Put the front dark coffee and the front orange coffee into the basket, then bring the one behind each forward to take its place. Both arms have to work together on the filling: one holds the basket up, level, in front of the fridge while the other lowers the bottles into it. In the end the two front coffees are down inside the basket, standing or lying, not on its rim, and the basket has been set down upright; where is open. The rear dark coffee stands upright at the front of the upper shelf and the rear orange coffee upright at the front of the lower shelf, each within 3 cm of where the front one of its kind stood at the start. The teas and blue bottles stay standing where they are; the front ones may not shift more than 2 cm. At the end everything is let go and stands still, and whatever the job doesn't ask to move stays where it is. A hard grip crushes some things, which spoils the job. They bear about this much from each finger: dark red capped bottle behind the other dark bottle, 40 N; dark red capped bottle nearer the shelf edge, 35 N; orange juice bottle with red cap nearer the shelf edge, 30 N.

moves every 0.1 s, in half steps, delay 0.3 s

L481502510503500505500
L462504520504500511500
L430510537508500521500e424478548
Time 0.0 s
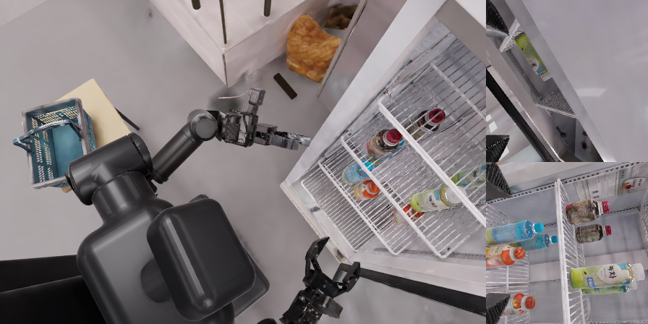C576 R576735247561514578576517437106e469704151 L549707311588468465457417465107e425720285

L410514549510502528500e404466562
L392520557514502533500
L384518560515502534500
L380516565515500534500
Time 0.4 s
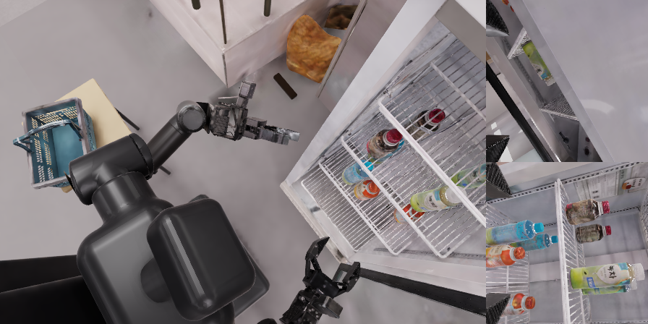C576 R576735247561514578576517437106e469704151 L535709318592485463470413461107e413715293

L381516566514500536500
L381518563514500536500
L380516565515500534500e416408551
L380516565514500536500e415396548
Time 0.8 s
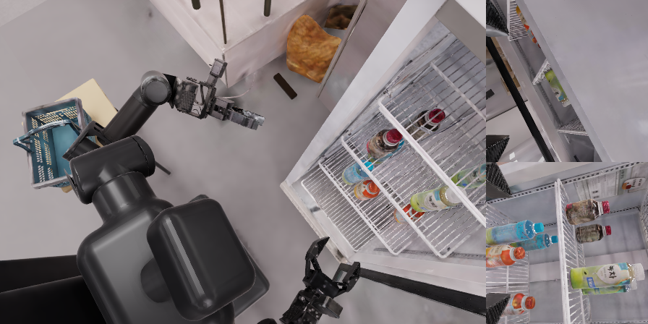C576 R576735247561514578576517437106e469704151 L514711329592508461488412454107e398705302

L378520564514502539500
L376518559512502537500
L376516559514500536500
L375512553515500537500e450398512
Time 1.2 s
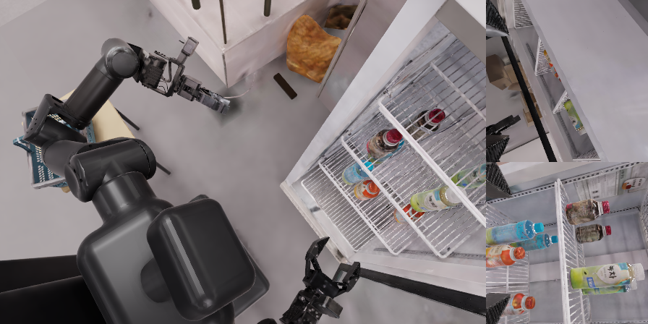C576 R576735247561514578576517437106e469704151 L490715341586534462509417445107e384688310

L371510547514502539500e451390505
L365514536513502540500
L363512529514500539500
L365506518514502539500
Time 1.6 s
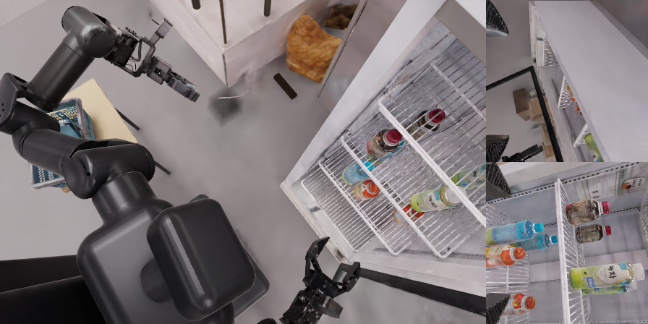C576 R576735247561514578576517437106e469704151 L465717352574558466528427437107e375672313

L363506511513502540500e468400467
L363504502513502540500e472398457
L358502493514502542500
L360498484514502539500
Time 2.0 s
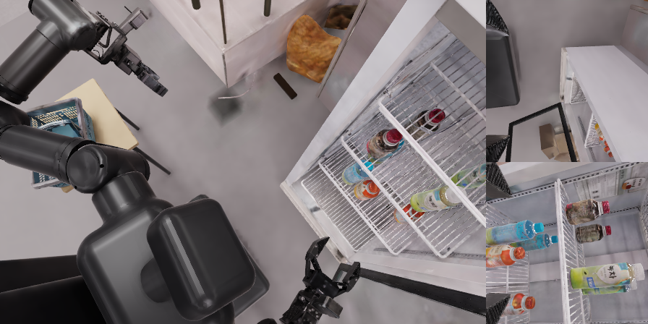C576 R576735247561514578576517437106e469704151 L439719357555579472544444430107e369655308

L365496478512502537500
L366496471512500537500
L369494465514502536500
L368492459512502535500e503430418
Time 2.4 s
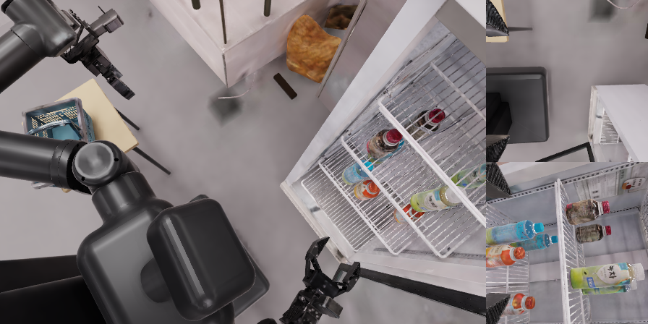C576 R576735247561514578576517437106e469704151 L407719354528594482557468424107e365637295

L369492455511500536500e510434419
L368492454511500536500
L372492452511502536500
L379492453511500533500
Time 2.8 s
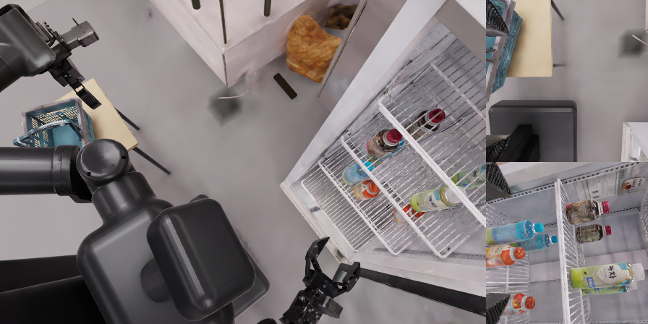C576 R576735247561514578576517437106e469704151 L384717348506599490561488422107e365627281

L388494455509500529500
L407494464507500525500
L424496468506500521500
L449498477504500514500
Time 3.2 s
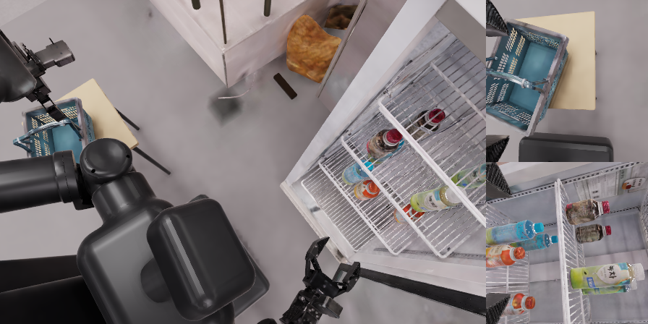C576 R576735247561514578576517437106e469704151 L359716341483598499560510421107e368618268

L463500481502500510500
L482500493
L495500496
hold
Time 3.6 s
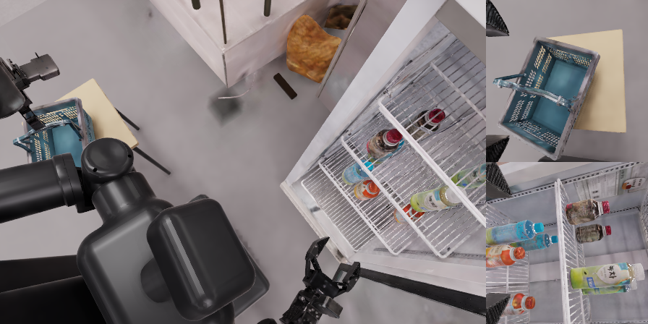C576 R576735247561514578576517437106e469704151 L347715336472596503558520421107e371616261

hold
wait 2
L493512496498506493463
L487526497496512486463
L472546489493520478468
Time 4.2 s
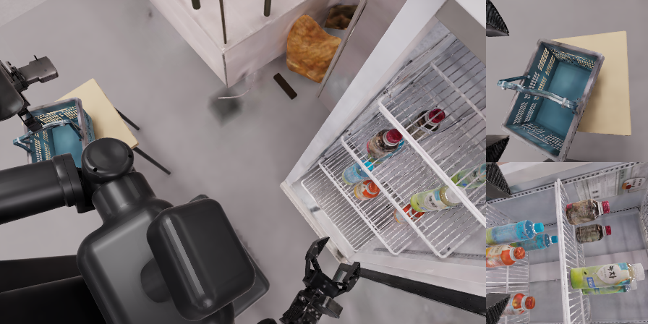C576 R576735247561514578576517437106e469704151 L347715336471596503558520421107e371616260

L468560488491528471485
L466576484492526469500e482534521
L471584488492526472500e474548536
L479582490493516483500
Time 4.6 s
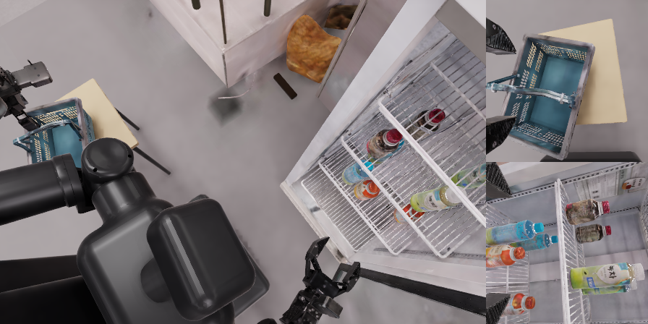C576 R576735247561514578576517437106e469704151 L344723335486599502546508412070e370619261

L491576495498504493500
L503558500
L503542500e493512523
L503522503e497500519
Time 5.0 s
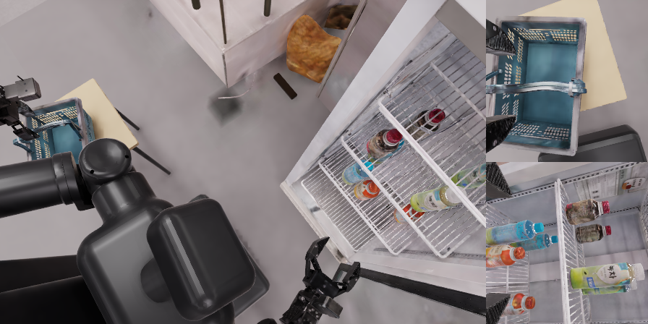C576 R576735247561514578576517437106e469704151 L339738333499600500536500407070e366626266

L500508497
hold
hold
hold
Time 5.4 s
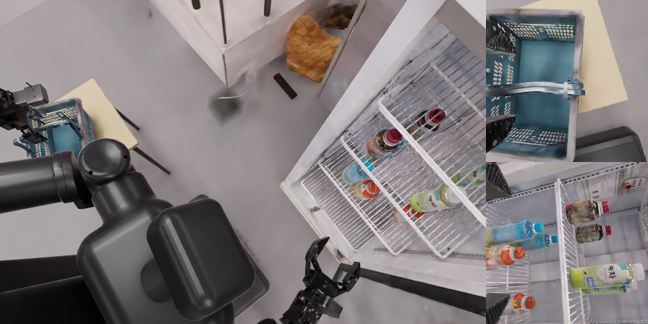C576 R576735247561514578576517437106e469704151 L340743334500600500536500407070e365629268

hold
R500500500500500500460 L500500500498500499460
R500500500500500500460 L502500501498500499460
R500500500500500500460 L502500501500500500460
R500500500500500500467 L502500501500500500460
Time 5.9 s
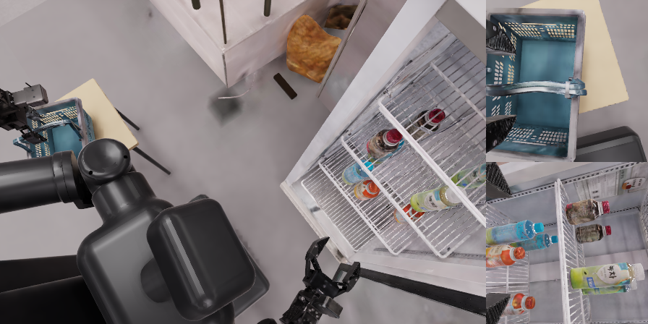C576 R576735247561514578576517437103e469704151 L339743333500600500536500407062e365629268

R500500500500500500484 L500500500500500500469
R500500500500500500492 L500500500500500500482
L500500500500500500487
L500500500500500500487
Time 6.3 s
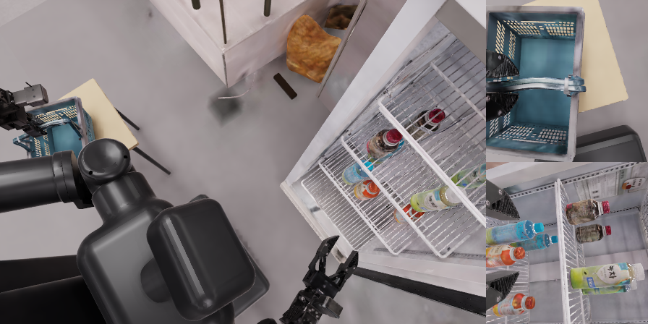C576 R576735247561514578576517437058e469704151 L340744334500600500536500407014e365629268

L500500500500500500487
hold
L500478500
L500456500
Re527492466 L509432508
Re538490456 L524424515
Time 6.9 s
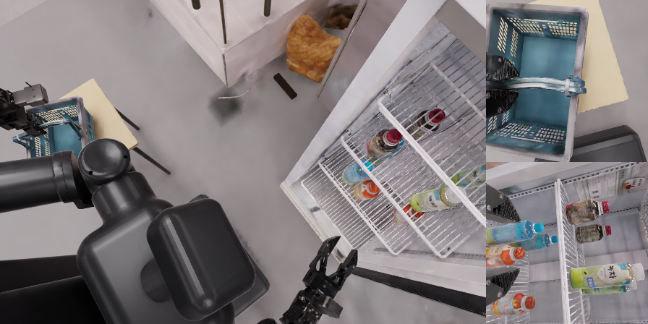C576 R576735247561514578576517437056e470703149 L340741333500600499536499407014e366626268

R495504503 L555448532e517444517
L578478544502498501490e511456533
Re536490462 L606496552499498502490
Re544488456 L616498559
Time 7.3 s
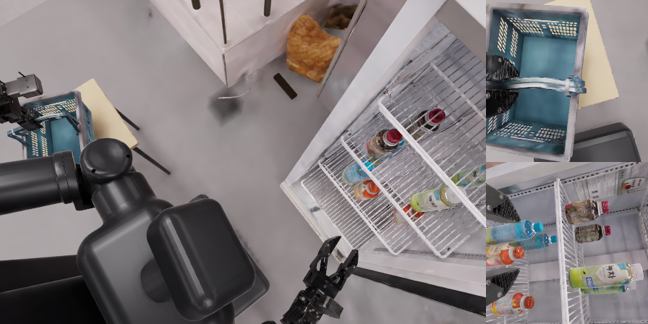C576 R576735247561513578576517438056e474703145 L348731338500600500537500407014e368620269

R497502500 L623498562500500500490
L621498563
L624500558501500498490
Re529492475 L630504558
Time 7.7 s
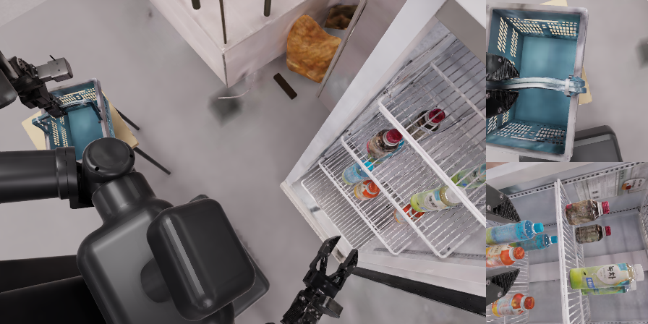C576 R576735247561514578576517438056e477702142 L367731347499600499540499408014e368617278

Re528492477 L632506549501500498490
L635508546501498498490e499572592
L637510537e507586599
L643512534503500497490
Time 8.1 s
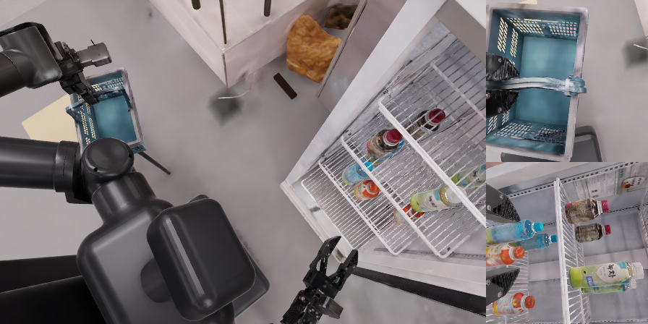C576 R576735247561514578576517438056e479701140 L391732357499600499542499409014e368624294

L632512522
L623512517503500497490
L606512510e547540580
Re512496492 L598512506501498496490e550508573
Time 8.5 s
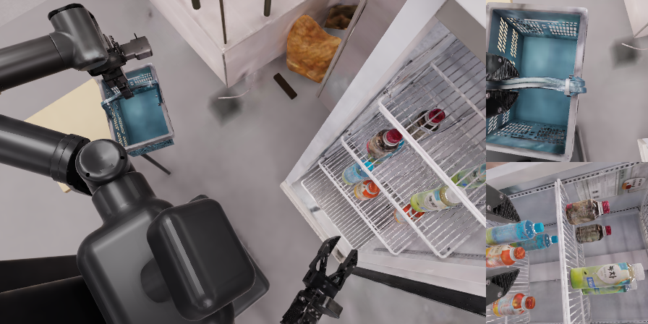C576 R576735247561514578576517437056e480701139 L419736363498600499544500410014e372640315

Re512496492 L589516501
L592520495499498502490
L608524483497498500490
L616530474
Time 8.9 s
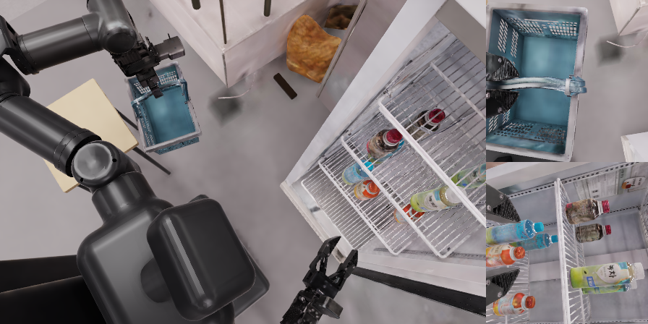C576 R576735247561514578576517438056e481700139 L437738364500600501545501411014e381646329

L616534458499498502490
L614534451
L609536439497498500490
L607536432
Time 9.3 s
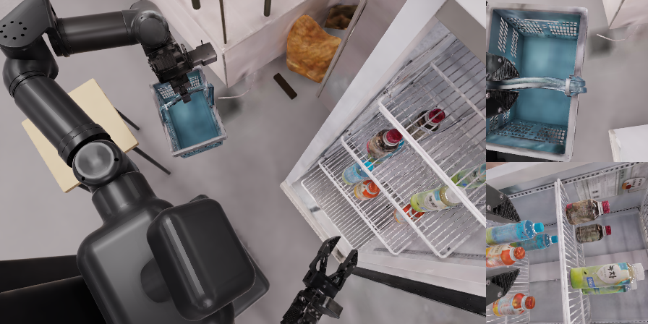C576 R576735247561514578576517438056e481700138 L461743359500600501547501412014e396647342

R505490515497498500500 L600536422
R509478532494498500500 L598534415
R518452558493496499500 L593534409
R522440575490494499500 L590534403
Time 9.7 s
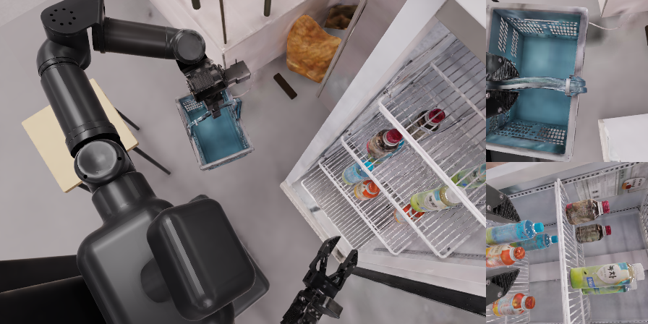C576 R577736247561515578576517437056e484701139 L483749347501600501549500413014e413651351

R530422590489492498500 L585534399
R531418599489492498500 L581534398
R534410604489492498500 L578534395e617524491
R534412604489490498500 L578534395e619522482
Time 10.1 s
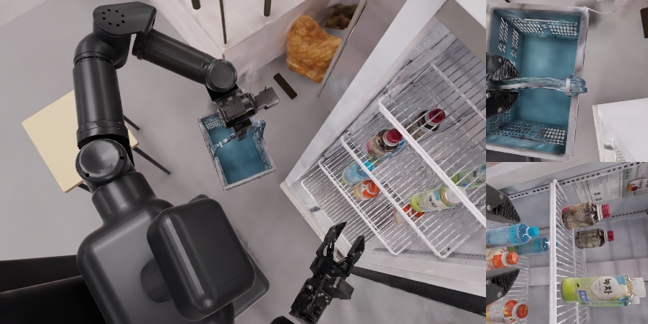C576 R581727261558523578578513438056e494706144 L503756329501600500549500413014e434657354

R535408602488492495500 L580530400
R537412601487492497500 L581532401
R532418594489492498500 L573532401
R534424586491494498500 L572528409
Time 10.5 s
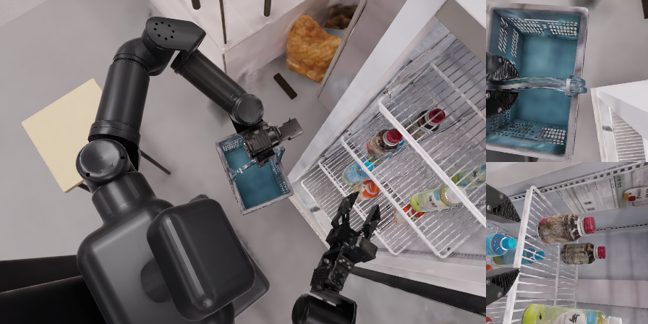C576 R588711283553533578581506442056e518714165 L521763306501600500548500412014e458664349

R525440572493494499500 L560522425
R521450558493496499500e572462576 L550518437e566512454
R515466540494498500500e560466541 L532514457e547504467
R516476527496498499500 L525508471
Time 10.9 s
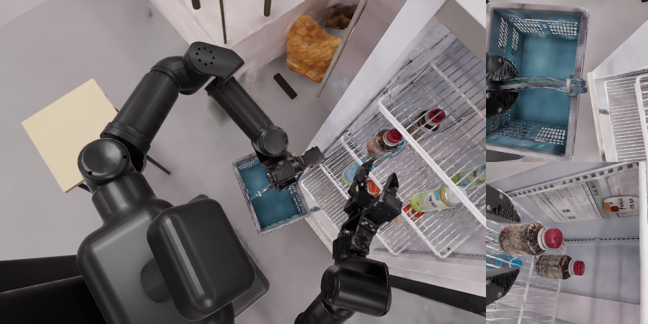C576 R593699299549539578584502446056e535713187 L534768290500600500548500412014e475669341

R507492514 L512504489
R500496506 L504502495
hold
hold
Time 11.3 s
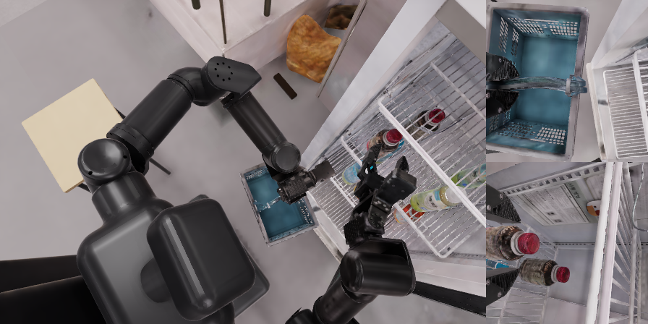C576 R596694304549540577585500447056e542709194 L539770285501600500548500412014e481671337

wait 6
R506508511
R513516525
R520524538
R524528545497500500500e531478504
R526526544e533476505
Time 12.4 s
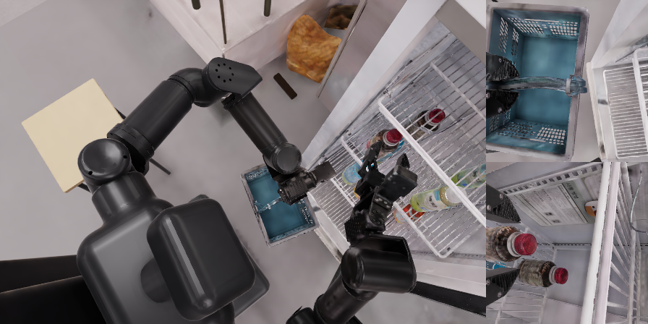C576 R597696306549540578585501447056e543707195 L538770285500600500548500412014e482671336

R528524538
R516518530
R511514520
R506506511
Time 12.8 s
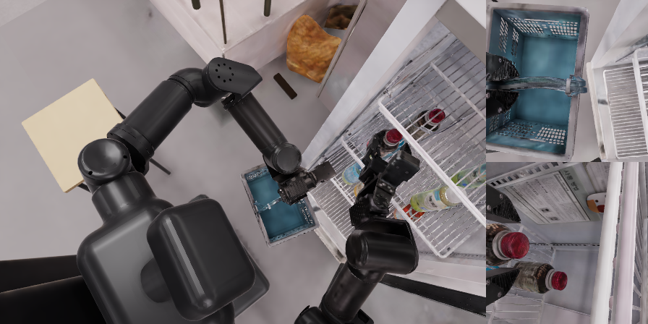C576 R602701315549541577584500446056e547705196 L538770285500600500548500412014e482671336

R502502504e510494495
Re508494494
hold
hold
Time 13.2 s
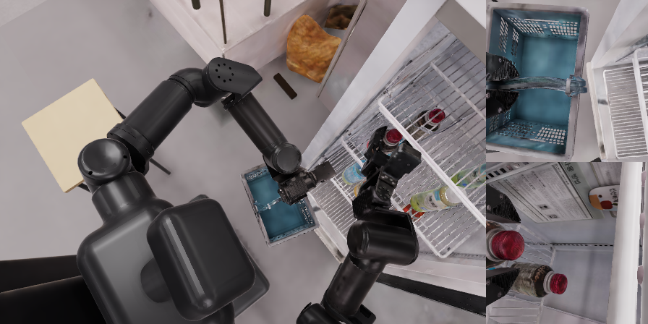C576 R603702318548541577585500447056e548703198 L538770285500600500548500412014e482671336

hold
R501498498500502500494
R501500498500502500494
R499498502500500500487
R500498500500500500487
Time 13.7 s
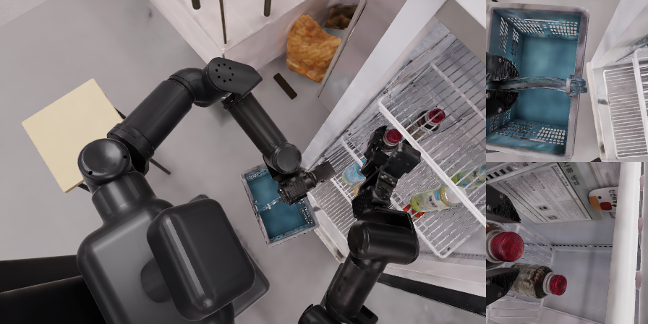C576 R603702317549541577584500446054e549703197 L538770285500600500548500412014e482671336

R500500500500500500487
R500500500500500500487
R500500500500500500488
R500500500500500500491
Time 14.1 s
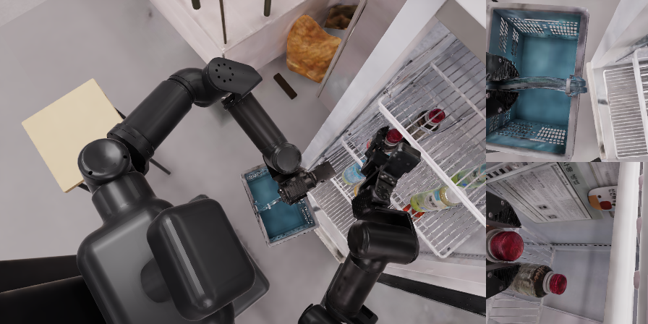C576 R603702317549541577584500446039e549703197 L538770285500600500548500412014e482671336

R500500500500500500494
R500500500500500500494
R500480497500500500504
R498458496
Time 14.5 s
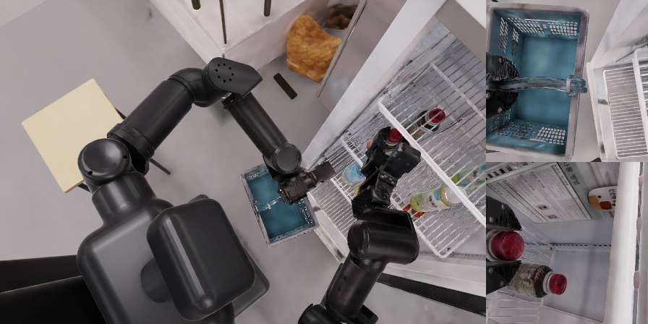C576 R603702317549541577584500446037e549703198 L538770285500600500548500412014e482671336

R492456472
R487468448
R478490409e492516424
R471496387e485520399
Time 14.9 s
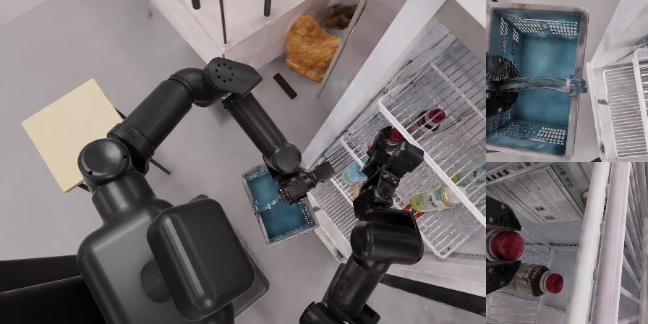C576 R602697315549541577585500447037e549703195 L538770285500600500548500412014e482671336

R464508373500498497500
R453514374501496498500
R439550399500482500500
R423580427500470500500
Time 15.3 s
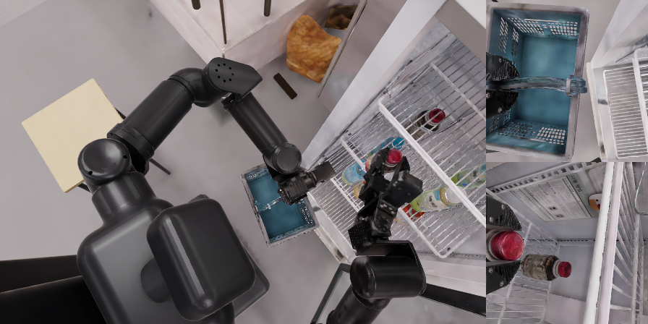C576 R596696295548541578585500448037e546704179 L538770285500600500548500412014e482671336

R414608446496464502500
R408616460496460502500
R408620465496458502500
R408626462495460503500
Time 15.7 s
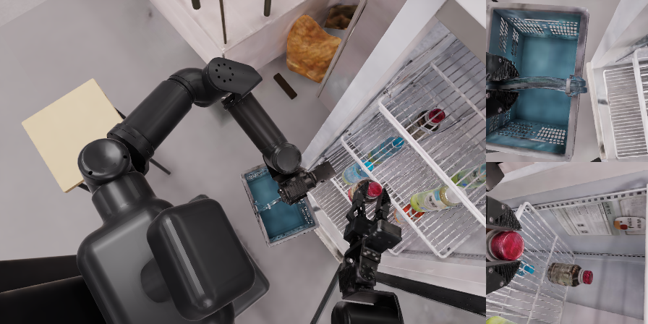C576 R580710279530539587595499468037e536701150 L538770285500600500548500412014e482671336

R411622462495460503500
R411622462496460505500
R418624469495464503500
R425628474495466503500
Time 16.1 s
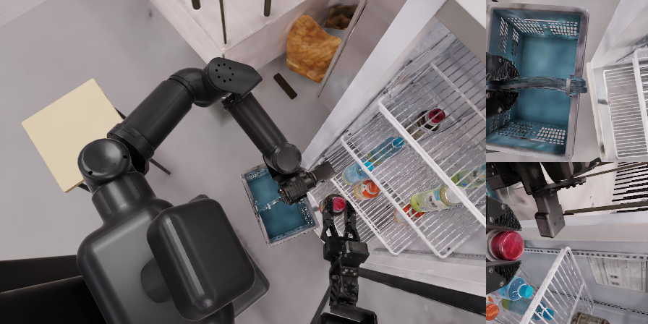C576 R562732272503540591600499498037e530695137 L538770285500600500548500412014e482671336

R450630499496478502500
R477638520494490500500
R488636535493496502500
R497634540493500502500e476566588
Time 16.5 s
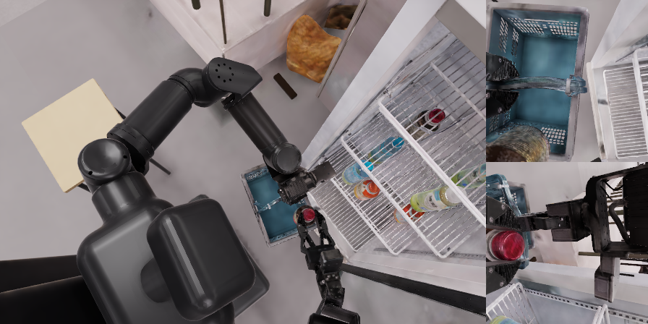C576 R550754269485543589599499517037e528698140 L538770285500600500548500412014e482671336

R491620553494500500500e475562595
R482606564
R474580575
R470564580
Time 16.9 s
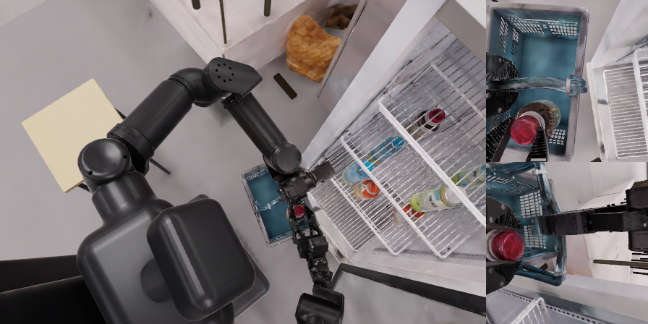C576 R548781277483546587598500519037e524710155 L538770285500600500548500412014e482671336

R475548568
R479544551
R492540525
R496534507
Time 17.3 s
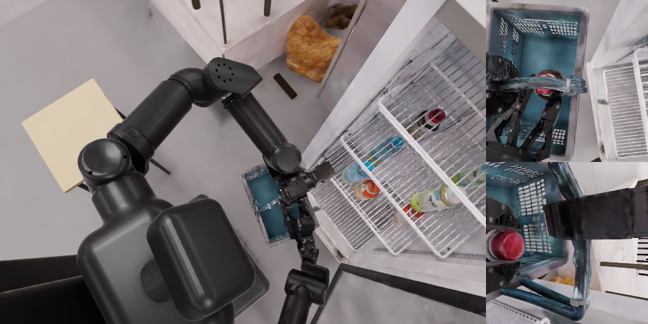C576 R542795294483546587598500519037e521717174 L538770285500600500548500412014e482671336

R501520498
R498508499
hold
hold
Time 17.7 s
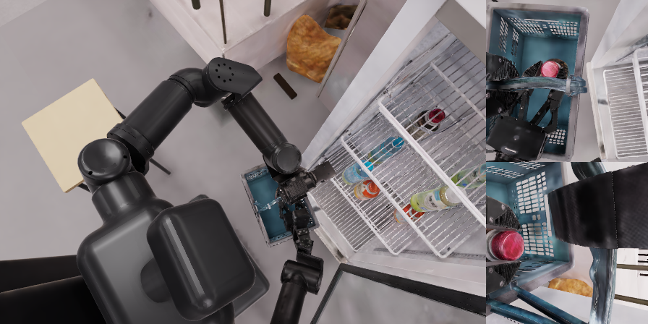C576 R541800295483547587598500519037e521718181 L538770285500600500548500412014e482671336

R499500502498500499514
R499500502498500499514
R499498502500500500511
R498502499500500500505
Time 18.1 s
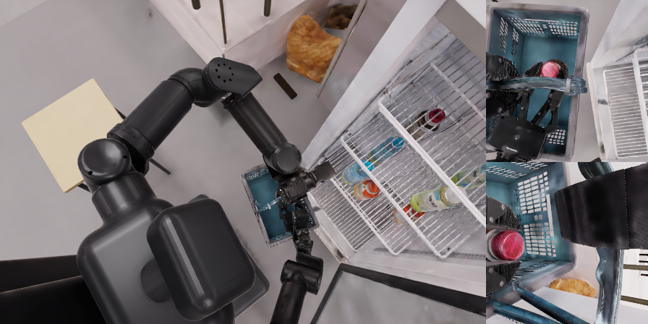C576 R541800296484547587598500519039e521718182 L538770285500600500548500412014e482671336

hold
hold
hold
R506486484
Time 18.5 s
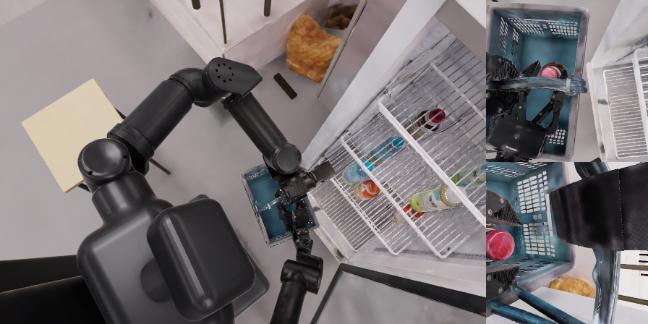C576 R541800296484547587598500519049e521718180 L538770285500600500548500412014e482671336

R513472466
R526448440
R532428424
R542416412501502498500
R548410412500506500500
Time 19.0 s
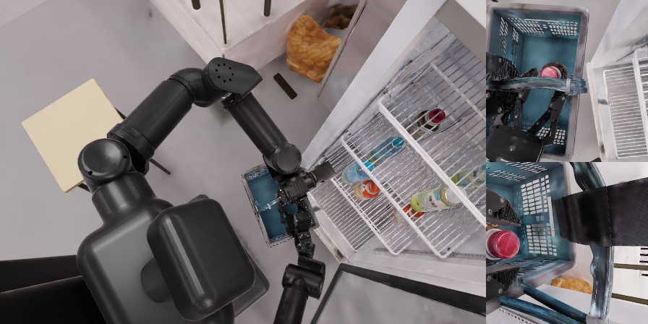C576 R543795289483547586598501519050e522716171 L538770285500600500548500412014e482671336

R565410419498512499500
R579410431498518499500
R602424465498526499500
R619440495496532499500
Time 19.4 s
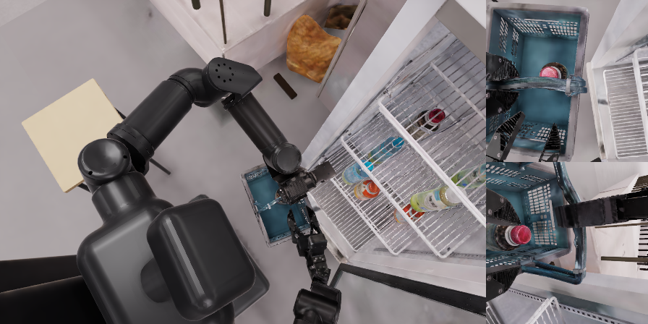C576 R553779271487548587599501514050e524709153 L538770285500600500548500412014e482671336

R629456525496536499500
R636464545495536496500
R627470552497534497500
R624472547498534499500
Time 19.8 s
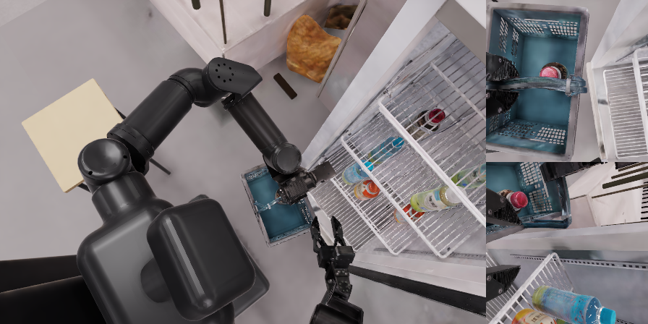C576 R576768268506552585600502492050e527705148 L538770285500600500548500412014e482671336

R603476537498528499500
R584480531498522499500
R561486521497516500500
R544488517500512500500
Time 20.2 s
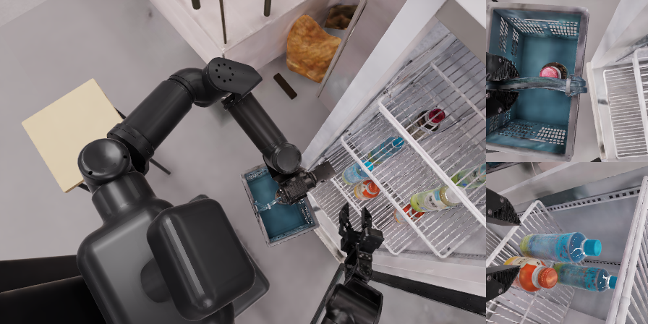C576 R598764277526554580595500470050e532709159 L538770285500600500548500412014e482671336

R525490508500506500500e500506521
R511496502
R506496500
R504496501
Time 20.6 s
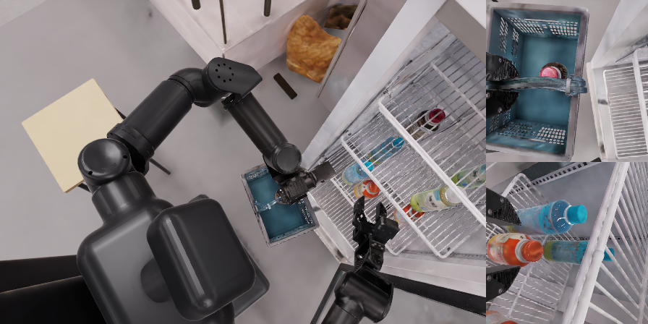C576 R607762280532555577592500462050e534710166 L538770285500600500548500412014e482671336

R504496501
R503496500
hold
hold
hold
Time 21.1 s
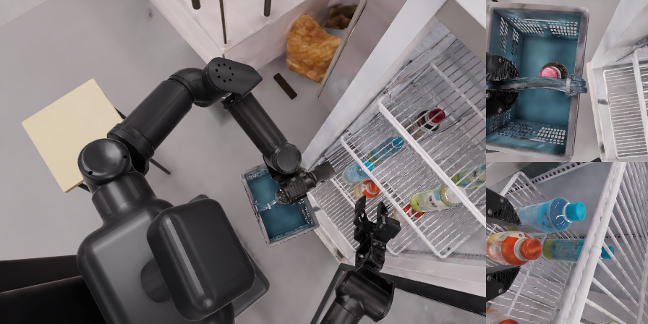C576 R608762280532555577592500462050e534711168 L538770285500600500548500412014e482671336

hold
R507508514
R515516526501500498500
R519528543
R523536549502500501500
R520534550
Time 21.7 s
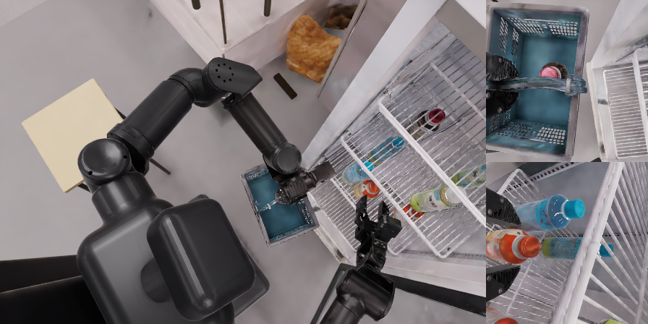C576 R609763282533554577592499461050e535711171 L538770285500600500548500412014e482671336

R517532541
R511526530
R507518522
R504510511
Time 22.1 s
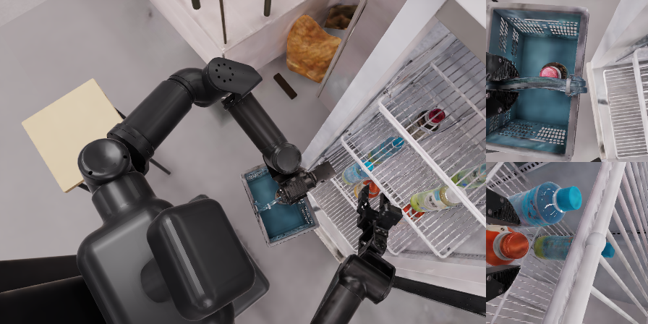C576 R614769292533554578592500461050e538711180 L538770285500600500548500412014e482671336

R500504506
hold
hold
hold
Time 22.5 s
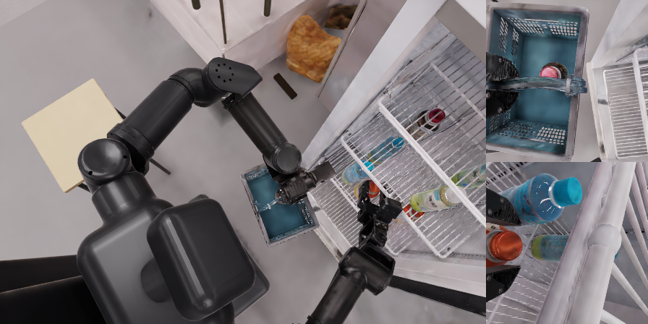C576 R615771294533554578592500461050e539711185 L538770285500600500548500412014e482671336

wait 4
R500500500500500500494
R500500500500500500494
R500500500500500500487
R500500500500500500487
R500500500500500500487
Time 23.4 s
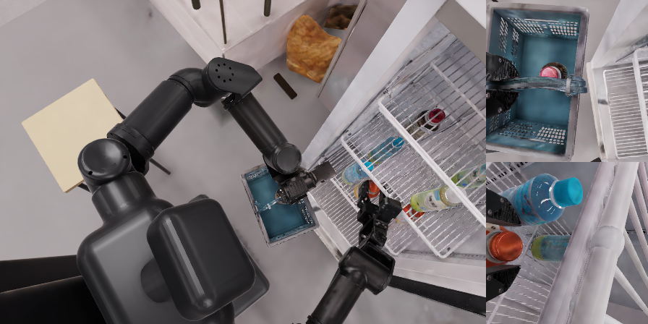C576 R615771295532554578592500461046e539711185 L538770285500600500548500412014e482671336

R500500500500500500488
R500500500500500500494
R500500500500500500494
R500480497500500500494
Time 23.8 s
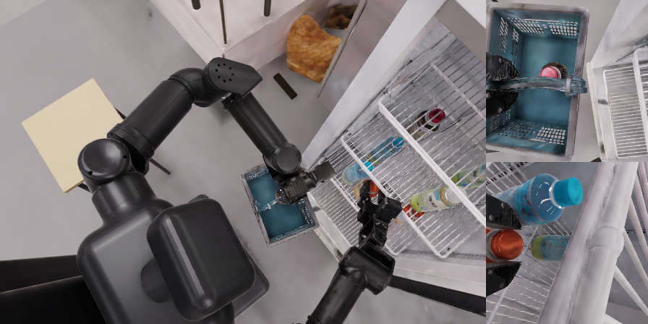C576 R615771295532554578592500461040e539711185 L538770285500600500548500412014e482671336

R498460496500500500504
R491450471
R482456447
R464466416
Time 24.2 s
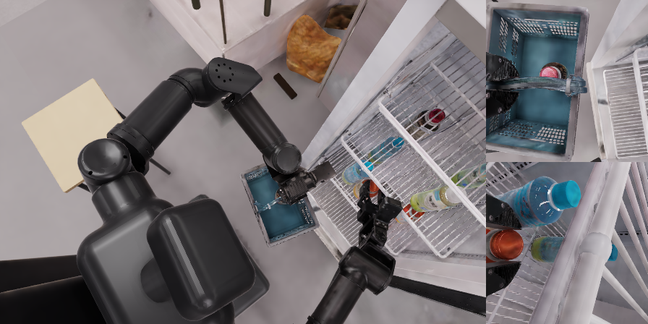C576 R614768294532555577592500462040e538711182 L538770285500600500548500412014e482671336

R451464401501498498500
R420468412498484499500
R393472431498472499500
R374476459500464500500
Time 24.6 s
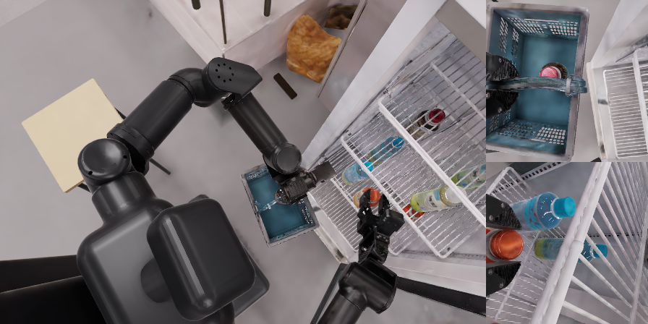C576 R608760280532554578593500462040e535710167 L538770285500600500548500412014e482671336

R365484472500458500500
R363482481500456500500
R360486481497456500500
R363486484500456500500
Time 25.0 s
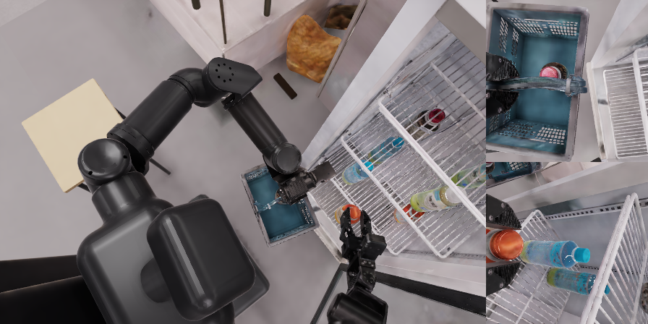C576 R584755270512554583599500486040e530704149 L538770285500600500548500412014e482671336

R364486482500456500500
R380516488497464500500
R394538497497470500500
R424580511499482502500
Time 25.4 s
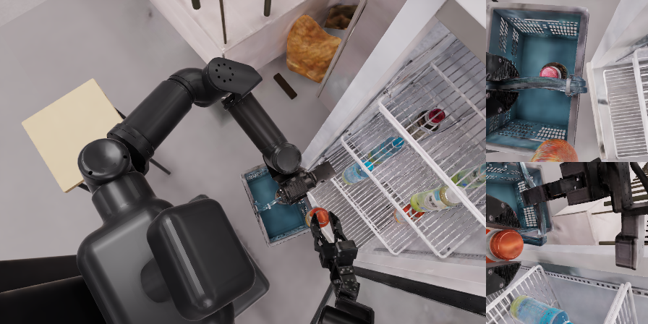C576 R556752267486554583598500517040e530698141 L538770285500600500548500412014e482671336

R458608521497494500500
R471628525
R474626527e466556563
R478618528496500502500
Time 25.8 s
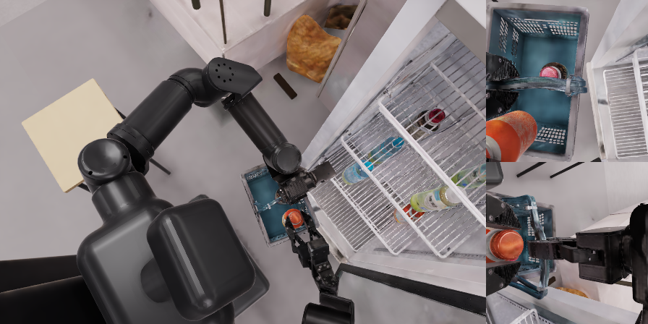C576 R541766269475556579595499531040e528701144 L538770285500600500548500412014e482671336

R479606530
R492580527
R494568519
R501548508
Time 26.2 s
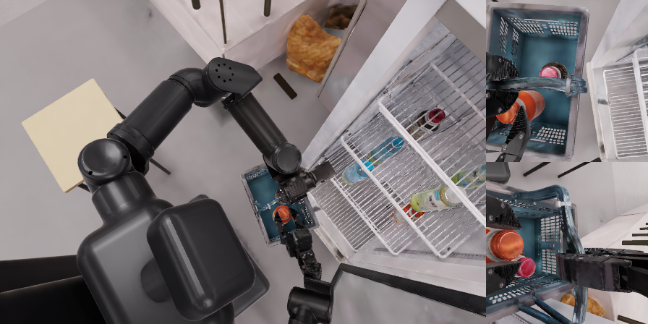C576 R536789275474557578595500531040e523711155 L538770285500600500548500412014e482671336

R502536501
R503518500
R503506500
hold
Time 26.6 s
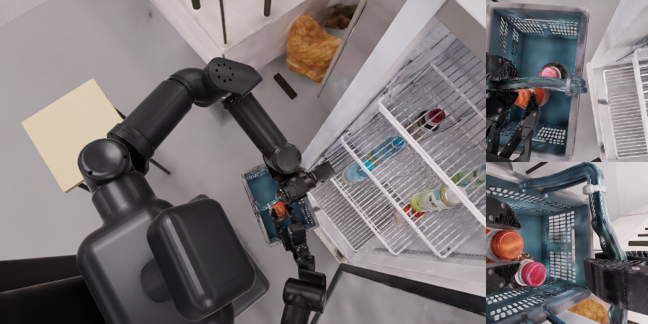C576 R535800277474557578595500531040e522714164 L538770285500600500548500412014e482671336

hold
R502498501500500500514
R502498501500500500511
R502500501500500500509
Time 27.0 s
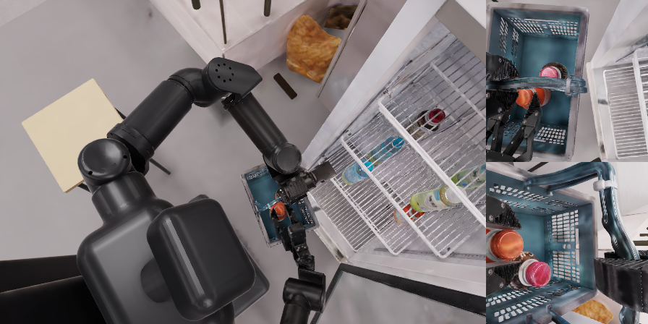C576 R535800277474557578595500531041e522715165 L538770285500600500548500412014e482671336

hold
hold
hold
hold
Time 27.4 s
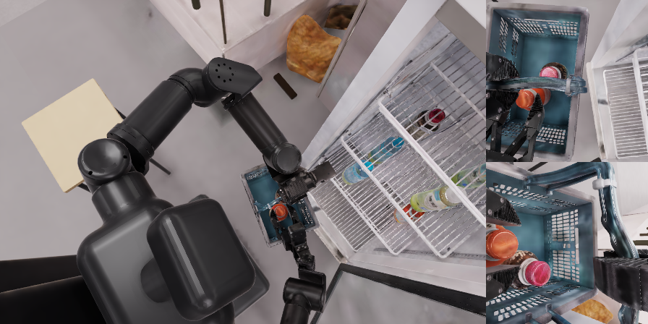C576 R536800277474557578595500531050e522715164 L538770285500600500548500412014e482671336

R505482488
R510464477
R520436456
R523416446
R540402439
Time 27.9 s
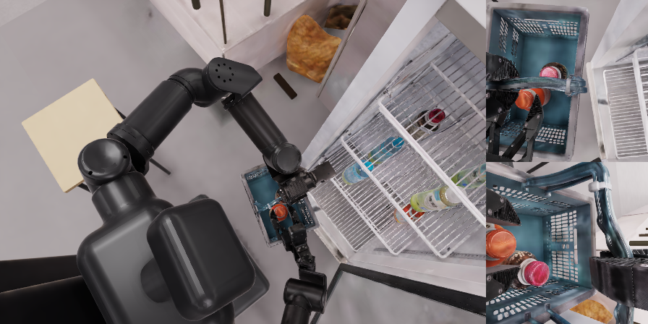C576 R536797275474557578595501531050e523712160 L538770285500600500548500412014e482671336

R551396441
R574406448500502484500
R589416453498504472500
R586446466497504458500 L486492517
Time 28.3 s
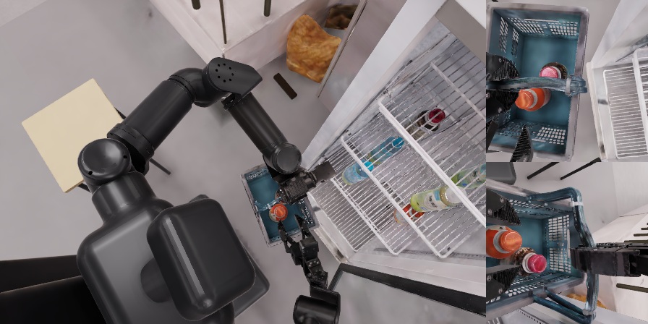C576 R543779264474557578595501531050e526704146 L538770285500600500548500412014e482671336

R580472475496504446500 L471486533
R567486478498506445500 L452476564
R568486480498506445500e492482479 L436468582
R565488480495506445500 L425462599
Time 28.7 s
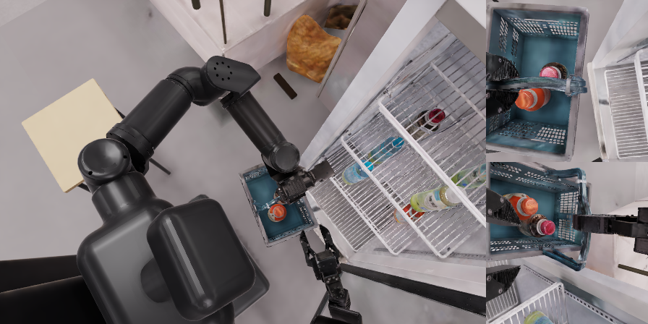C576 R561768256494563577592474528050e531694136 L536769287500600499548499412014e477669340

R568486480495506445500 L421460603
R567488481494504447500 L418460606e394440546
R564492481494502447500 L418458606e393440534
R562492487488500447500 L418456606
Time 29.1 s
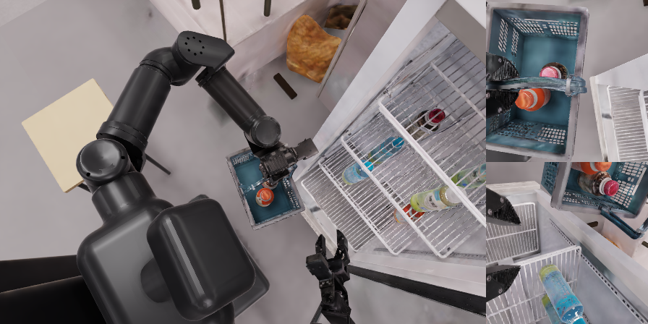C576 R577764253525561575575439526050e530691133 L521762305500600499548499412014e460662349

R562494487484498449500 L418458606
R559492496481494449500 L415460601
R556496496475492452500 L413460599
R551498502470490455500 L407460594
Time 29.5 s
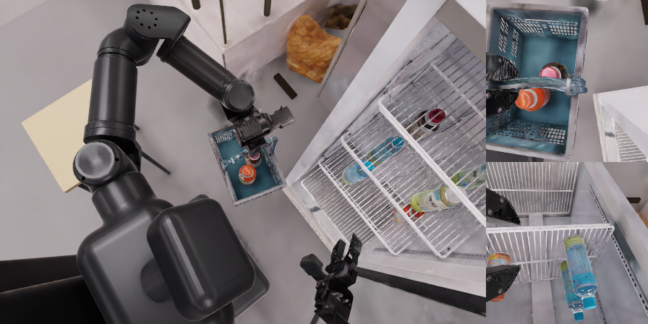C576 R590762250547553570546417532050e531691134 L504755326500600499547499412014e438652355

R547498504467490458500 L404460592
R543500508465488461500 L399460585
R542500510462486461500 L396462579
R543498508462486461500 L390464571501500498490
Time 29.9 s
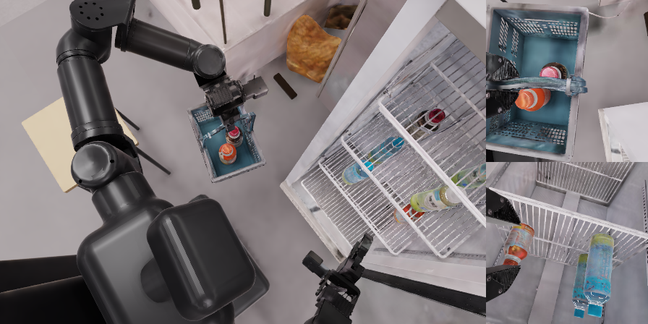C576 R601761249560549563514416552050e534693138 L484747344499600499547500412014e416649351

R542500510461486463500 L387466566
R542500510461486463500 L385468553
R540498511462488461500 L381470545503500500490
R546502514461486463500 L393476529
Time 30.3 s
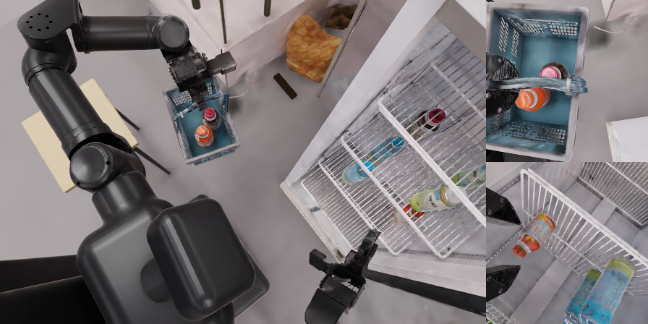C576 R610761251568548556486434574050e539695144 L461741358499600499546499411014e397649343

R550504519459486465500 L408480520501502498490
R564502527462486467500 L416482511
R566506537463486473500 L406484508
R569504536467488477500 L395488499502502501490
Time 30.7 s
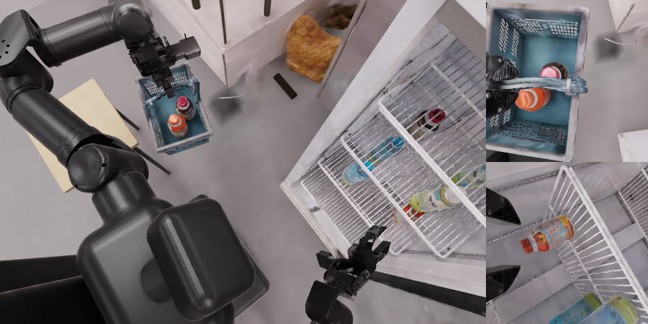C576 R619761254575544550463465586050e544696151 L439736364500600499545499411014e382651330

R565504538473490482500 L388490495e448414410
R547506528481494489500 L367490485502504504490e456396401
R534502519488496492500 L352490477499504507490
R516502509494496495500 L350494465498502506490
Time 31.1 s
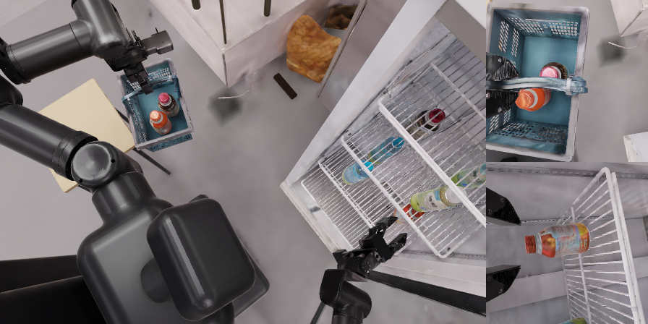C576 R631763261577543547451493587050e550697161 L421734365502600500543499410014e372642315

R506500502 L354498458499502504490
L356500449
L360500442
L365504433497500503490
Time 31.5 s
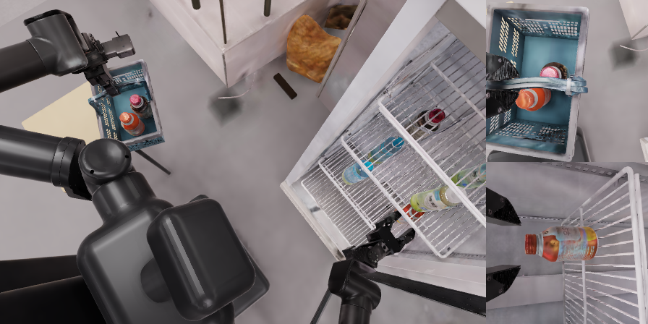C576 R635763264578542546449499586050e552697166 L390732360500600501539501408014e367625293

L366506431e503490418
L370508427499500502490e502500425
L375508431
L391508437
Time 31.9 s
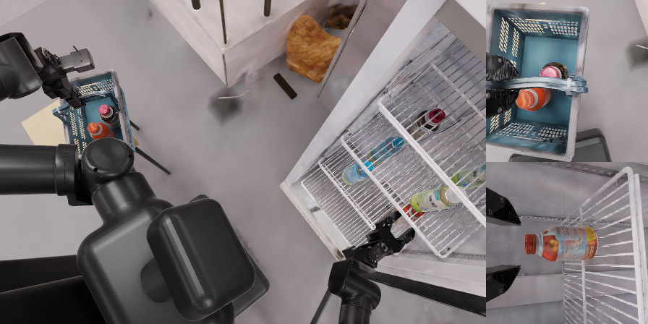C576 R635763264578542546449499586050e552697166 L368732349499600500537500407014e367620279

L403508444499500502490
L432520459
L448532471
L478536486
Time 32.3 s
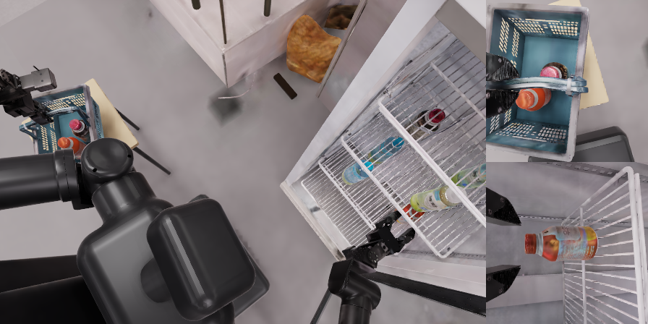C576 R635763264578542546449499586050e552697166 L346734337499600500536500407013e367621269

L493534496e496508517
L502532501e497502521
L498528496
L495514493
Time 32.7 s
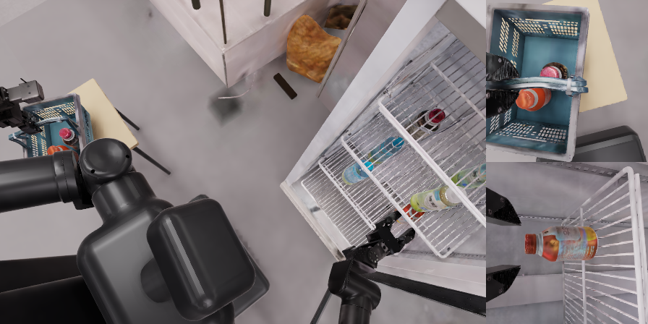C576 R635763264578542546449499586050e552697166 L340741334499600500536501407014e366625269

L497506497
hold
hold
hold
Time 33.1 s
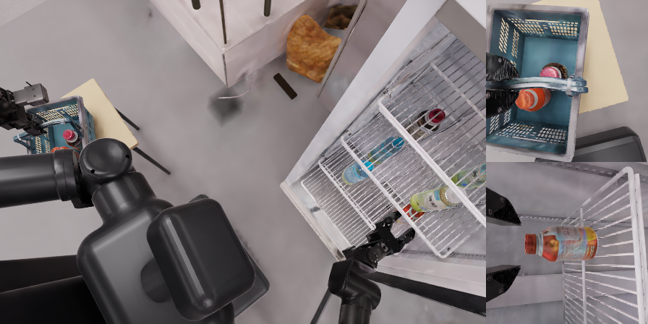C576 R635763264578542546449499586050e552697166 L340743334499600500536500407014e366625271

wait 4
R515508508500502500508 L500502497500500500540
R528514514500502500508 L500502497500500500540
R544516525500502500506 L501500498500500500540
R557520529 L502500501500500500533
R554520529 L500476500500500500520
R550518522 L500450500500500500511e513458498
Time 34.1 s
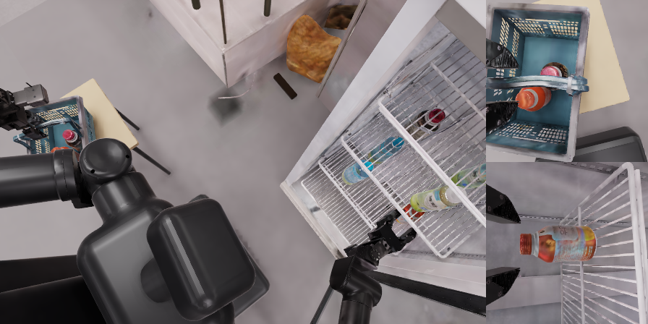C576 R641767267578542546449499586057e553699174 L339744334499600500536500407054e366624271

R537514516 L497428500e520444496
R528508511 L497420500
R514502505 L497434500
R507498504 L499452502
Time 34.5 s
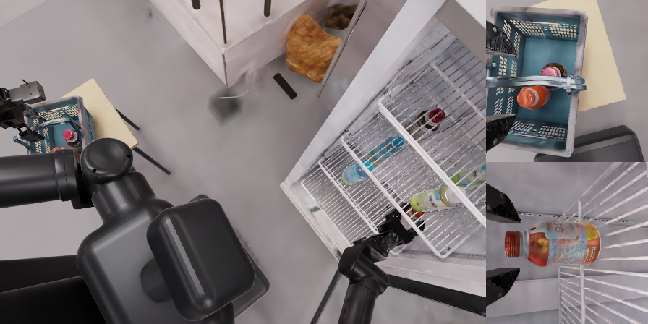C576 R649771271578542546450500587057e554700183 L340734333500600500537500407069e368619270

R502496504 L500476500
R502496504 L499490502e506486508
R500496503 Le503488508
R500496503
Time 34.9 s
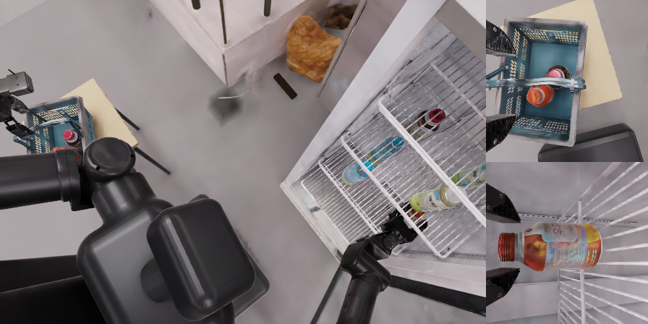C576 R650772271578543545450500587057e554700186 L339726334499600500536500407069e370614269

R500498503
hold
hold
hold
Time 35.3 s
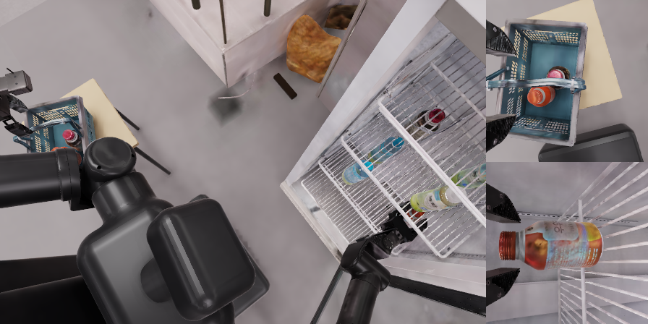C576 R650771272578542545450500587057e554700186 L340726334499600500536500407069e370613269

R500498500502500501494
R500500500502500501494
R500500500500500500487
R501500498500500500487
R500500500500500500487
R500500500500500500487
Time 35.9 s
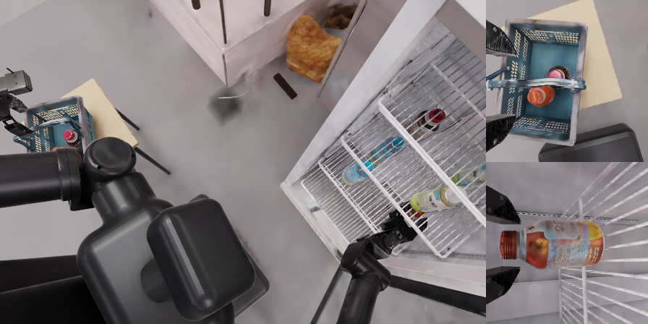C576 R650771272578542545450499587048e554700186 L339726334499600500536500407069e371613270

R500500500500500500487
R500500500500500500488
R500500500500500500494
R500500500500500500494
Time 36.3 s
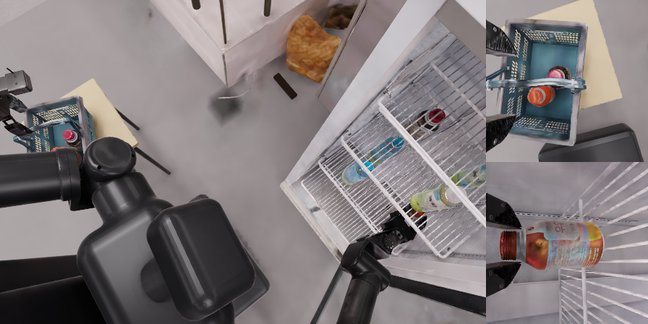C576 R650771272578542546450499587041e554700186 L339726334499600500536500407069e371613270

R493488505500496500494
R488474508500494500504
R469480518500482500500
R448496532500470500500
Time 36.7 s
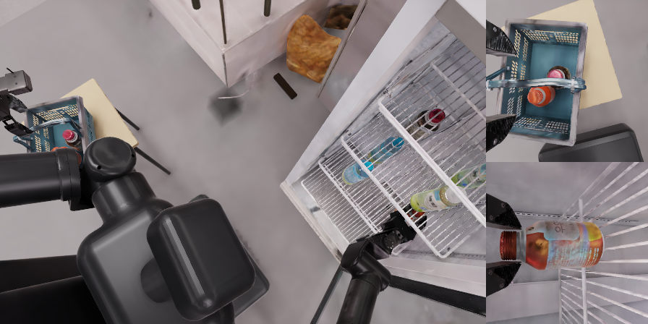C576 R650770272578542546449499586040e554699185 L339726334499600500536500407069e371613270

R426508542499458502500
R414506550499452502500
R411504550498450499500
R411502550498448499500
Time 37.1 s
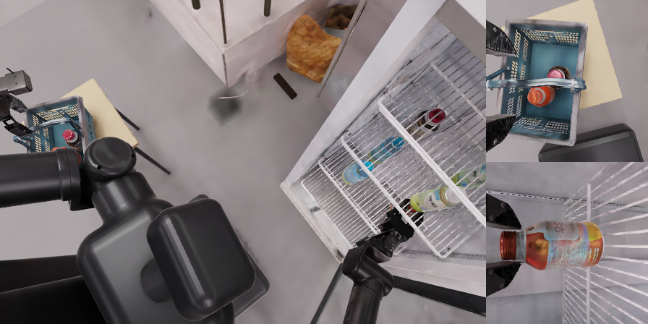C576 R641767278567542561434499575040e555698180 L339726334499600500536500407069e371613270

R425500543500456500500
R439500537500464500500
R452504527500472500500
R465508522498478499500
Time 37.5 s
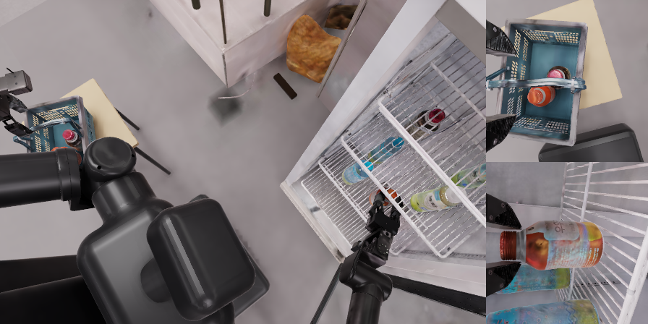C576 R622768289540542581410499544040e557696177 L339726334499600500536500407069e371613270

R481514513498488499500
R493516505
R498512499
R497508497
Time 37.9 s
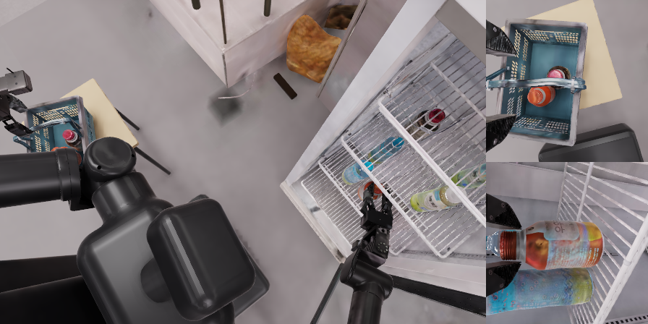C576 R616769293529542586405499533040e557695178 L339726334499600500536500407069e371613270

R496504499
R496504499
R497504500
R497504500
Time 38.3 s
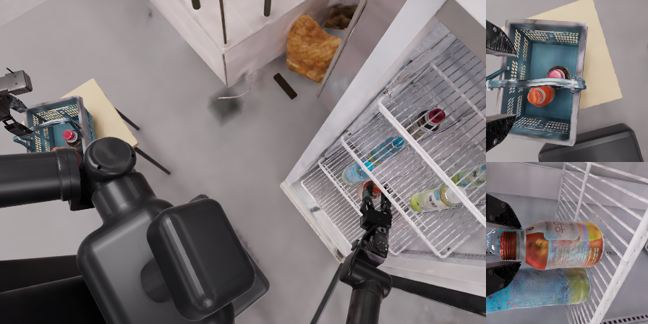C576 R616770293529543586405499533040e557696179 L339726334499600500536500407069e371613270

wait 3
R499500502500500500514
R499500502500500500512
R500500500500500500509
hold
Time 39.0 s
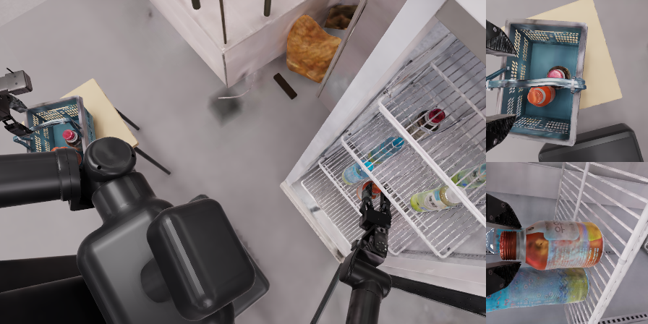C576 R616771293529543586405499532042e557696179 L339726334499600500536500407069e371613270

hold
hold
hold
R493498481
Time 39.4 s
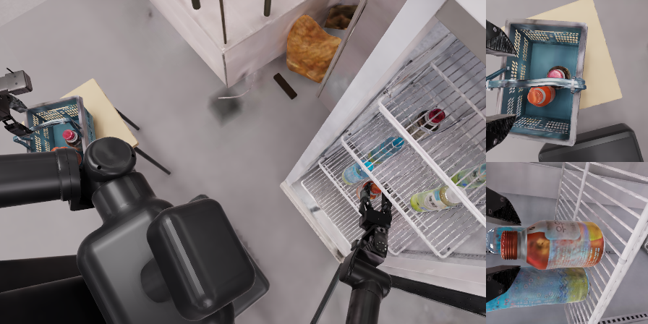C576 R616771293529543586405499532050e557696177 L339726334499600500536500407069e371613270

R486496461
R473486437503504500500
R458470432505508497500
R443442447510518495500
R434414472517526493500
R428390491519526493500
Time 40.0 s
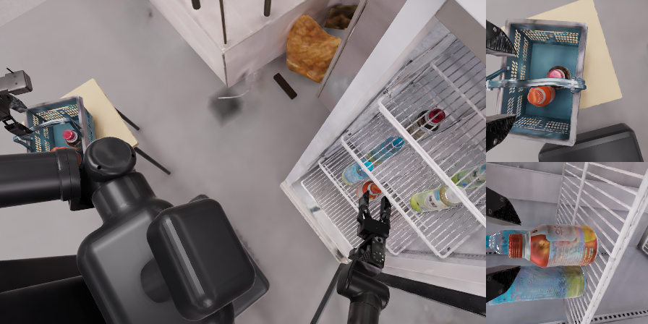C576 R611766280535540584408501538050e555693165 L339726334499600500536500407069e371613270

R433384492517524493500
R446374504514520493500
R457370513512516495500
R470366522511512496500
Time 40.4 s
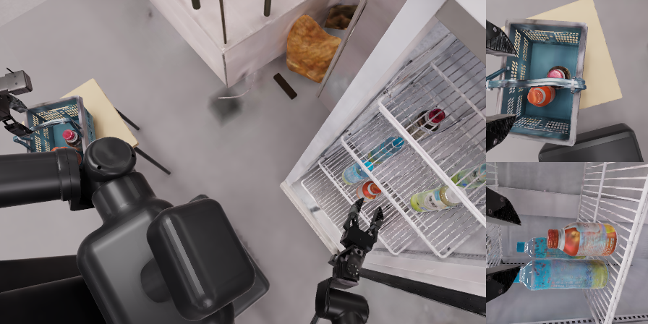C576 R600748277552530580416501554050e553689153 L339726334499600500536500407069e371613270

R479364527508510497500
R490360533507508495500
R494360537508508494500
R521380558508506494500e523510549
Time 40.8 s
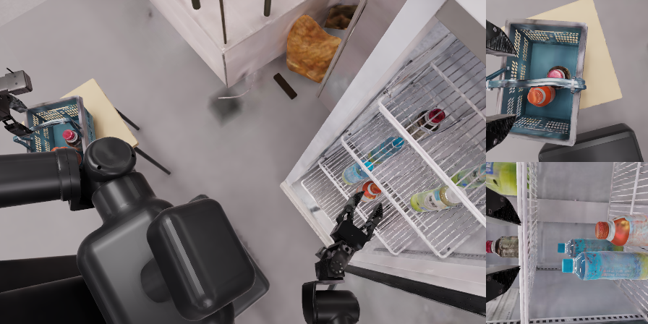C576 R594724279561524575423500563050e554685150 L339726334499600500536500407069e371613270

R542400579505504497500
R574438588504504498500
R589462593504502495500
R590490586
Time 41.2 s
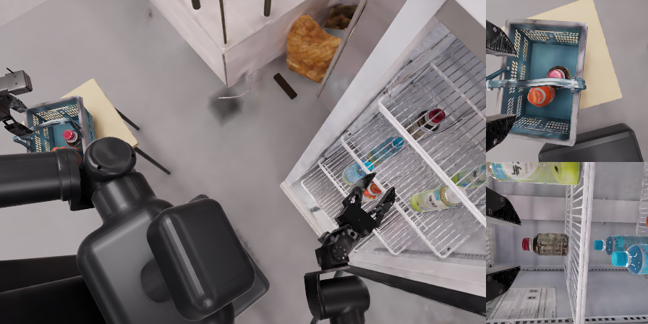C576 R596703290565521573425499566050e559685159 L339726334499600500536500407069e371613270

R583492581
R570496566
R559498554
R542500537
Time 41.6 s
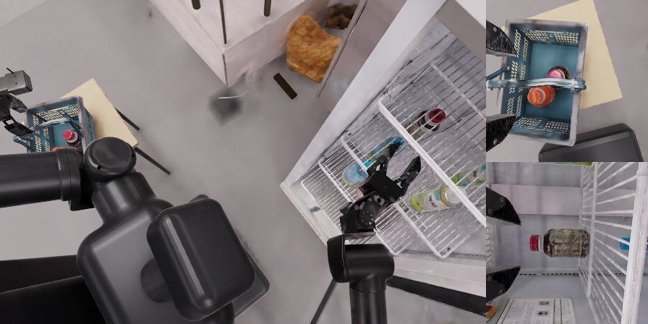C576 R612698309565519573425499567050e563687176 L339726334499600500536500407069e371613270

R529500525
R516500512
R506498505
hold
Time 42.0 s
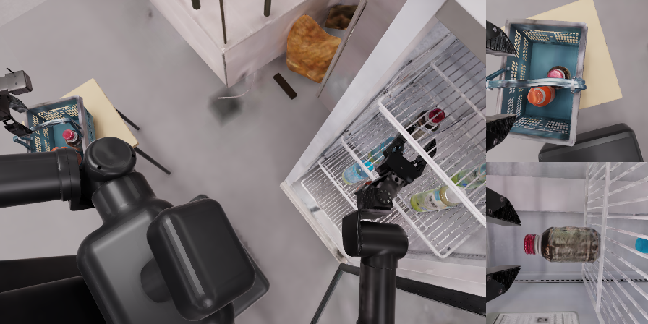C576 R621698317566519573426500567050e565687186 L339726334499600500536500407069e371613270

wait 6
R511500512500500500507
R523502523500500503507
R537504537500502503506
R547506544
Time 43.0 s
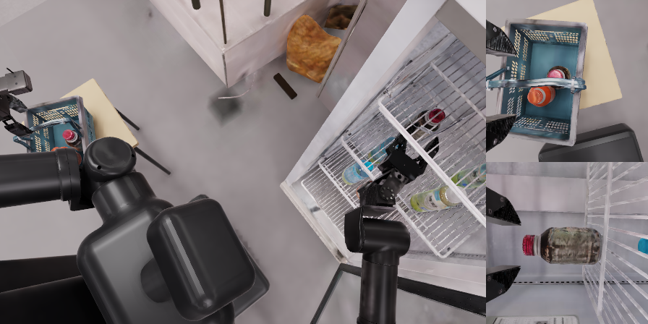C576 R623698319566519573426499567053e565686191 L339726334499600500536500407069e371613270

R544508541
R539510534
R529510525
R521506518
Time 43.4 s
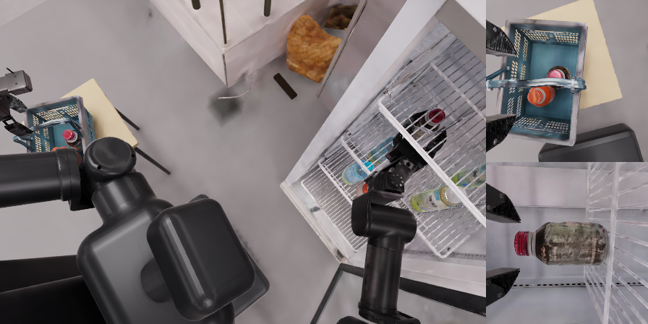C576 R630699327566519573426499567057e565685198 L339726334499600500536500407069e371613270

R512504508
R504500501
hold
hold
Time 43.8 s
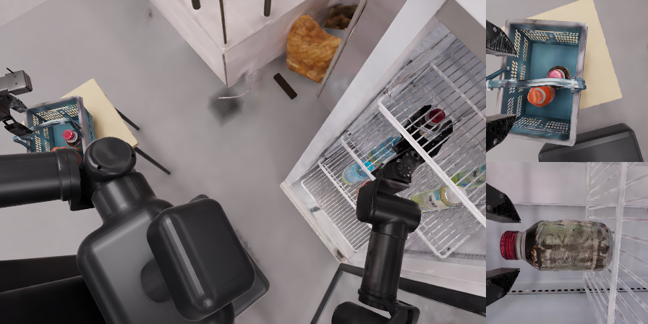C576 R634701331566520572426499568057e564684204 L339726334499600500536500407069e371613270

R501500498500500500494
R501500498500500500494
R500500500500500500487
R500500500500500500487
R500500500500500500487
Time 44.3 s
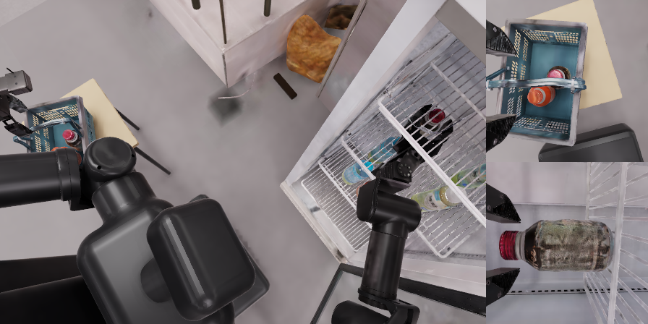C576 R634701331566520572426499568054e564683204 L339726334499600500536500407069e371613270

R500500500500500500487
R500500500500500500487
R500500500500500500490
R500500500500500500491
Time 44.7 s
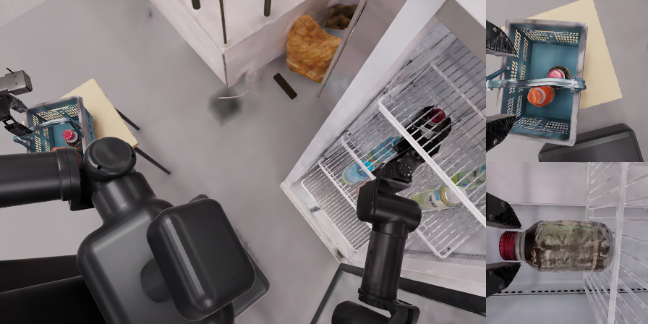C576 R634701331566520572426499568039e564683204 L339726334499600500536500407069e371613270

R500500500500500500494
R500500500500500500504
R500480500
R500462500
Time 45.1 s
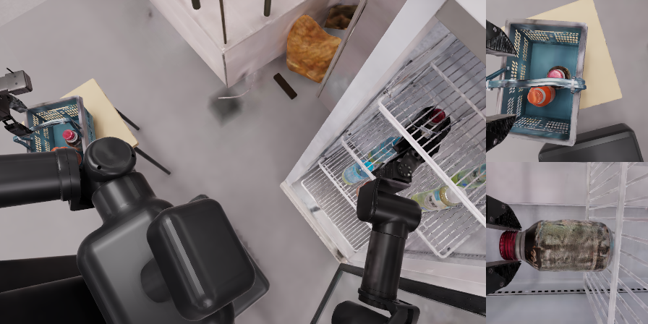C576 R634701331566520572426499568038e564683204 L339726334499600500536500407069e371613270

R484458494
R466468484
R433488471501496498500
R411500462
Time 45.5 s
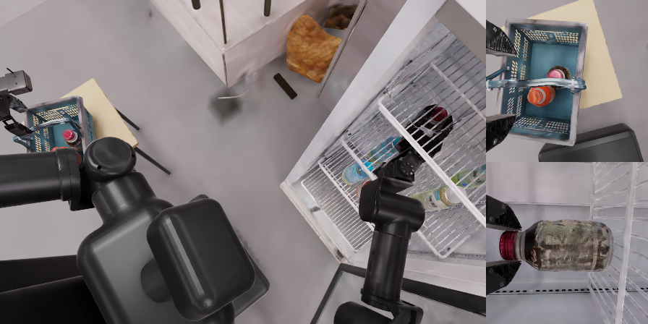C576 R633696330566520572427499568038e565683202 L339726334499600500536500407069e371613270

R401508459500494500500
R398506462499494502500
R415508466
R429510475502496501500
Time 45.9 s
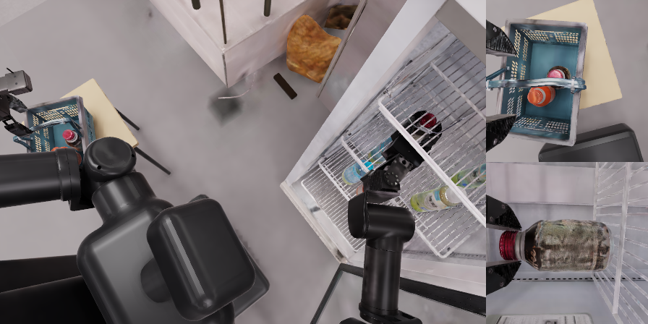C576 R618694323565519574425499566038e565685193 L339726334499600500536500407069e371613270

R458520484
R481528491
R493526496
R497524497
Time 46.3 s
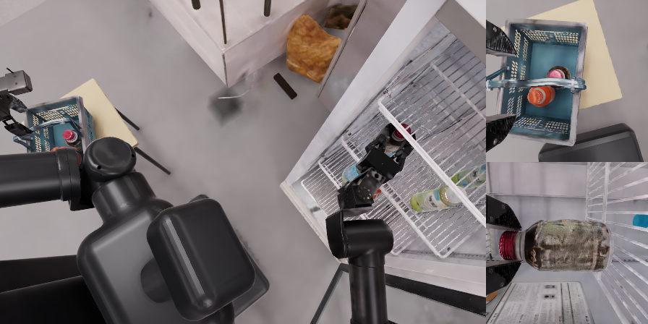C576 R605696318564519575424499565038e563688186 L339726334499600500536500407069e371613270

R500514500
R500508500
hold
hold
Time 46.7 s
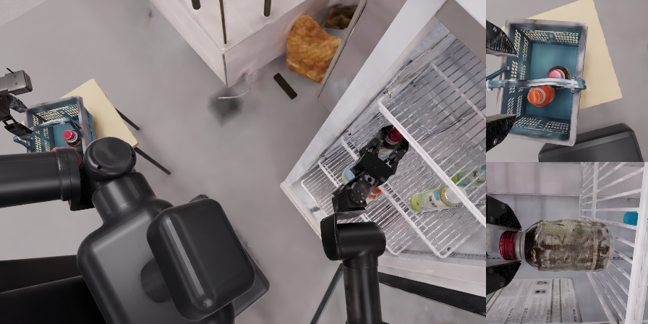C576 R604700317564519575424499565038e562690185 L339726334499600500536500407069e371613270

R500502500500498500526
R500502500500500500526
R501500498498500499521
R500500500500500500508
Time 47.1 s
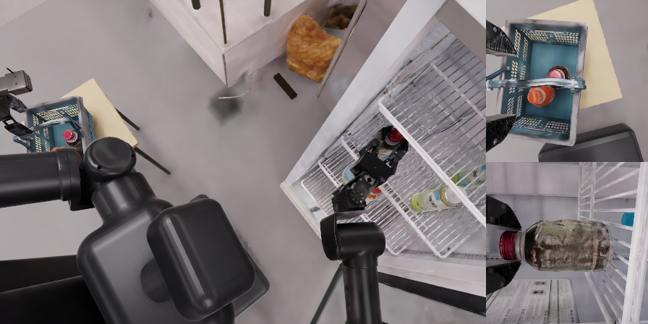C576 R603700317563519575423499564042e562690185 L339726334499600500536500407069e371613270

hold
hold
hold
hold
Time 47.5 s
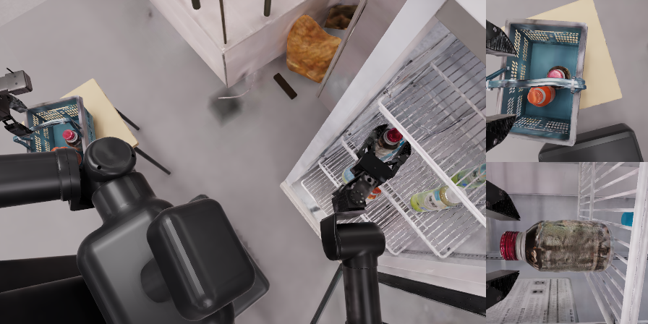C576 R604700317563519575424499565062e562690184 L339726334499600500536500407069e371613270

R485498481
R468498464
R446496440
R431492424
R431492427
R439492439
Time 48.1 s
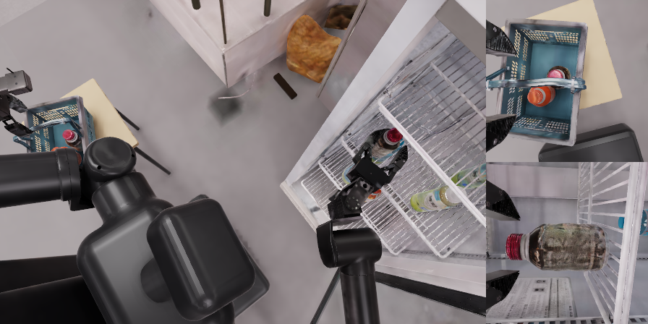C576 R598700310564519575424499565062e561690178 L339726334499600500536500407069e371613270

R456494456
R468496470
R485498484
R494500495
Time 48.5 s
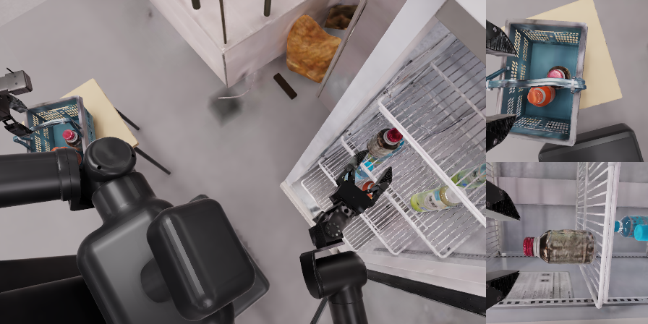C576 R587699297564519575424499565062e560689166 L339726334499600500536500407069e371613270

hold
hold
hold
hold
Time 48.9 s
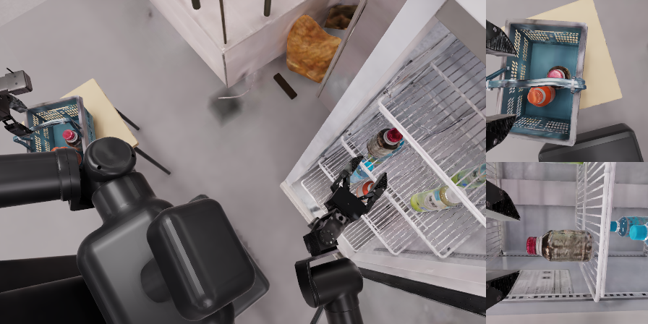C576 R585698295563519575424499565062e559689164 L339726334499600500536500407069e371613270

hold
hold
hold
hold
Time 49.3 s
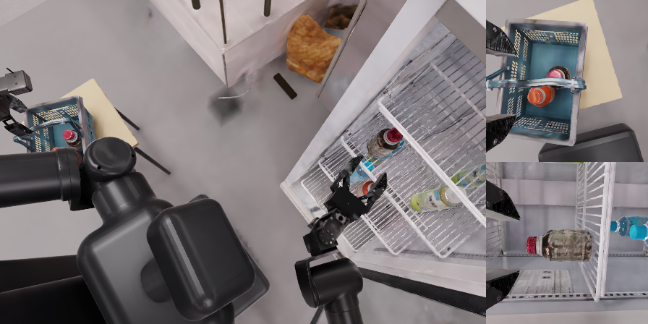C576 R585698295563519575424499565062e559689164 L339726334499600500536500407069e371613270

hold
hold
hold
hold
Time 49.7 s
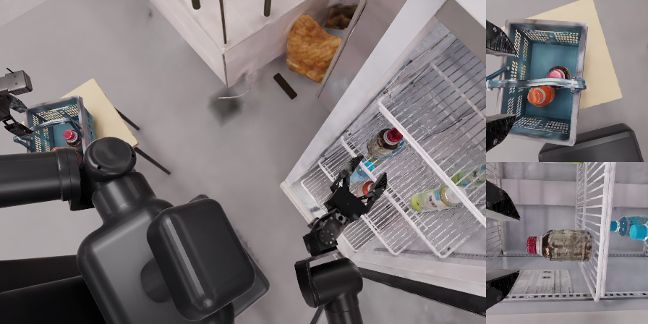C576 R585698295563519575424499565062e559689164 L339726334499600500536500407069e371613270

done
